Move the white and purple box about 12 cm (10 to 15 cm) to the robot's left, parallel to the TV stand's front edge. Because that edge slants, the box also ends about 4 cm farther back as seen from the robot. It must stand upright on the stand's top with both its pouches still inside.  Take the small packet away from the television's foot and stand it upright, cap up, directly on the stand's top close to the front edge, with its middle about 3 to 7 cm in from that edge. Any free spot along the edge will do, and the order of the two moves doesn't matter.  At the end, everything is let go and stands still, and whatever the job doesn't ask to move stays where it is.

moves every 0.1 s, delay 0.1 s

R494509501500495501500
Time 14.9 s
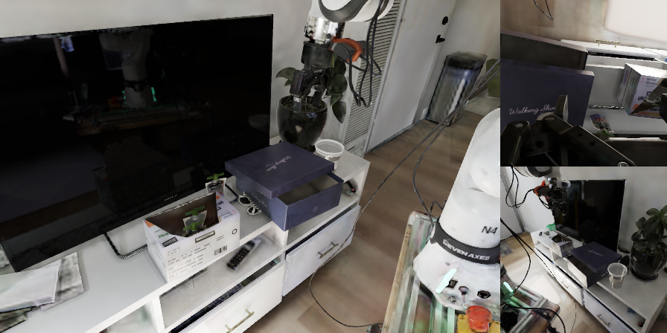C532 R541583456493599492434489426088e628483378

R489518502501489502500
R480530503502483503500
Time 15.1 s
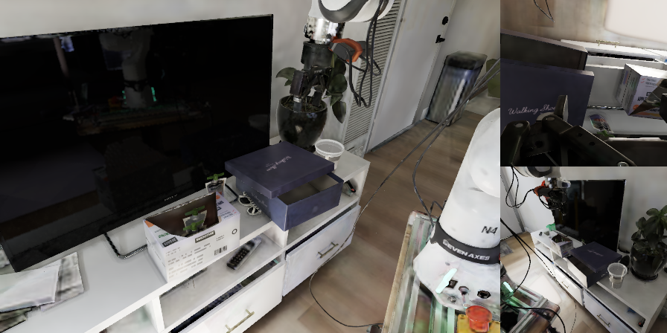C532 R540584456493599492435489425088e628483378

R474539503502478504500
R479531502501483503500
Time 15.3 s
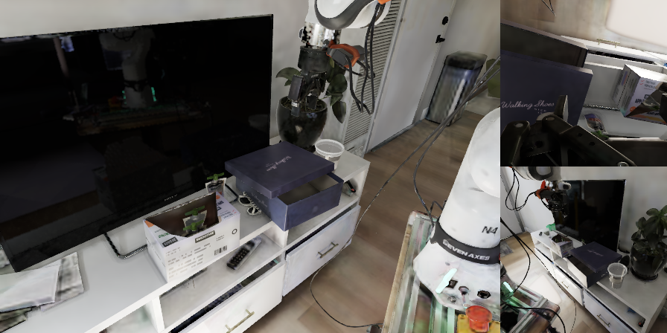C532 R538587456493599493442490419088e626483380

R478532502500482504500
R476533504500480505500
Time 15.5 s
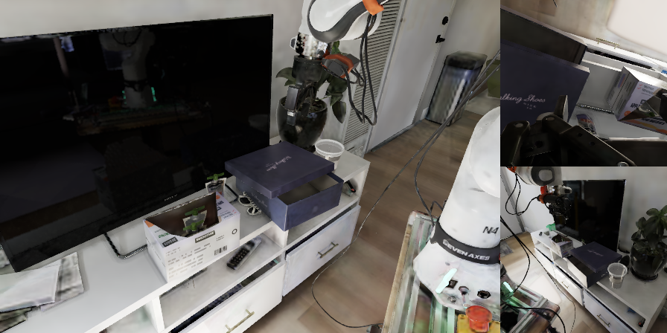C532 R535593456493599493450490414088e622482383

R480525503500484505500
R478529503501483504500
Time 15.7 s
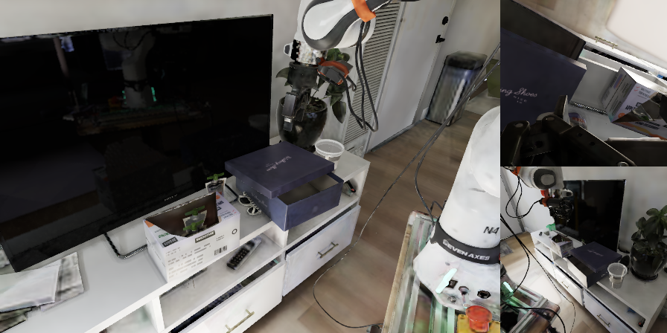C532 R532597457492599493458490410088e619482385

R475532504501480505500
R479525503501484504500
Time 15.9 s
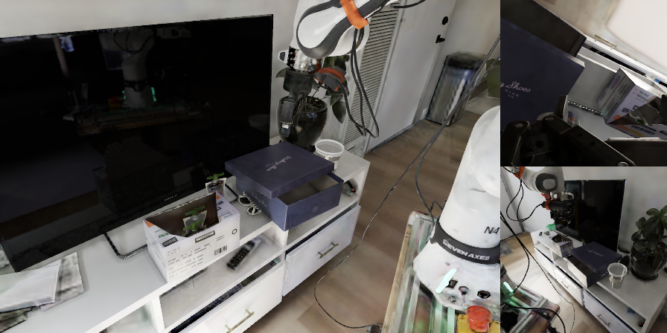C532 R530602457491599492466490407088e615483388

R477529504501482504500
R475532506501480505500
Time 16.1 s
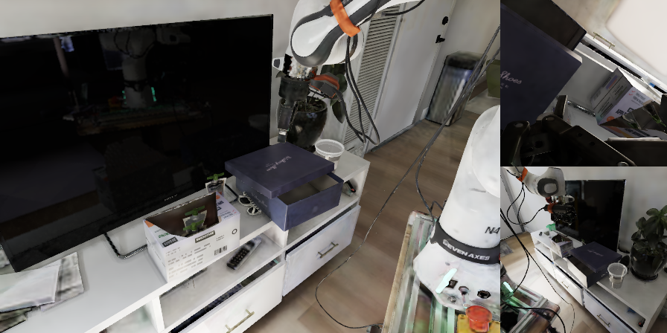C532 R527606457490599492475490404088e612483390

R478524506501484504500
R476528508501483504500
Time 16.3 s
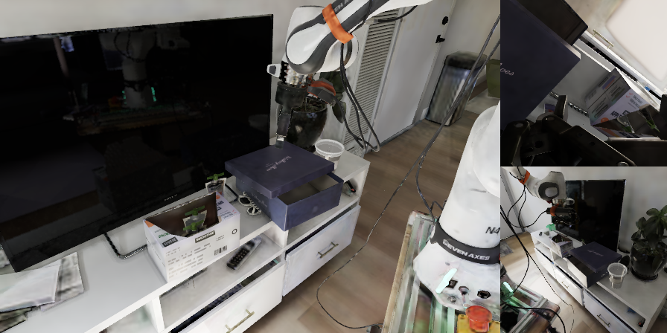C532 R525611457489599492484490402088e608484392

R473531509502480504500
R476524508501484504500
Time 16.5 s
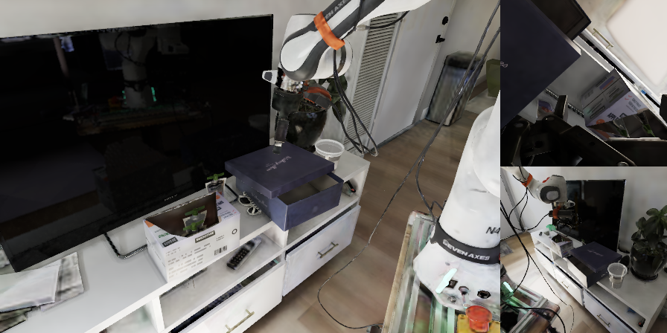C532 R522615457489599491492490401088e604485394

R474529508502483504500
R472532508502480505500
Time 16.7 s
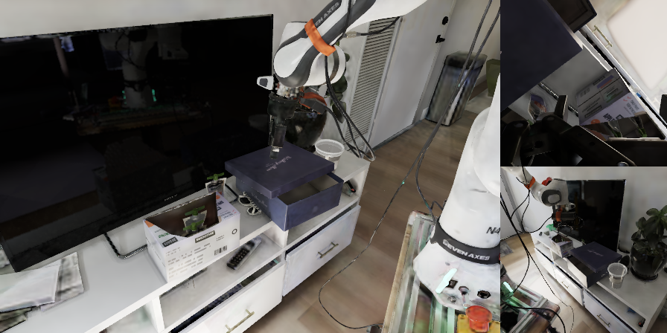C532 R520619458488599491501491400088e599486396

R476525507502484504500
R474529507502483504500
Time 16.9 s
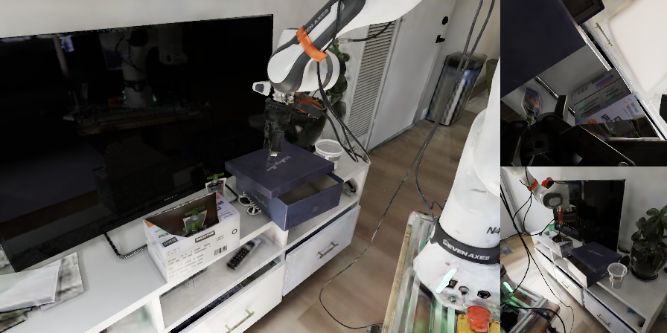C532 R517623458487599490510492401088e595488398

R470532507502480504500
R474525506502484504500
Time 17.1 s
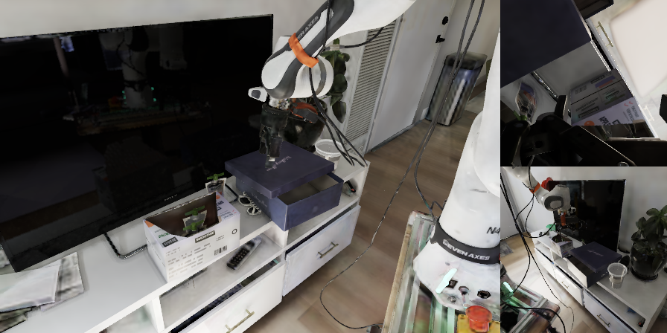C532 R515627458487599490519493402088e591490400

R473530508502482504500
R473532509502482505500
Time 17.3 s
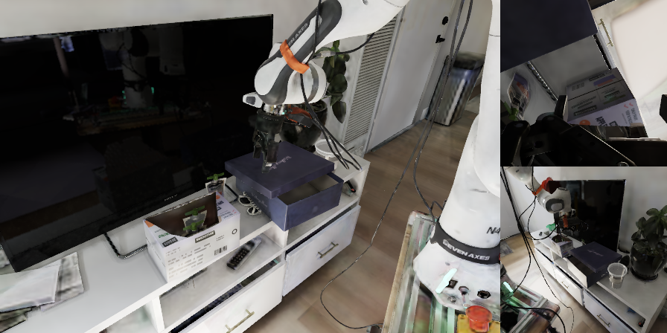C532 R512631458487599490528494404088e586492402

R476526509501485505500
R477526509501485504500
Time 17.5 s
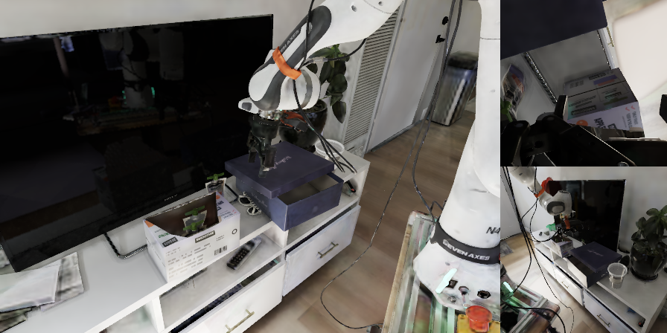C532 R509636459486598489536495407088e583494404

R478523509501486504500
R479521508501487504500
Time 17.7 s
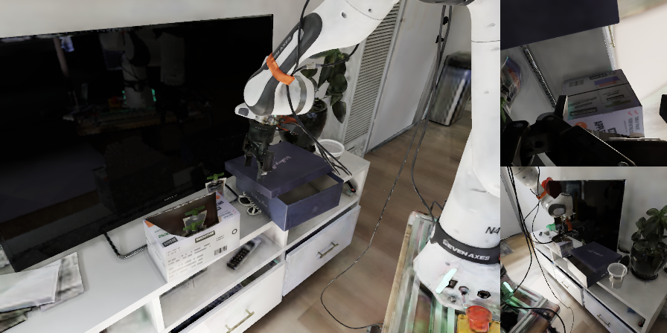C532 R507639459486598488543495410088e579497406

R480518507501489504500
R483514507501492504500
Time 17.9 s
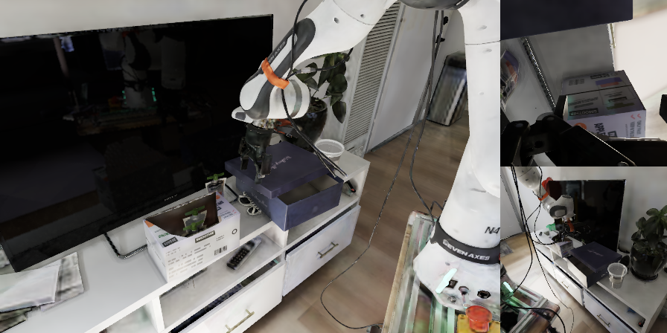C532 R505643460486598488549496413088e577499408

R485512506501493504500
R487509506501494504500
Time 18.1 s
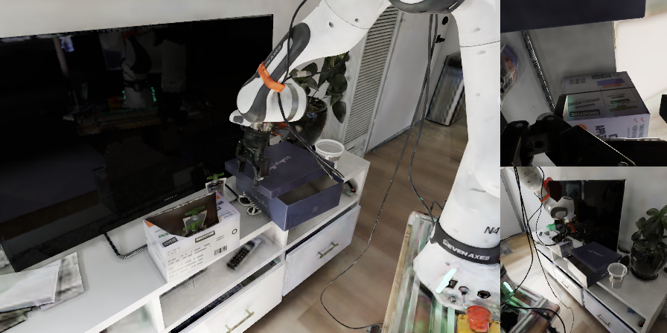C532 R503645460486598488552497415088e575501409

R487509505501494504500
R487508505500495504500
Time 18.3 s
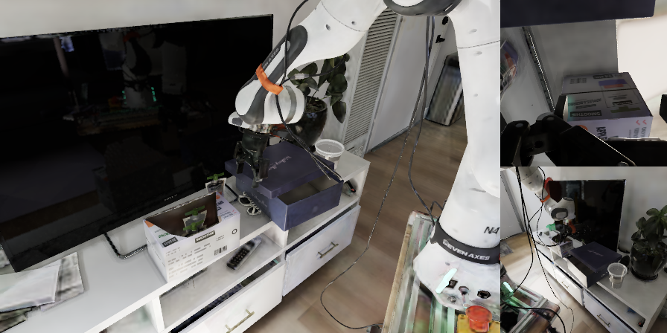C532 R502647460486598488556498417088e574502410

R487508505500495503500
R488508505500495503500
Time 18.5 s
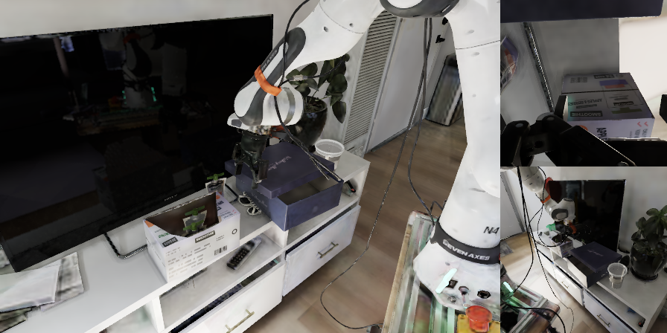C532 R501647460486598488557498418088e573503411

R490506504500497503500
R492503504500498503500
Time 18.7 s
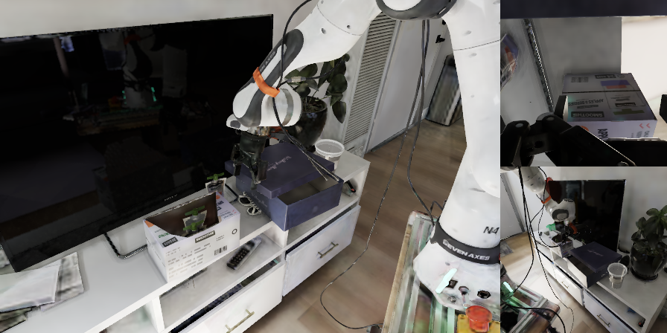C532 R501648460486598487559498419088e573503411

R493501504
R493500504
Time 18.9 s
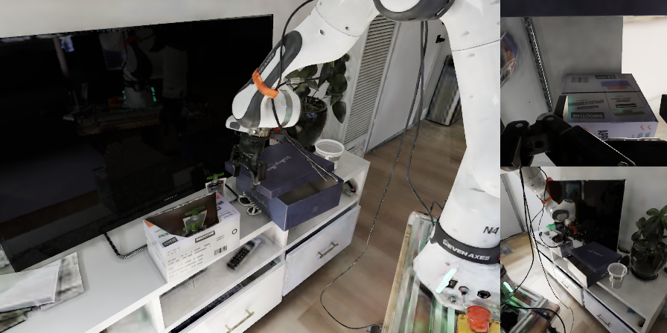C532 R500649461486598487560498420088e572504412

R493500503
R493500503
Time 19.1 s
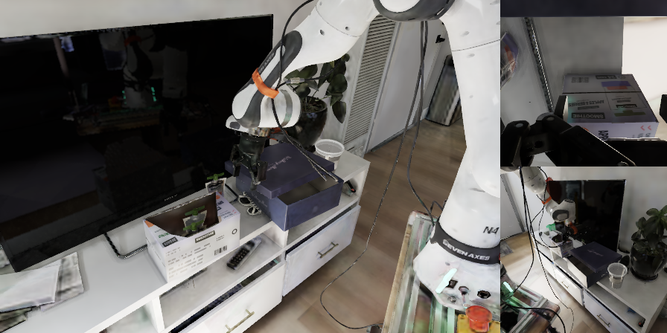C532 R500649461485598487560499420088e572504412

R495500502
R497500502
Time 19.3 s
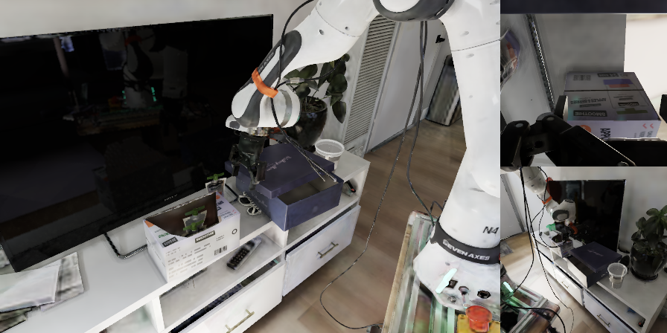C532 R499649461484598487560499420088e572504412

R498500501
hold
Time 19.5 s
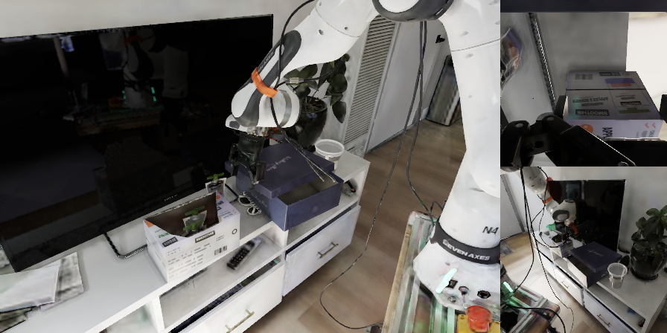C532 R499649461484598487560500420088e572504412

hold
hold
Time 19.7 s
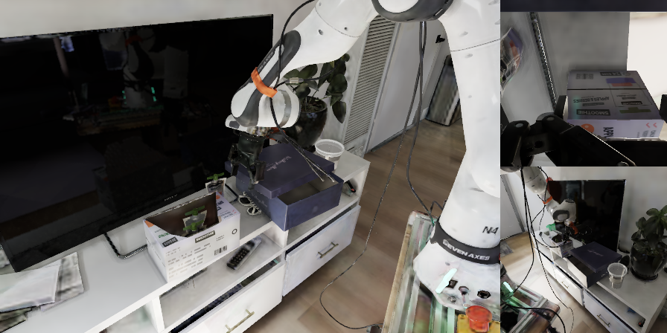C532 R499649461483598487560500420088e572505413

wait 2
R499511498
R497522496
R494536493
R492545492
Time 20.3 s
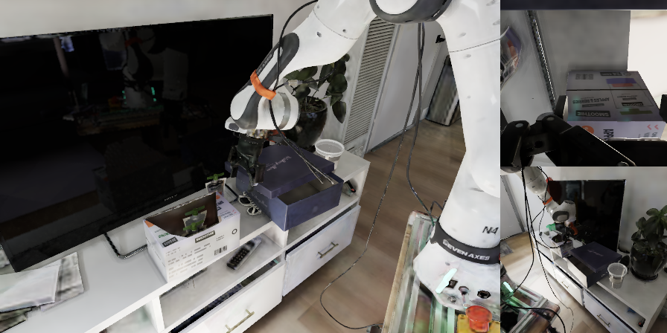C532 R498652461483598487560500420088e571506413

R492544494
R487542491
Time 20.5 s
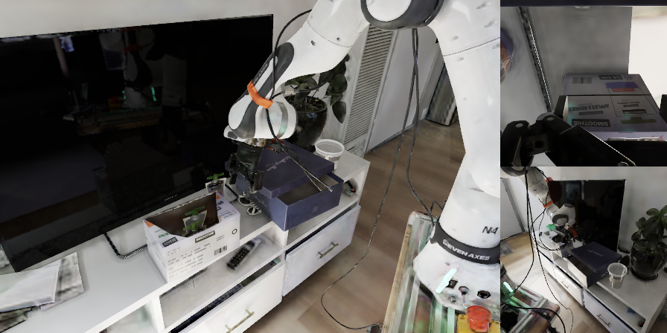C532 R497658459483598487560500420088e568509415

R481538488
R474527483
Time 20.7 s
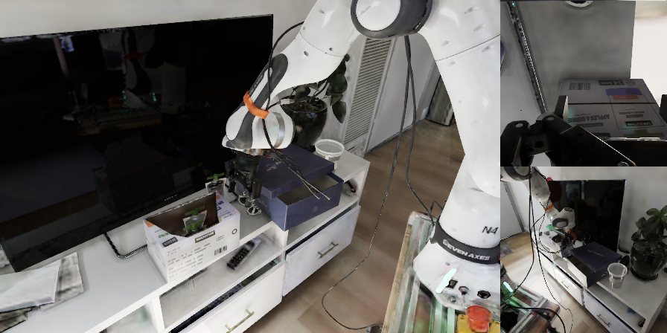C532 R496664457484598487560499420088e565513417

R469517478
R467508475
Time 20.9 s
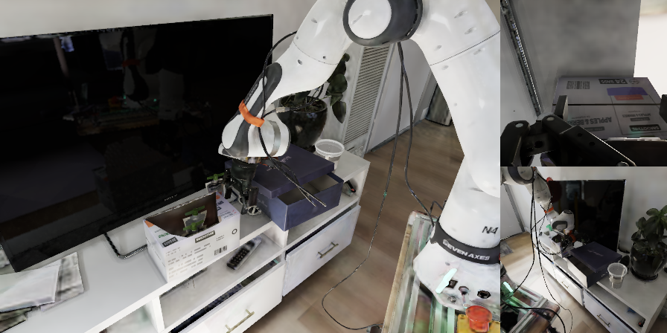C532 R492670454483598486561499421088e562517417

R465502473
R466500472
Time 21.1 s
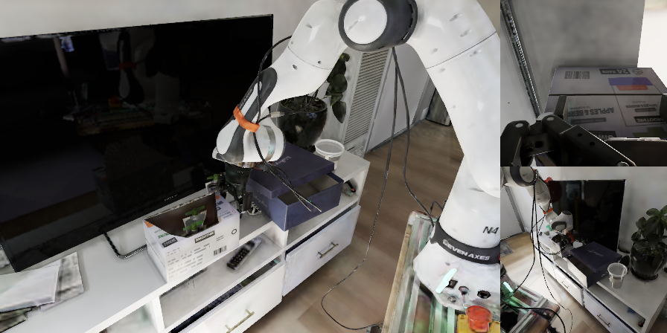C532 R488670451483598486561500421088e560519416

R466500471
R467501471
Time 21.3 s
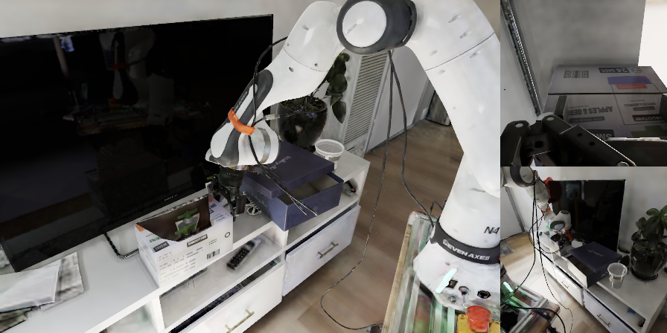C532 R483670447482597486561500421088e559519414

R468501472
R477502481502501497500
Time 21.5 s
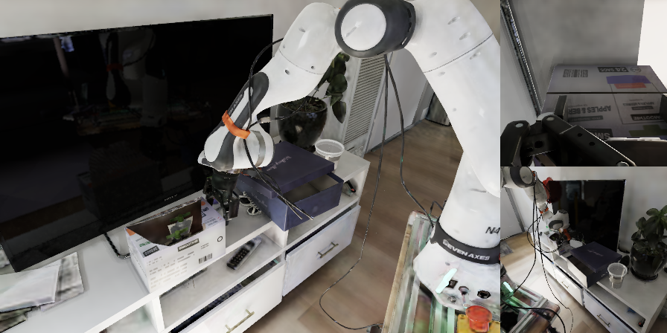C532 R478670442482597486561500421088e557520412

R481502484502501497500
R484502488502501497500
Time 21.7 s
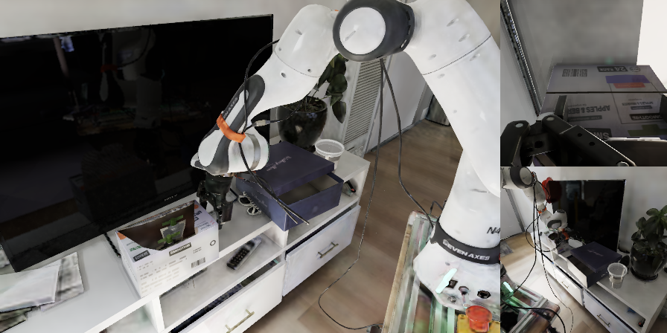C532 R474670438481597486560500420088e555521410

R485502488502500497500
R487502489502500497500
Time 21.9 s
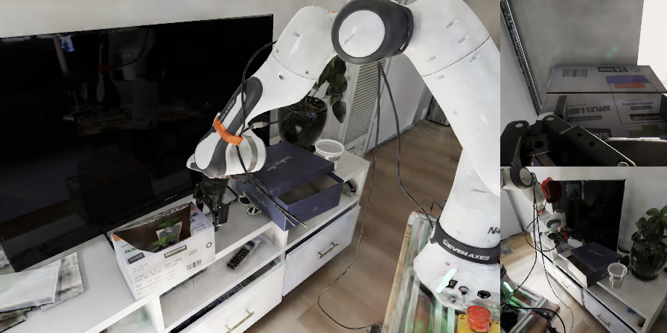C532 R472670436481597486560500420088e554522409

R489502490502500497500
R491502492501500497500
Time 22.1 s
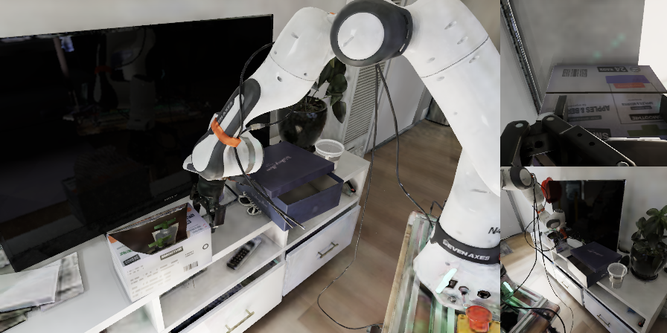C532 R470670435481597486560500420088e553522408

R492502493501500497500
R493502493501500496500
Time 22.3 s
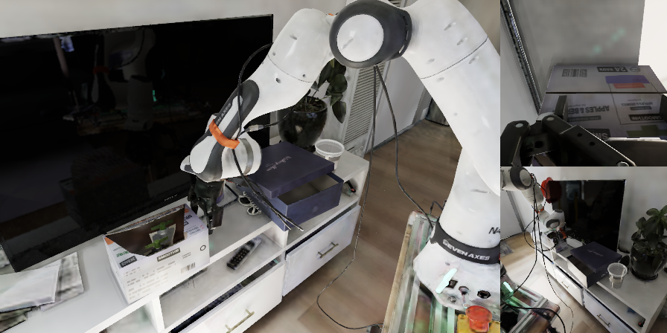C532 R468670434481597486560501420088e553523407

R493501492501500496500
R494501492501500496500
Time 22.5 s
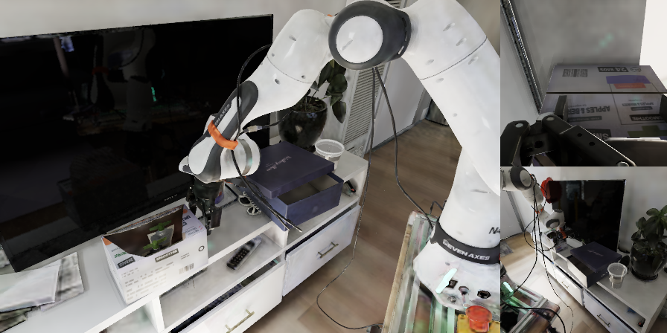C532 R467670433481597486560501420088e552523407

R496501493501500496500
R499501495501500496500
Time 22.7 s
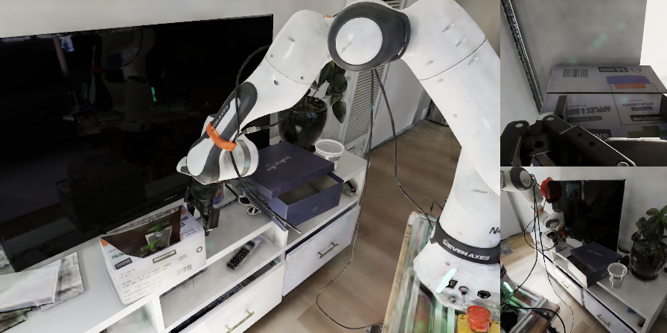C532 R466670432481597487560501420088e552524406

R501501497501500496500
R501501498501500496500
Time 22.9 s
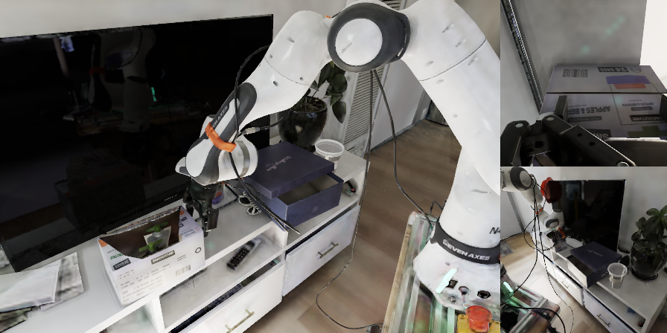C532 R466670432481597487560501420088e552524406

R502501498501499496500
R502501498501499496500
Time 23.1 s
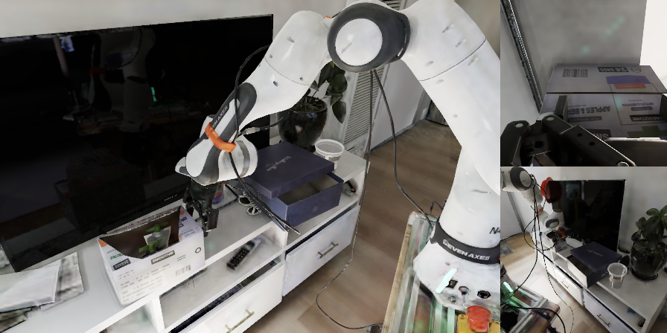C532 R466670432481597487560501420088e551524406

R501501498501500497500
hold
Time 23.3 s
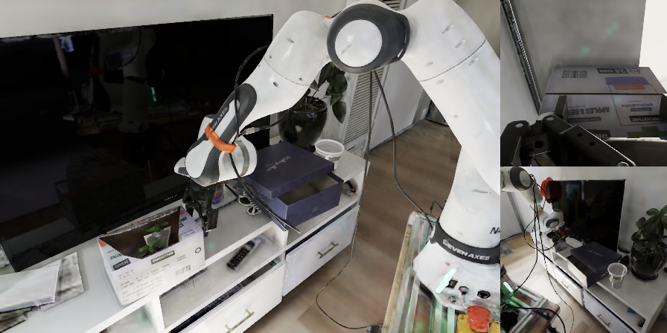C532 R466670431482598487560500420088e551524405

R507495503500507499500
R513490509500514499500
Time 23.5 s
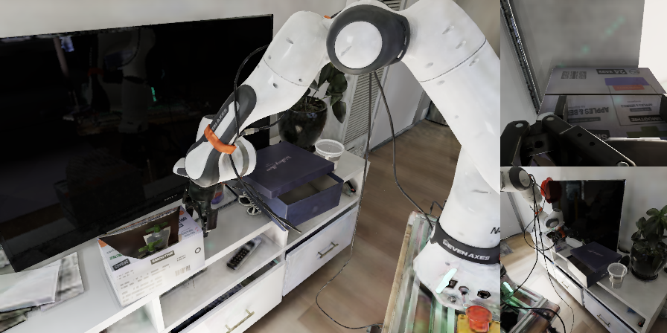C532 R466670431483598488560500420088e551524404

R517486515500521500500
R522481518500524500500
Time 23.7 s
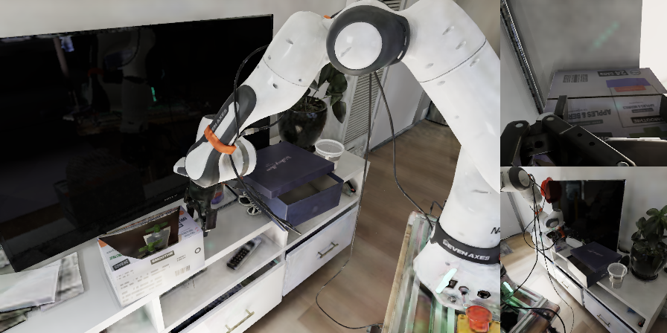C532 R466670433484598489554499416088e551524404

R521478521500526501500
R519477523500527502500
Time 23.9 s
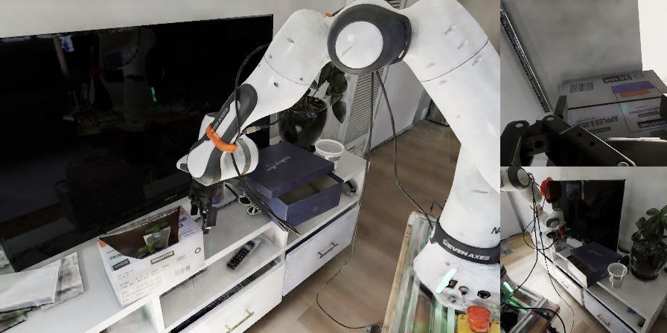C532 R468669436484598490544499410088e551523404

R516478526500528502500
R514481527501528502500
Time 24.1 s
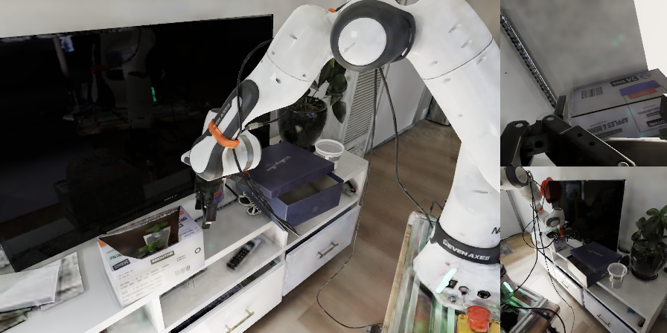C532 R470667439483598492532498405088e552521403

R512483529501529502500
R511484529501529502500
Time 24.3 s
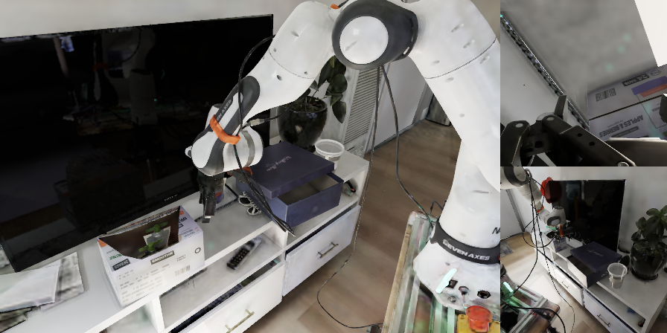C532 R471665444482598495519498402088e553520402

R510484529501528502500
R509484529501528502500
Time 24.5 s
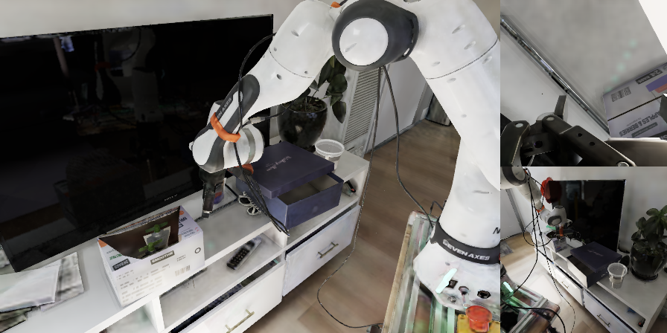C532 R471663448482598498505499400088e552520401

R508485529501528503500
R507485530500528503500
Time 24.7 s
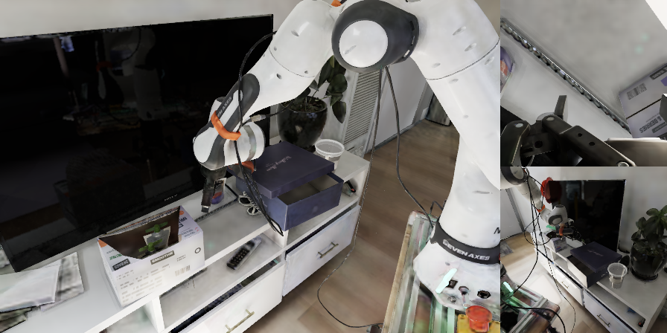C532 R472662453482598501492500400088e552519400

R506486530500528503500
R506487531500528502500
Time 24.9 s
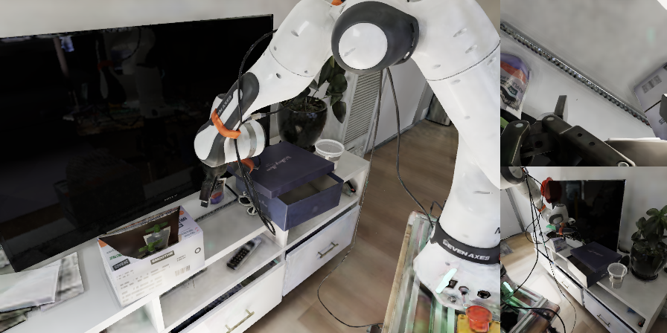C532 R473660457482598504478500402088e552519399

R506488530499528502500
R506491530499528502500
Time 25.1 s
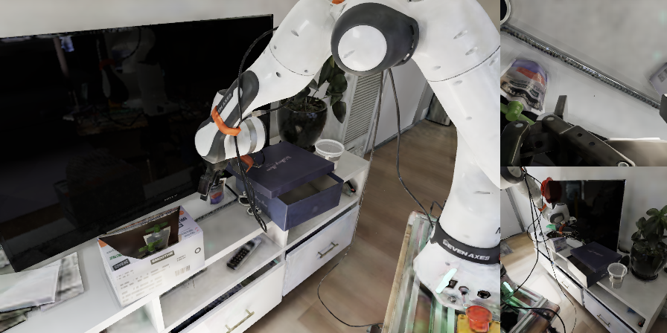C532 R473657462482598508465501406088e552519398

R505493531499528502500
R505495531499528501500
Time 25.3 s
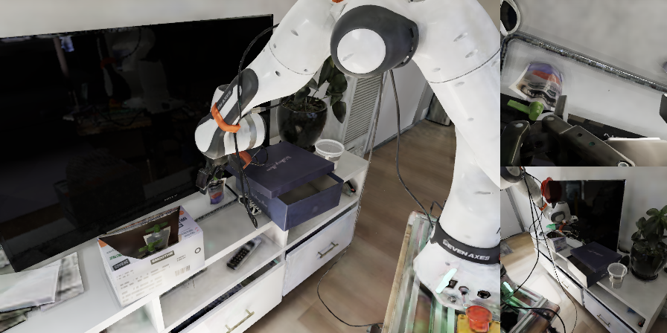C532 R474655467483598510453501412088e552519397

R505496531499528501500
R505496531499527501500
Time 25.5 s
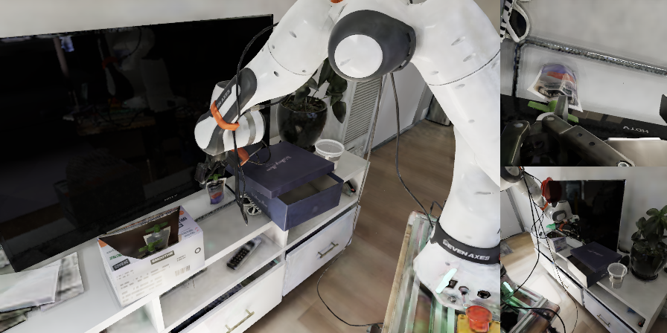C532 R475653471484598512441501419088e551520396

R504499523499520501500
R504500521499518501500
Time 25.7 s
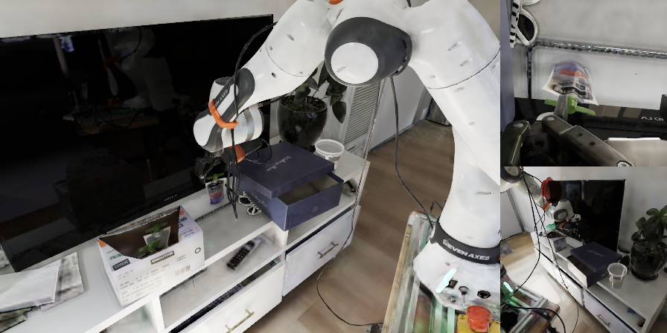C532 R475652475486598515431501427088e550521395

R504501519498517501500
R505501519498516501500
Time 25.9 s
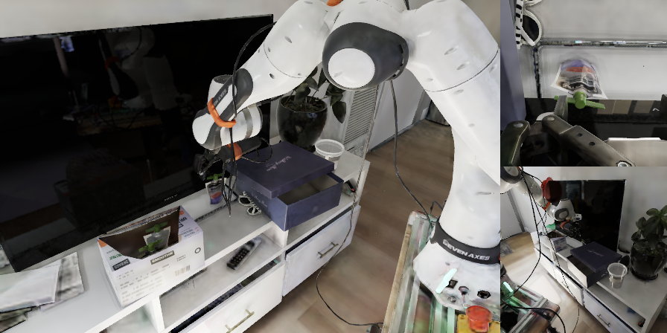C532 R475651478487598516426501433088e549522395

R504501516498513501500
R504502514499511501500
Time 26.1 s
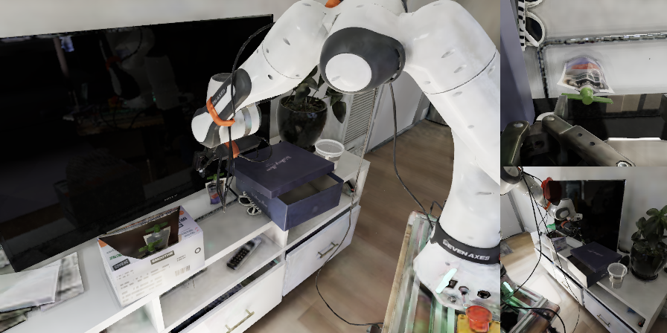C532 R475651480488598516421501439088e548523395

R504502512499510501500
R505503511499510501500
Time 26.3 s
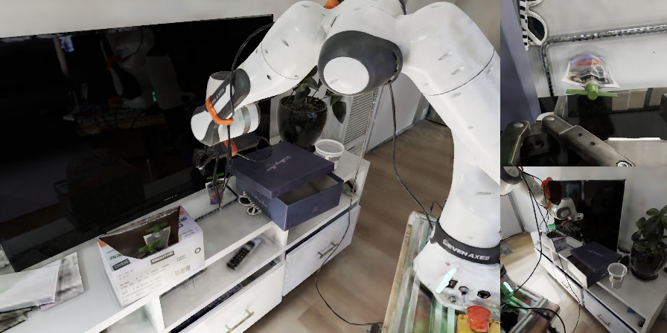C532 R475650482489598517418501443088e548524395

R505503511498510501500
R506502512498510501500
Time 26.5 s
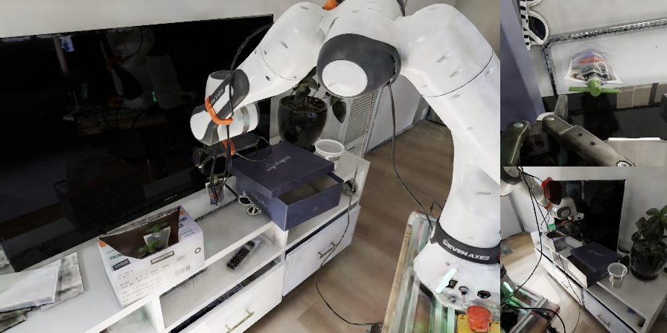C532 R475650484490598518416501446088e548525395

R506503510498508501500
R505503507499505501500
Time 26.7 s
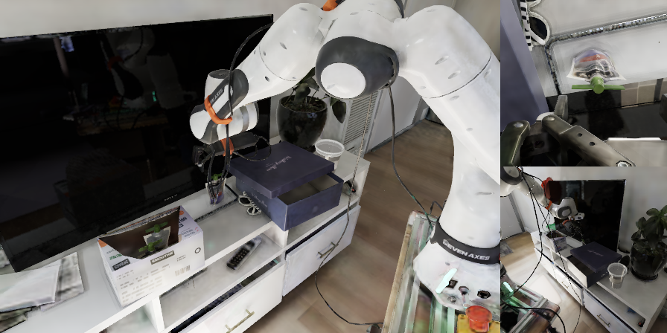C532 R475649485491598518414501450088e547525395

R505505504499503501500
R505505503498502501500
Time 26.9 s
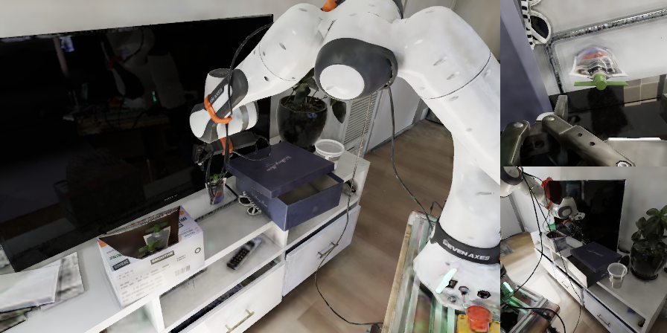C532 R475649486491598518413501451088e547525395

R505505502498502501500
R506505503498502501500
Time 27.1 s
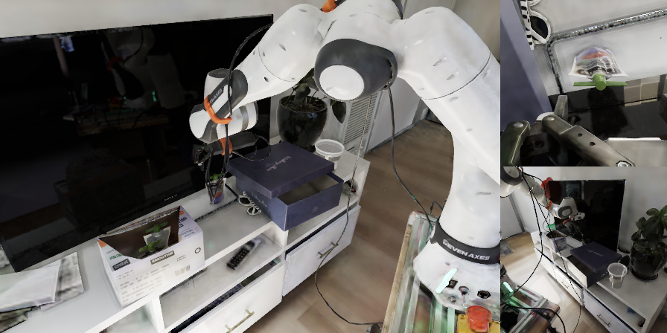C532 R475649486491598518413501452088e547526395

R505504503
R504503502
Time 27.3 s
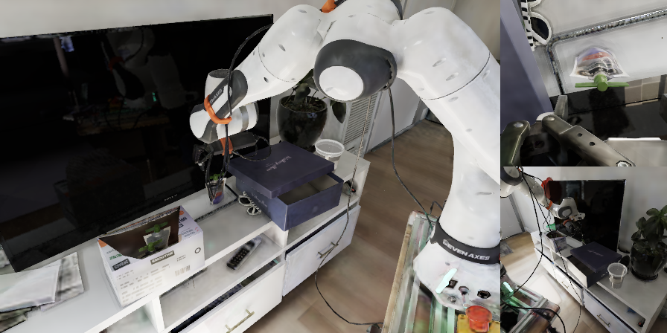C532 R476650486491598518412501453088e547526395

R502502501
hold
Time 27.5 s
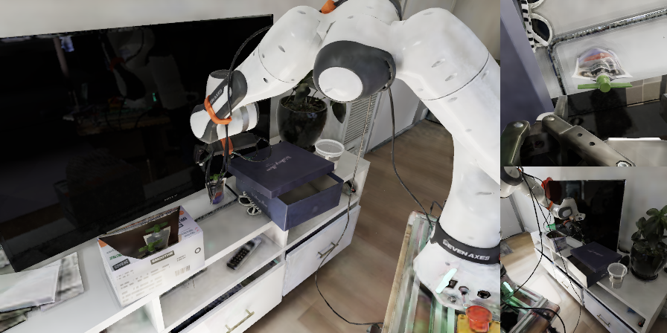C532 R476650486491598518411500454088e547526395

hold
hold
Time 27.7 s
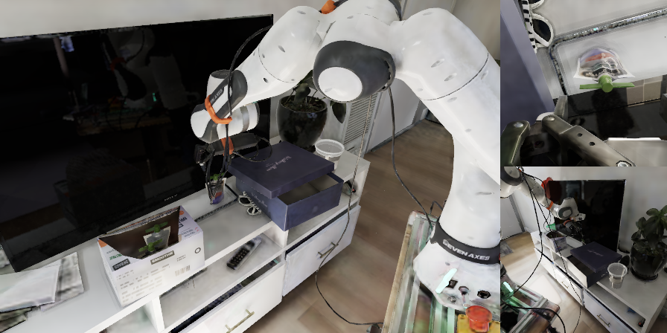C532 R477650487491598518411500454088e547526395

R499500498
R499500498
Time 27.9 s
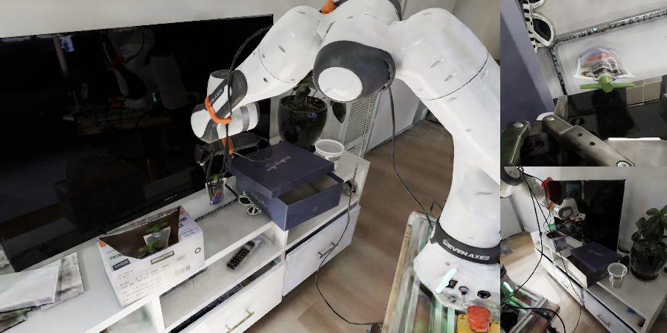C532 R477650487491598518411500454088e547526396

R499500498
hold
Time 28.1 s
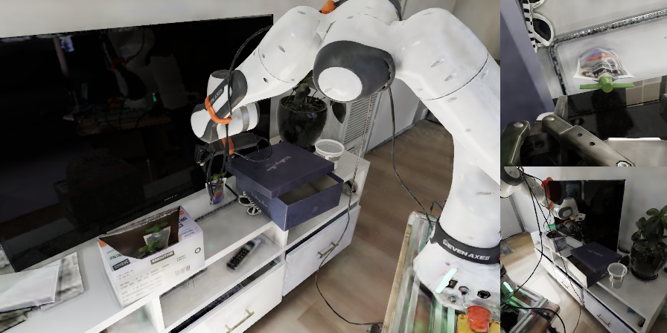C532 R477651487491598517412500453088e547526396

hold
hold
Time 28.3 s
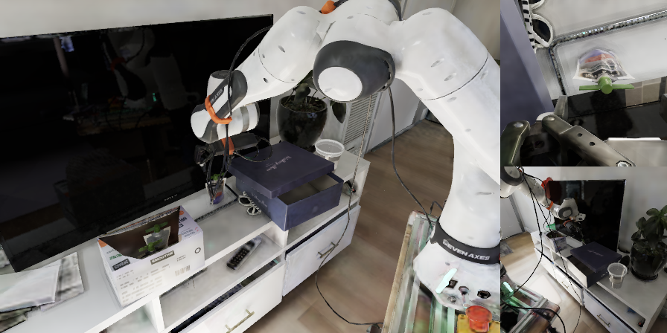C532 R477651486491598517412500453088e547526396

R499498500
R499498500
R500498500
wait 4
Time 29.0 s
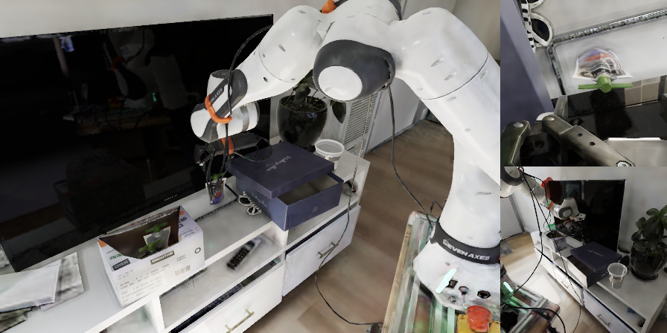C532 R476651486490598517412499453088e547526396

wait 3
R501509501
R500517503501501500500
R499523505
R498526509
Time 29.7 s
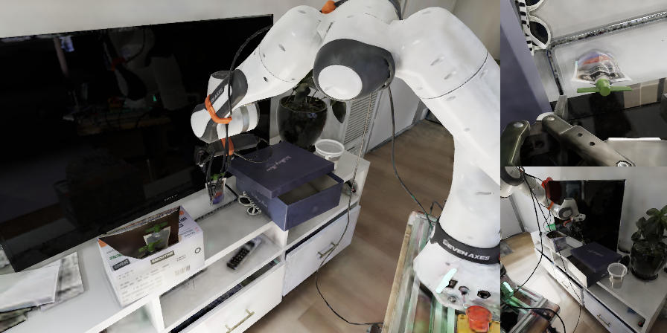C532 R476652486490598516412499453088e547526397

R496525511503501500500
R494523512504501500500
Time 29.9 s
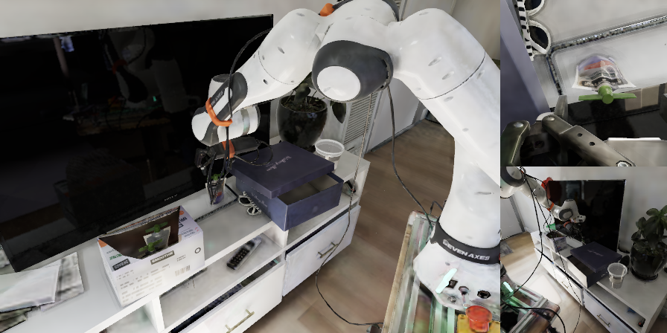C532 R477655486491598515411499454088e547528398

R493520512504500501500
R492518511504500501500
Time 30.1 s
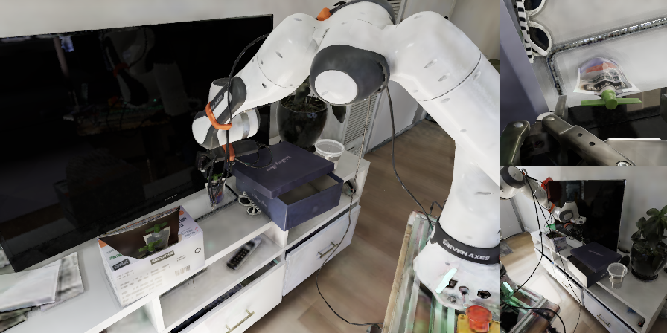C532 R477658486491598516411499454088e546530398

R493517511503501501500
R493516511503501500500
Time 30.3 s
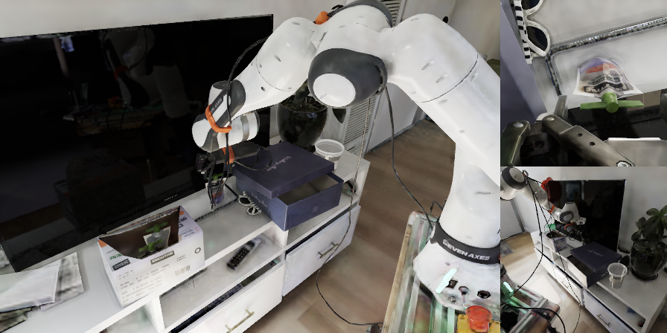C532 R477659486491598516411499454088e545531399

R493516511503501500500
R493513510503500501500
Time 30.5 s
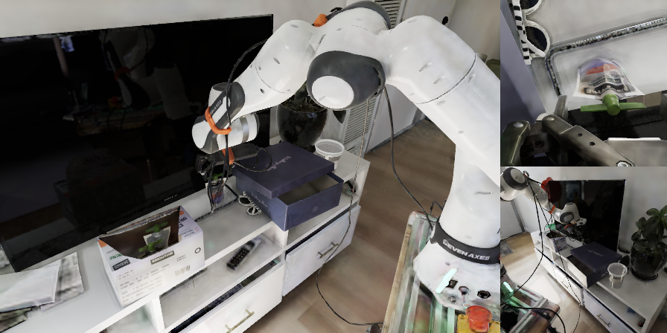C532 R477660487491598516411499454088e545532399

R494511509503501501500
R494509509503501501500
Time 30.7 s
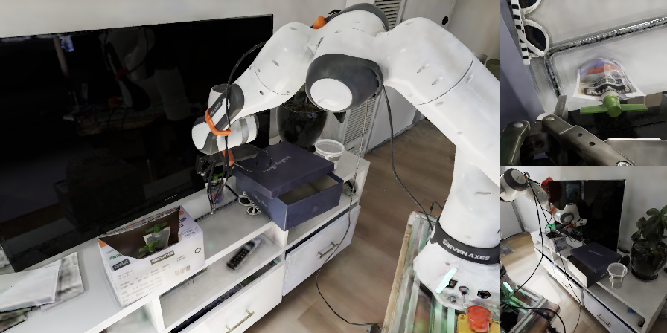C532 R477661487491598516411499454088e545532400

R495507508503500500500
R494507508503500500500
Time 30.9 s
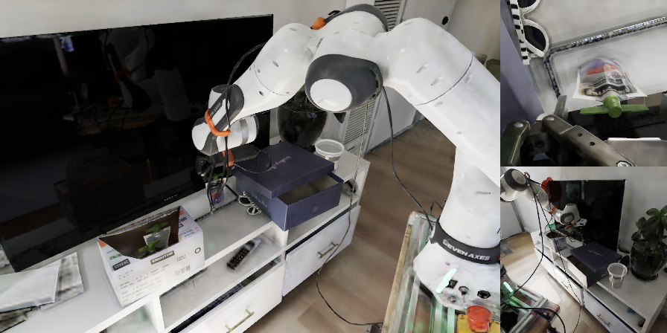C532 R477662487491598516411499454088e545533400

R495507508503500500500
R496507507503500500500
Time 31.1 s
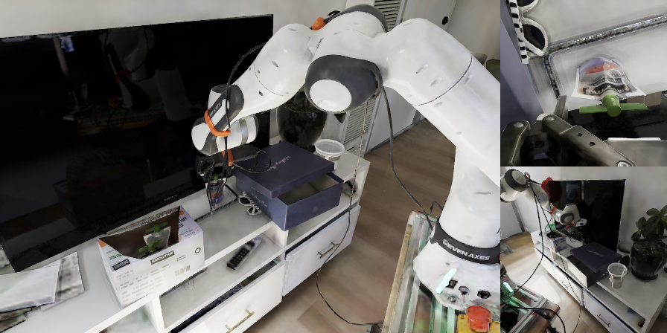C532 R476662488490598516411499454088e545533400

R498506506
R499503504
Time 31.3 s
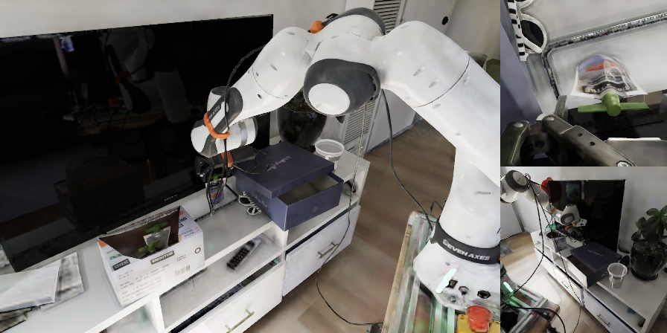C532 R476663489490598517411499454088e544535400

R499500502
R500497501
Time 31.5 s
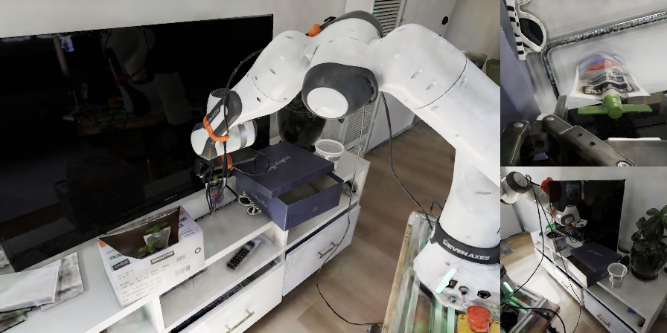C532 R475664489490598518412500453088e544536400

R501496501
R502497500
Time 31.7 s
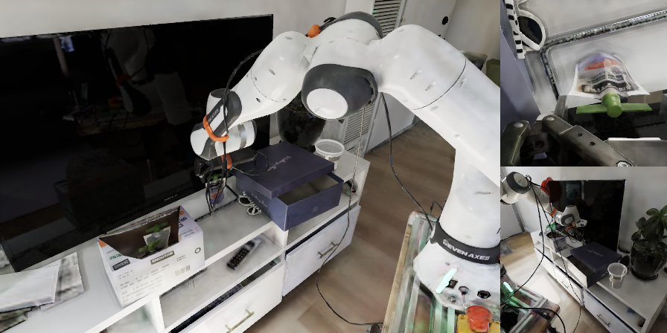C532 R475664489490598519412500453088e544536400

R502498499
R502499498
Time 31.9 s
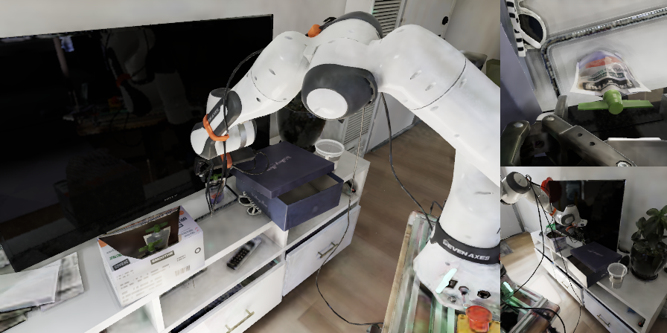C532 R475664490490598519411500454088e544536400

R501499497
R501499497
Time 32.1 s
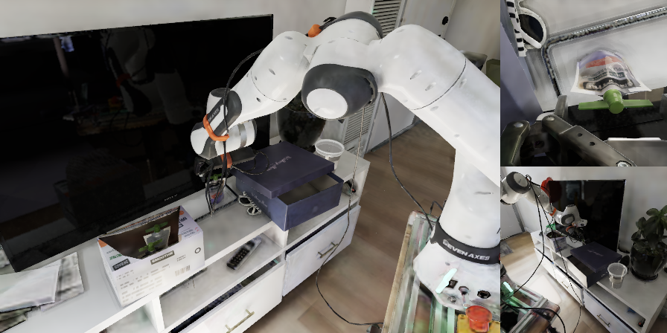C532 R475664490490598519411500454088e544536400

R501499497
R501499497
R502499497
R502499497
R502499498
R502499498
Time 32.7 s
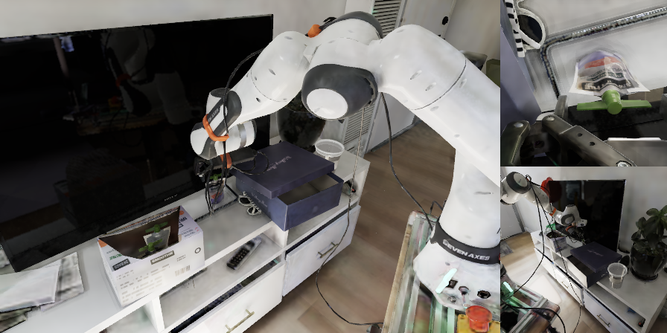C532 R475664490490598519411500454088e543536400

R503499499
R503499499
R502499499500500500460
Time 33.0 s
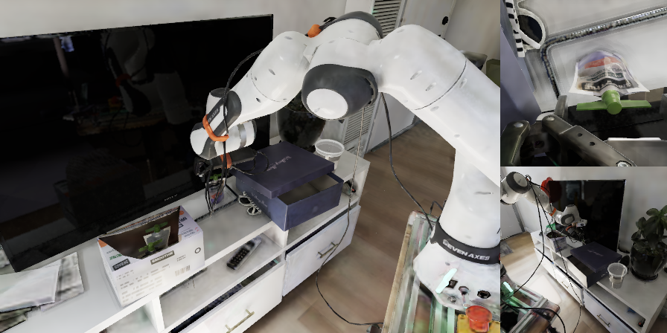C532 R475664490490598519411500454088e543536400

R502499498499500500460
R501499498500500500460
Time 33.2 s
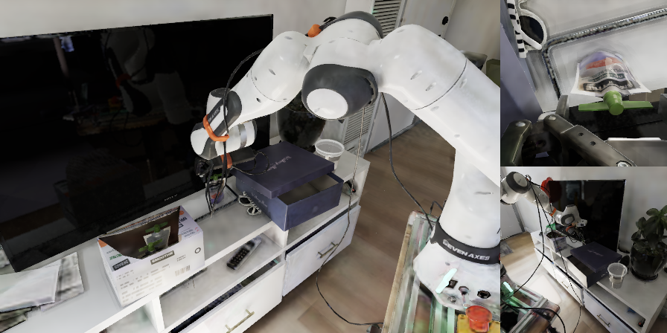C532 R475664490490598519411500454081e544536400

R500499499500500500460
R500499499500500500460
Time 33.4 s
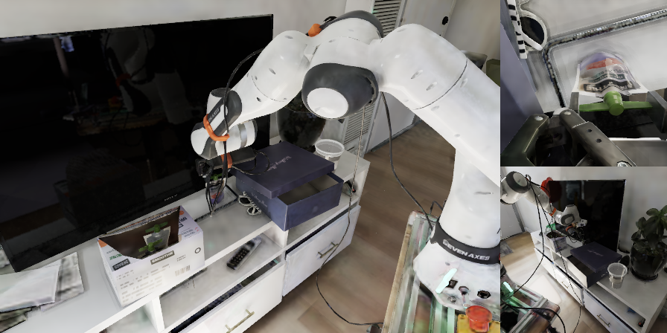C532 R475663489490598519411500454063e544536400

R500501499500500500460
R500501500500500500460
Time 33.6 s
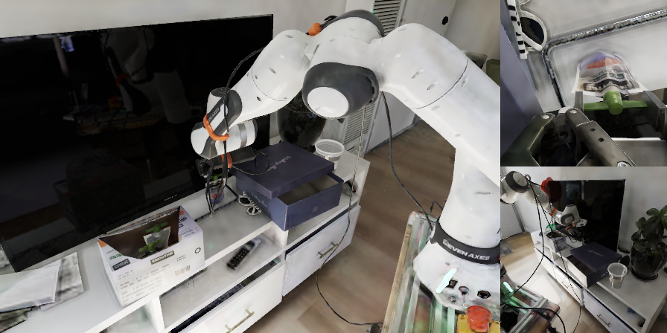C532 R475663489490598519411500454059e544535400

R500501500500500500460
hold
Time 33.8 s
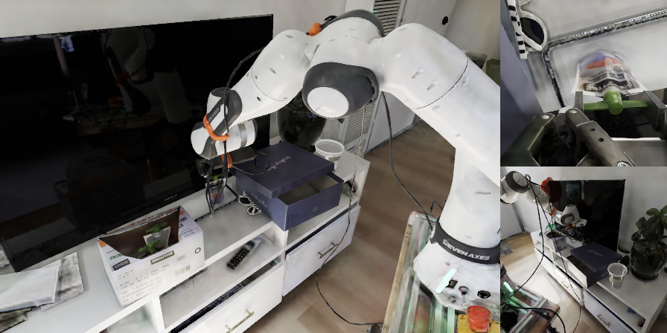C532 R475663489490598519411500454059e544535399

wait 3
R500491500
R500481500
R504476490
R509473479
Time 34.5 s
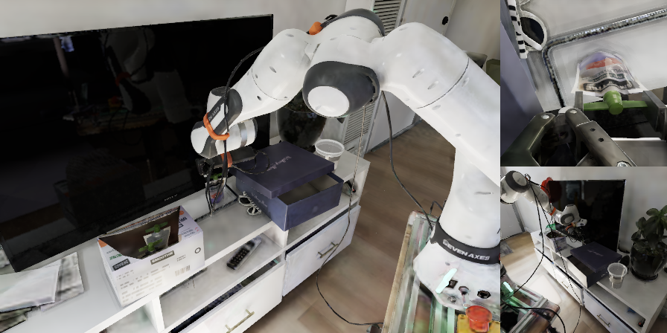C532 R475662489490598519411500454059e544534399

R515479466
R520486457
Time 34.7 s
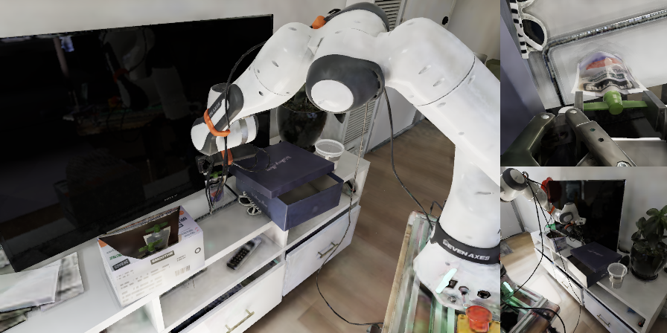C532 R476658485490598518411499455059e545530396

R519490462
R520492463
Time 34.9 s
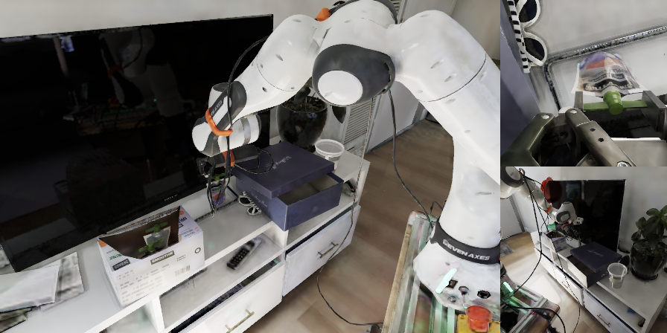C532 R478658479490598517411499454059e546527394

R521492464
R518492470
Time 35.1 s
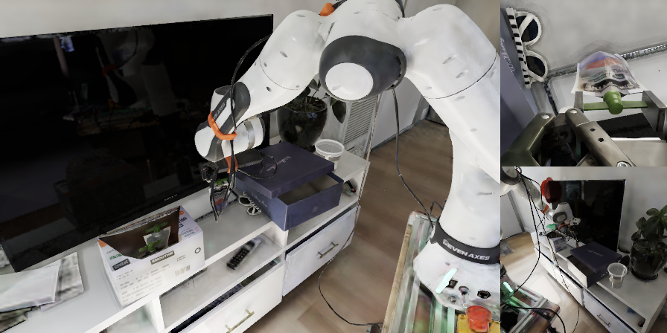C532 R481658473491598516411500454059e547524390

R518491468
R518490466
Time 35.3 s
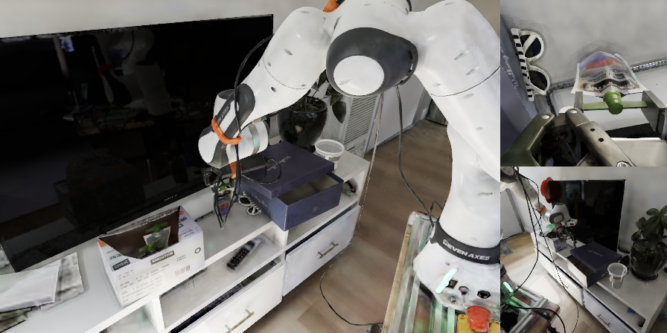C532 R484658467492598517411500454059e549521387

R515490471
R514491472
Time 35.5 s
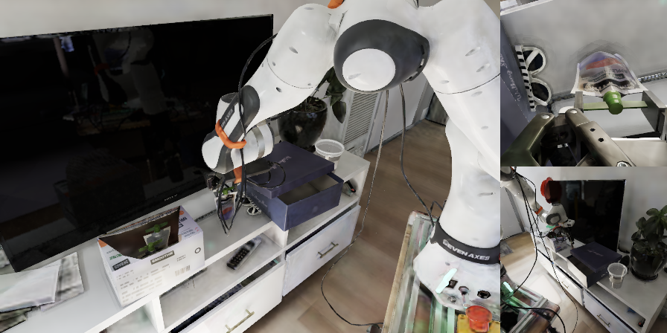C532 R486658462492598517411500454059e550518385

R512491476502500502490
R510492480502500502490
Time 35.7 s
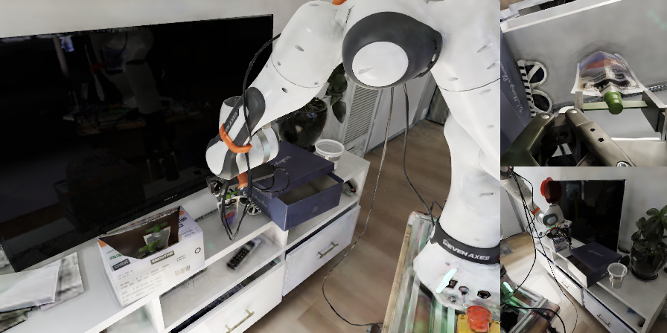C532 R489658456492598517411501454059e551516382

R506492487502500502490
R502497495503501503490
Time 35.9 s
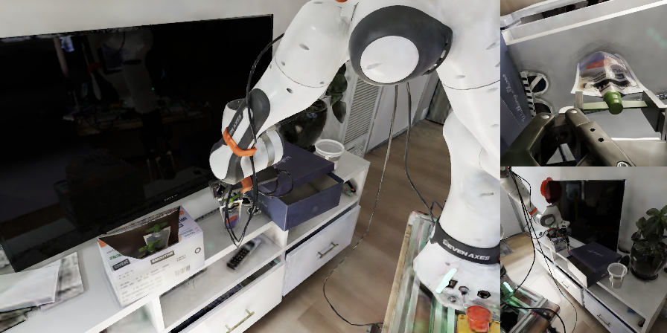C532 R491659452493598516411501454059e552515380

R498501501503501503490
R496504504503501503490
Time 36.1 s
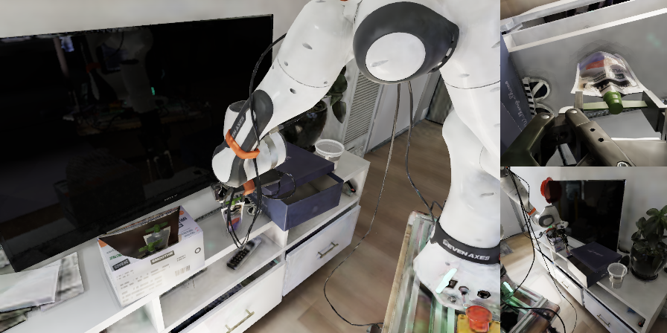C532 R492659450493598517411501454059e553514380

R494505505502501503490
R492506506502501503490
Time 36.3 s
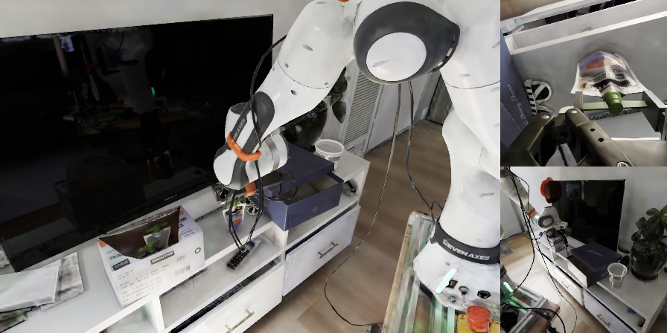C532 R493660450493598517411502454059e553514379

R491507508502501503490
R491509510502501503490
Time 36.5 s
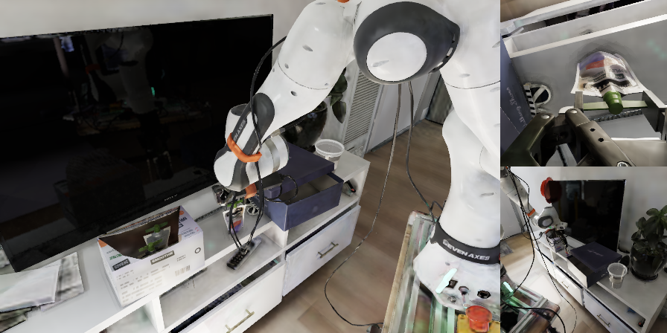C532 R494660449493598516411502454059e553514379

R491510511503500503490
R490508511503500504490
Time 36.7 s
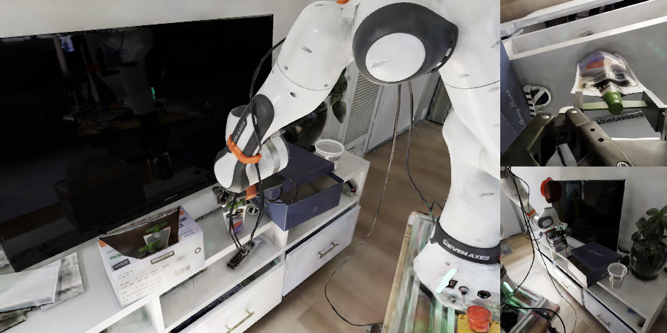C532 R494661449493598516411501454059e553514380

R489505511503500504490
R489503511502500503490
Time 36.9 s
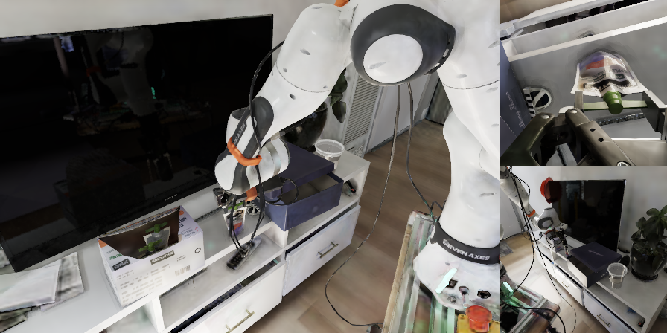C532 R494663449493598517411501454059e552515380

R489501511502500503490
R488501511502500503490
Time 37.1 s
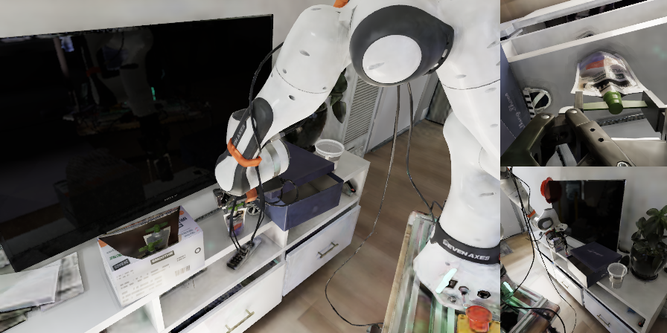C532 R494663449493598517411501455059e552515380

R488501511502500503490
R489501510502499502490
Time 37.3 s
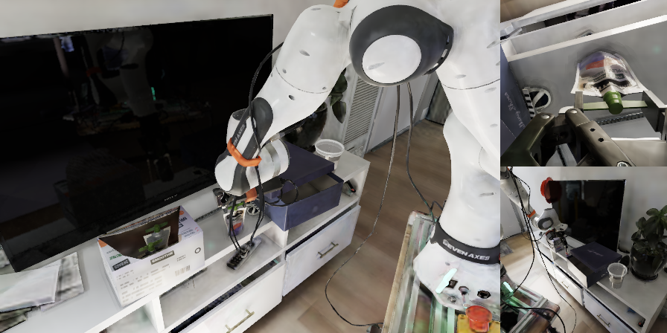C532 R494663449492598517411501455059e552515381

R492502507
R495502504
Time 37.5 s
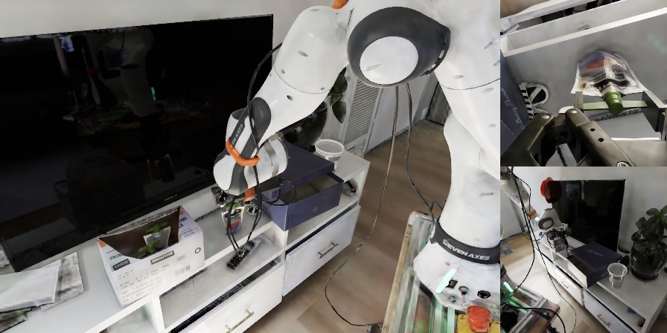C532 R492663451491598518411500455059e551516381

R498501501
hold
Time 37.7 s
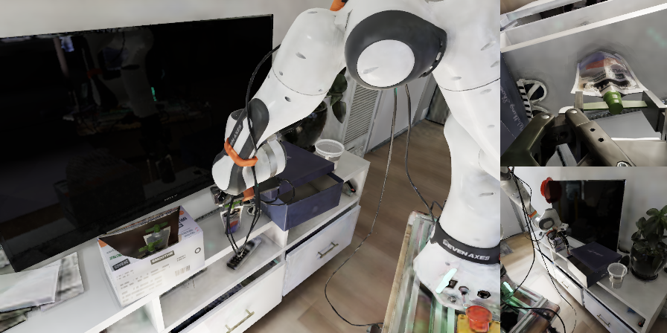C532 R491663451491598519411500455059e551517381

hold
hold
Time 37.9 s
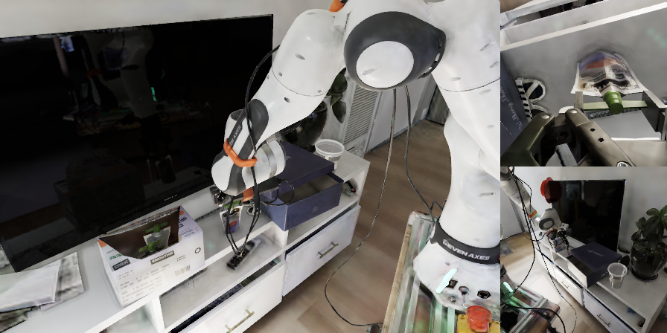C532 R491663452490598519411500454059e551517381

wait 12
R501500499500500500529
R501500499500500500529
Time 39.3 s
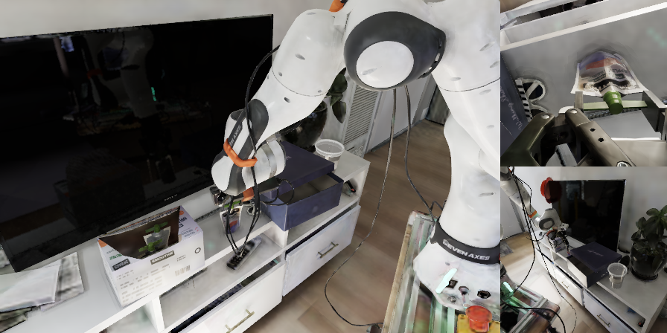C532 R491663452490598519411500454059e551517381

R501500499500500500529
R501499499500500500522
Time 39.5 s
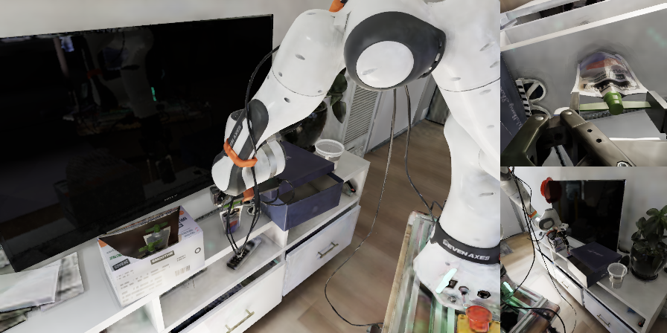C532 R491663451491598519411500454070e551517381

R500499500500500500513
R499499500500500501505
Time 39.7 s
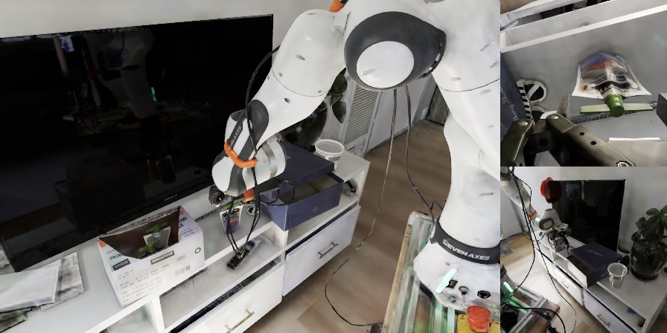C532 R491664451491598519411500454086e551517381

R499498501
hold
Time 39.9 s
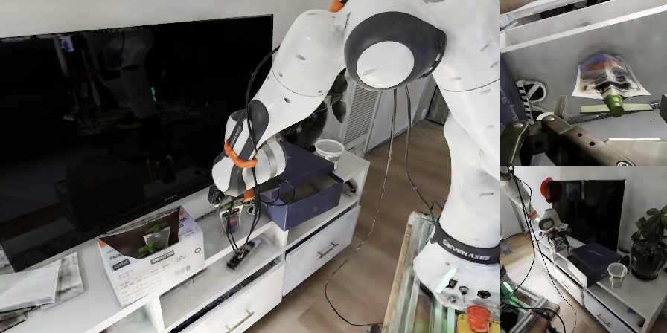C532 R491664451491598519411500454088e551517381

hold
hold
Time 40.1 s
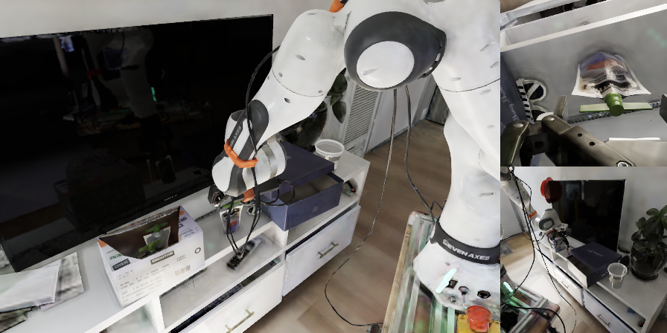C532 R491663451490598519411500454088e551517381

hold
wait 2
R501492499
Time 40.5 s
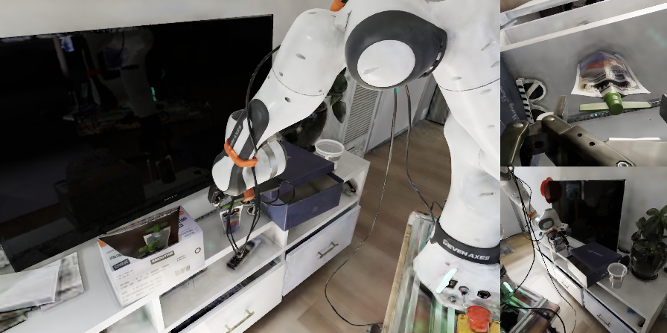C532 R491663451490598519411500454088e551517381

R502484497
R503470495
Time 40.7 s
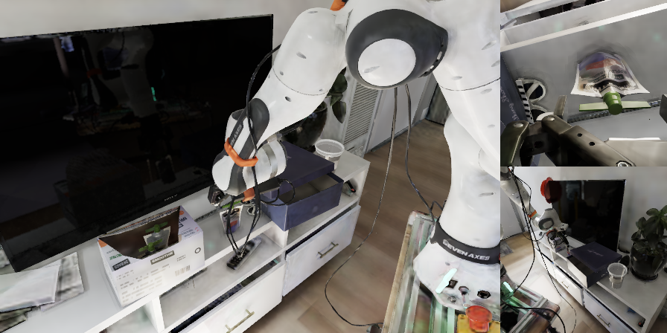C532 R491662451490598519411499454088e551516381

R506457492
R508450489
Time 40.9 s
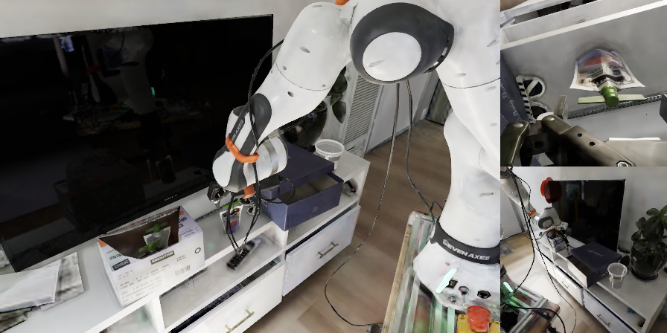C532 R491657451488597520411498454088e554513380

R510449485499500497500
R511457486498501497500
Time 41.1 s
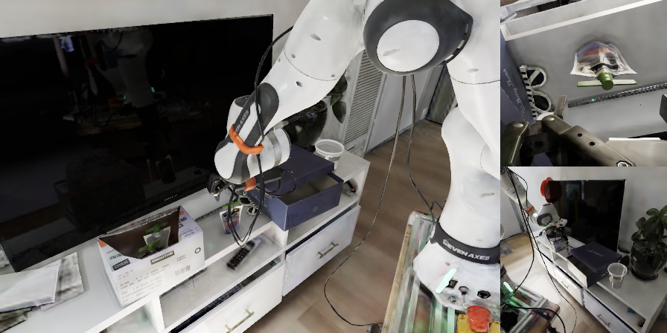C532 R491652451487597520412498453088e557509378

R511466488498502497500
R510480492499502497500
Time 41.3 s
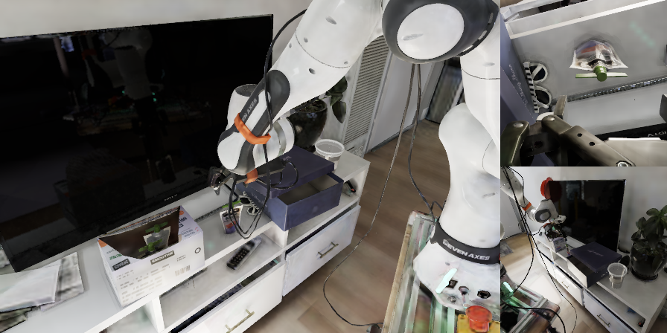C532 R491645449487597519412498452088e561505376

R508489496500502497500
R506495498500502497500
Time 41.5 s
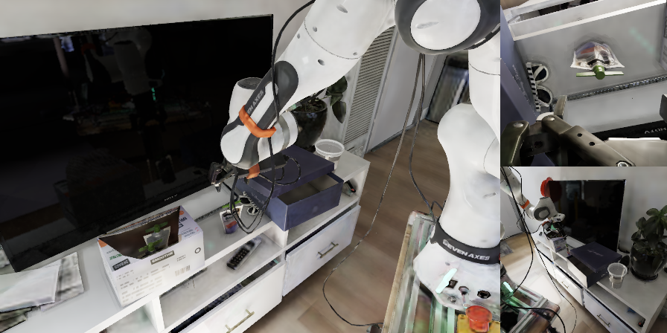C532 R492642447487597518412497453088e564503376

R505498499500502497500
R503497500501502497500
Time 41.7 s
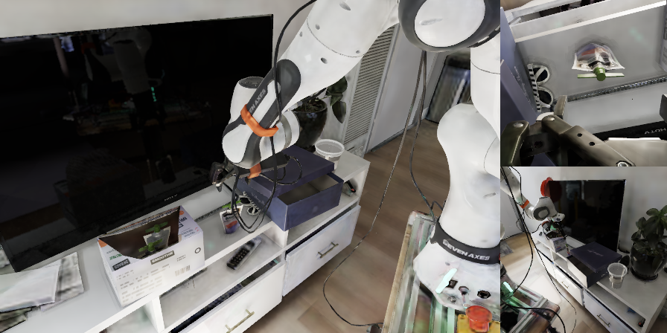C532 R493642447487598518412497453088e564502375

R502497501501502497500
R501497500500502498500
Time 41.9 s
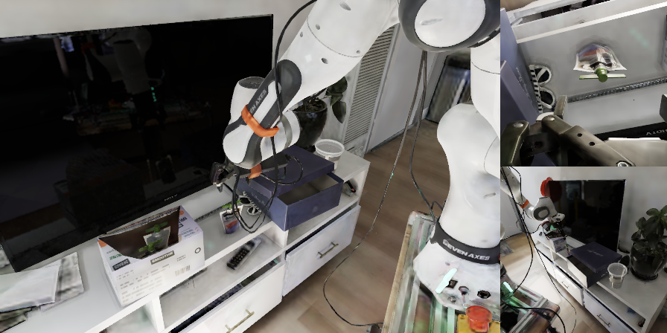C532 R493642447488598518412498453088e564502375

hold
hold
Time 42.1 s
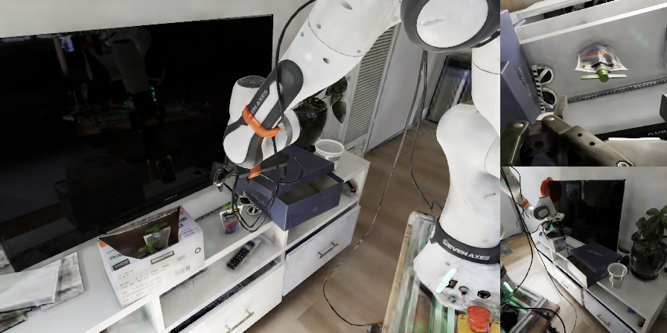C532 R494641447489598518411499454088e565502375

R499499502
R498499501
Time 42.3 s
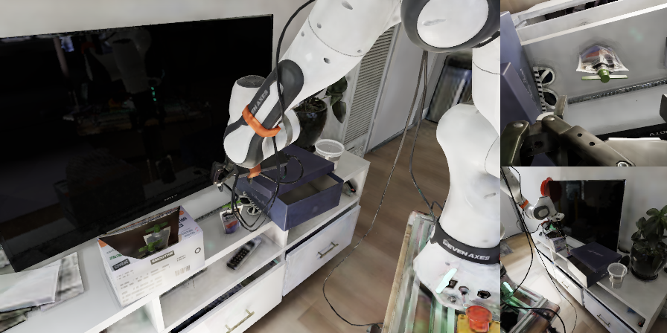C532 R494641447490598518411500454088e565502375

R497499501
R497500500
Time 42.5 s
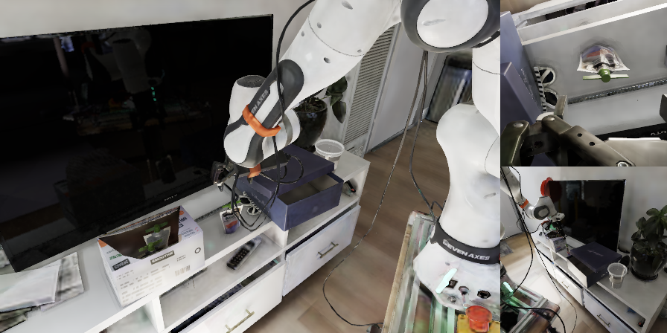C532 R494641447490598518411500454088e565502375

R498500500
hold
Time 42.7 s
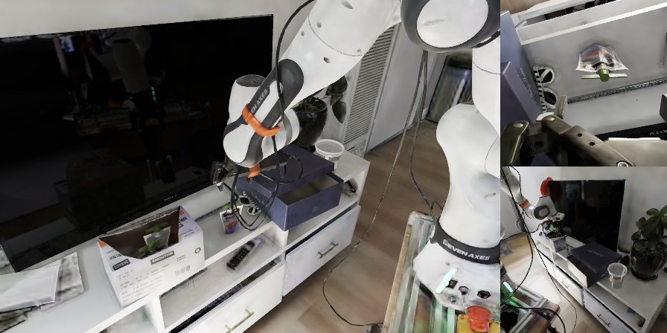C532 R494641447490598518411499454088e565502375

hold
hold
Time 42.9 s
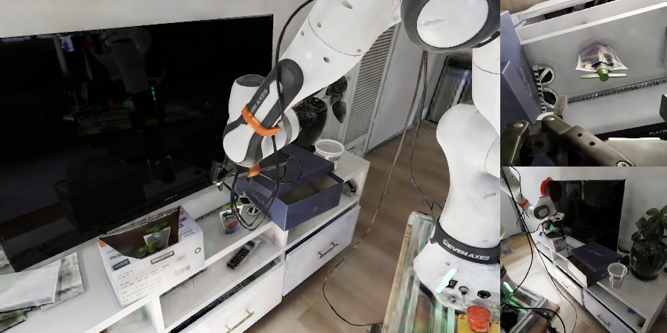C532 R493641447490598518411499454088e565502375

hold
hold
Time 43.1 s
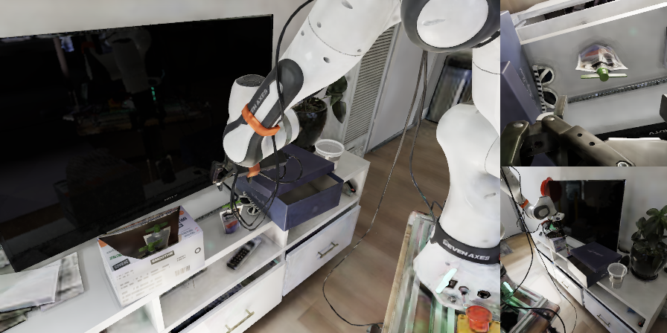C532 R493641447490598518411499454088e565502375

hold
hold
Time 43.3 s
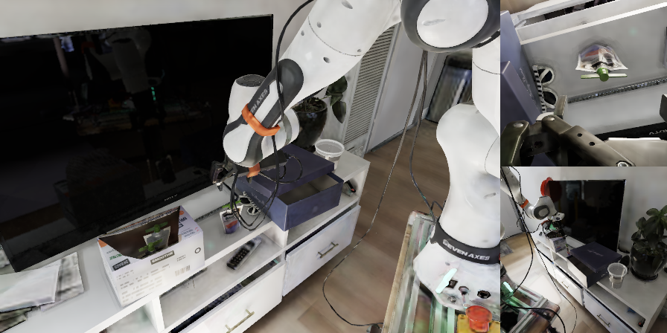C532 R493641447490598518411499454088e565502375

hold
hold
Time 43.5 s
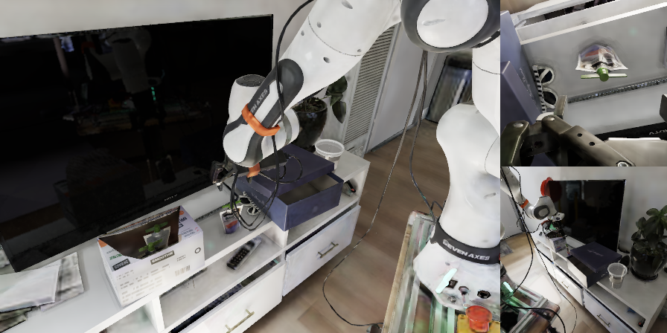C532 R493641447490598518411499454088e565502375

hold
hold
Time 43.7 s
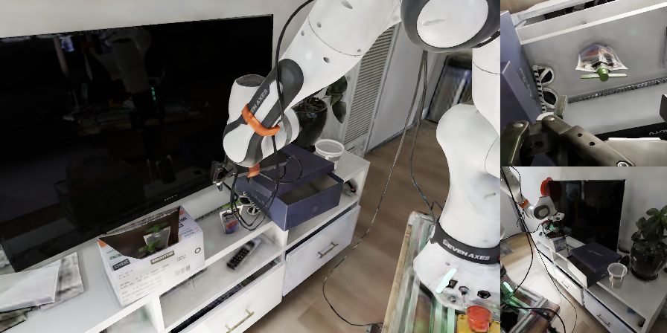C532 R493641447490598518411499454088e565502375

hold
hold
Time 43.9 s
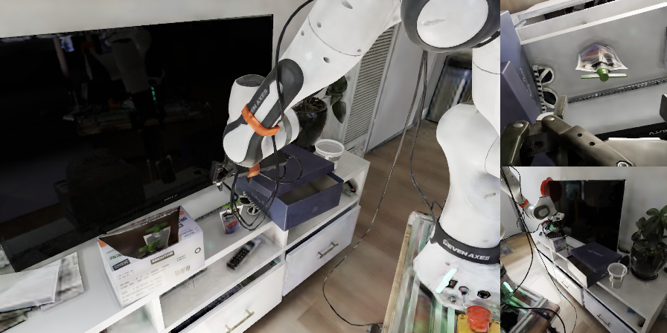C532 R493641447490598518411499454088e565502375

done
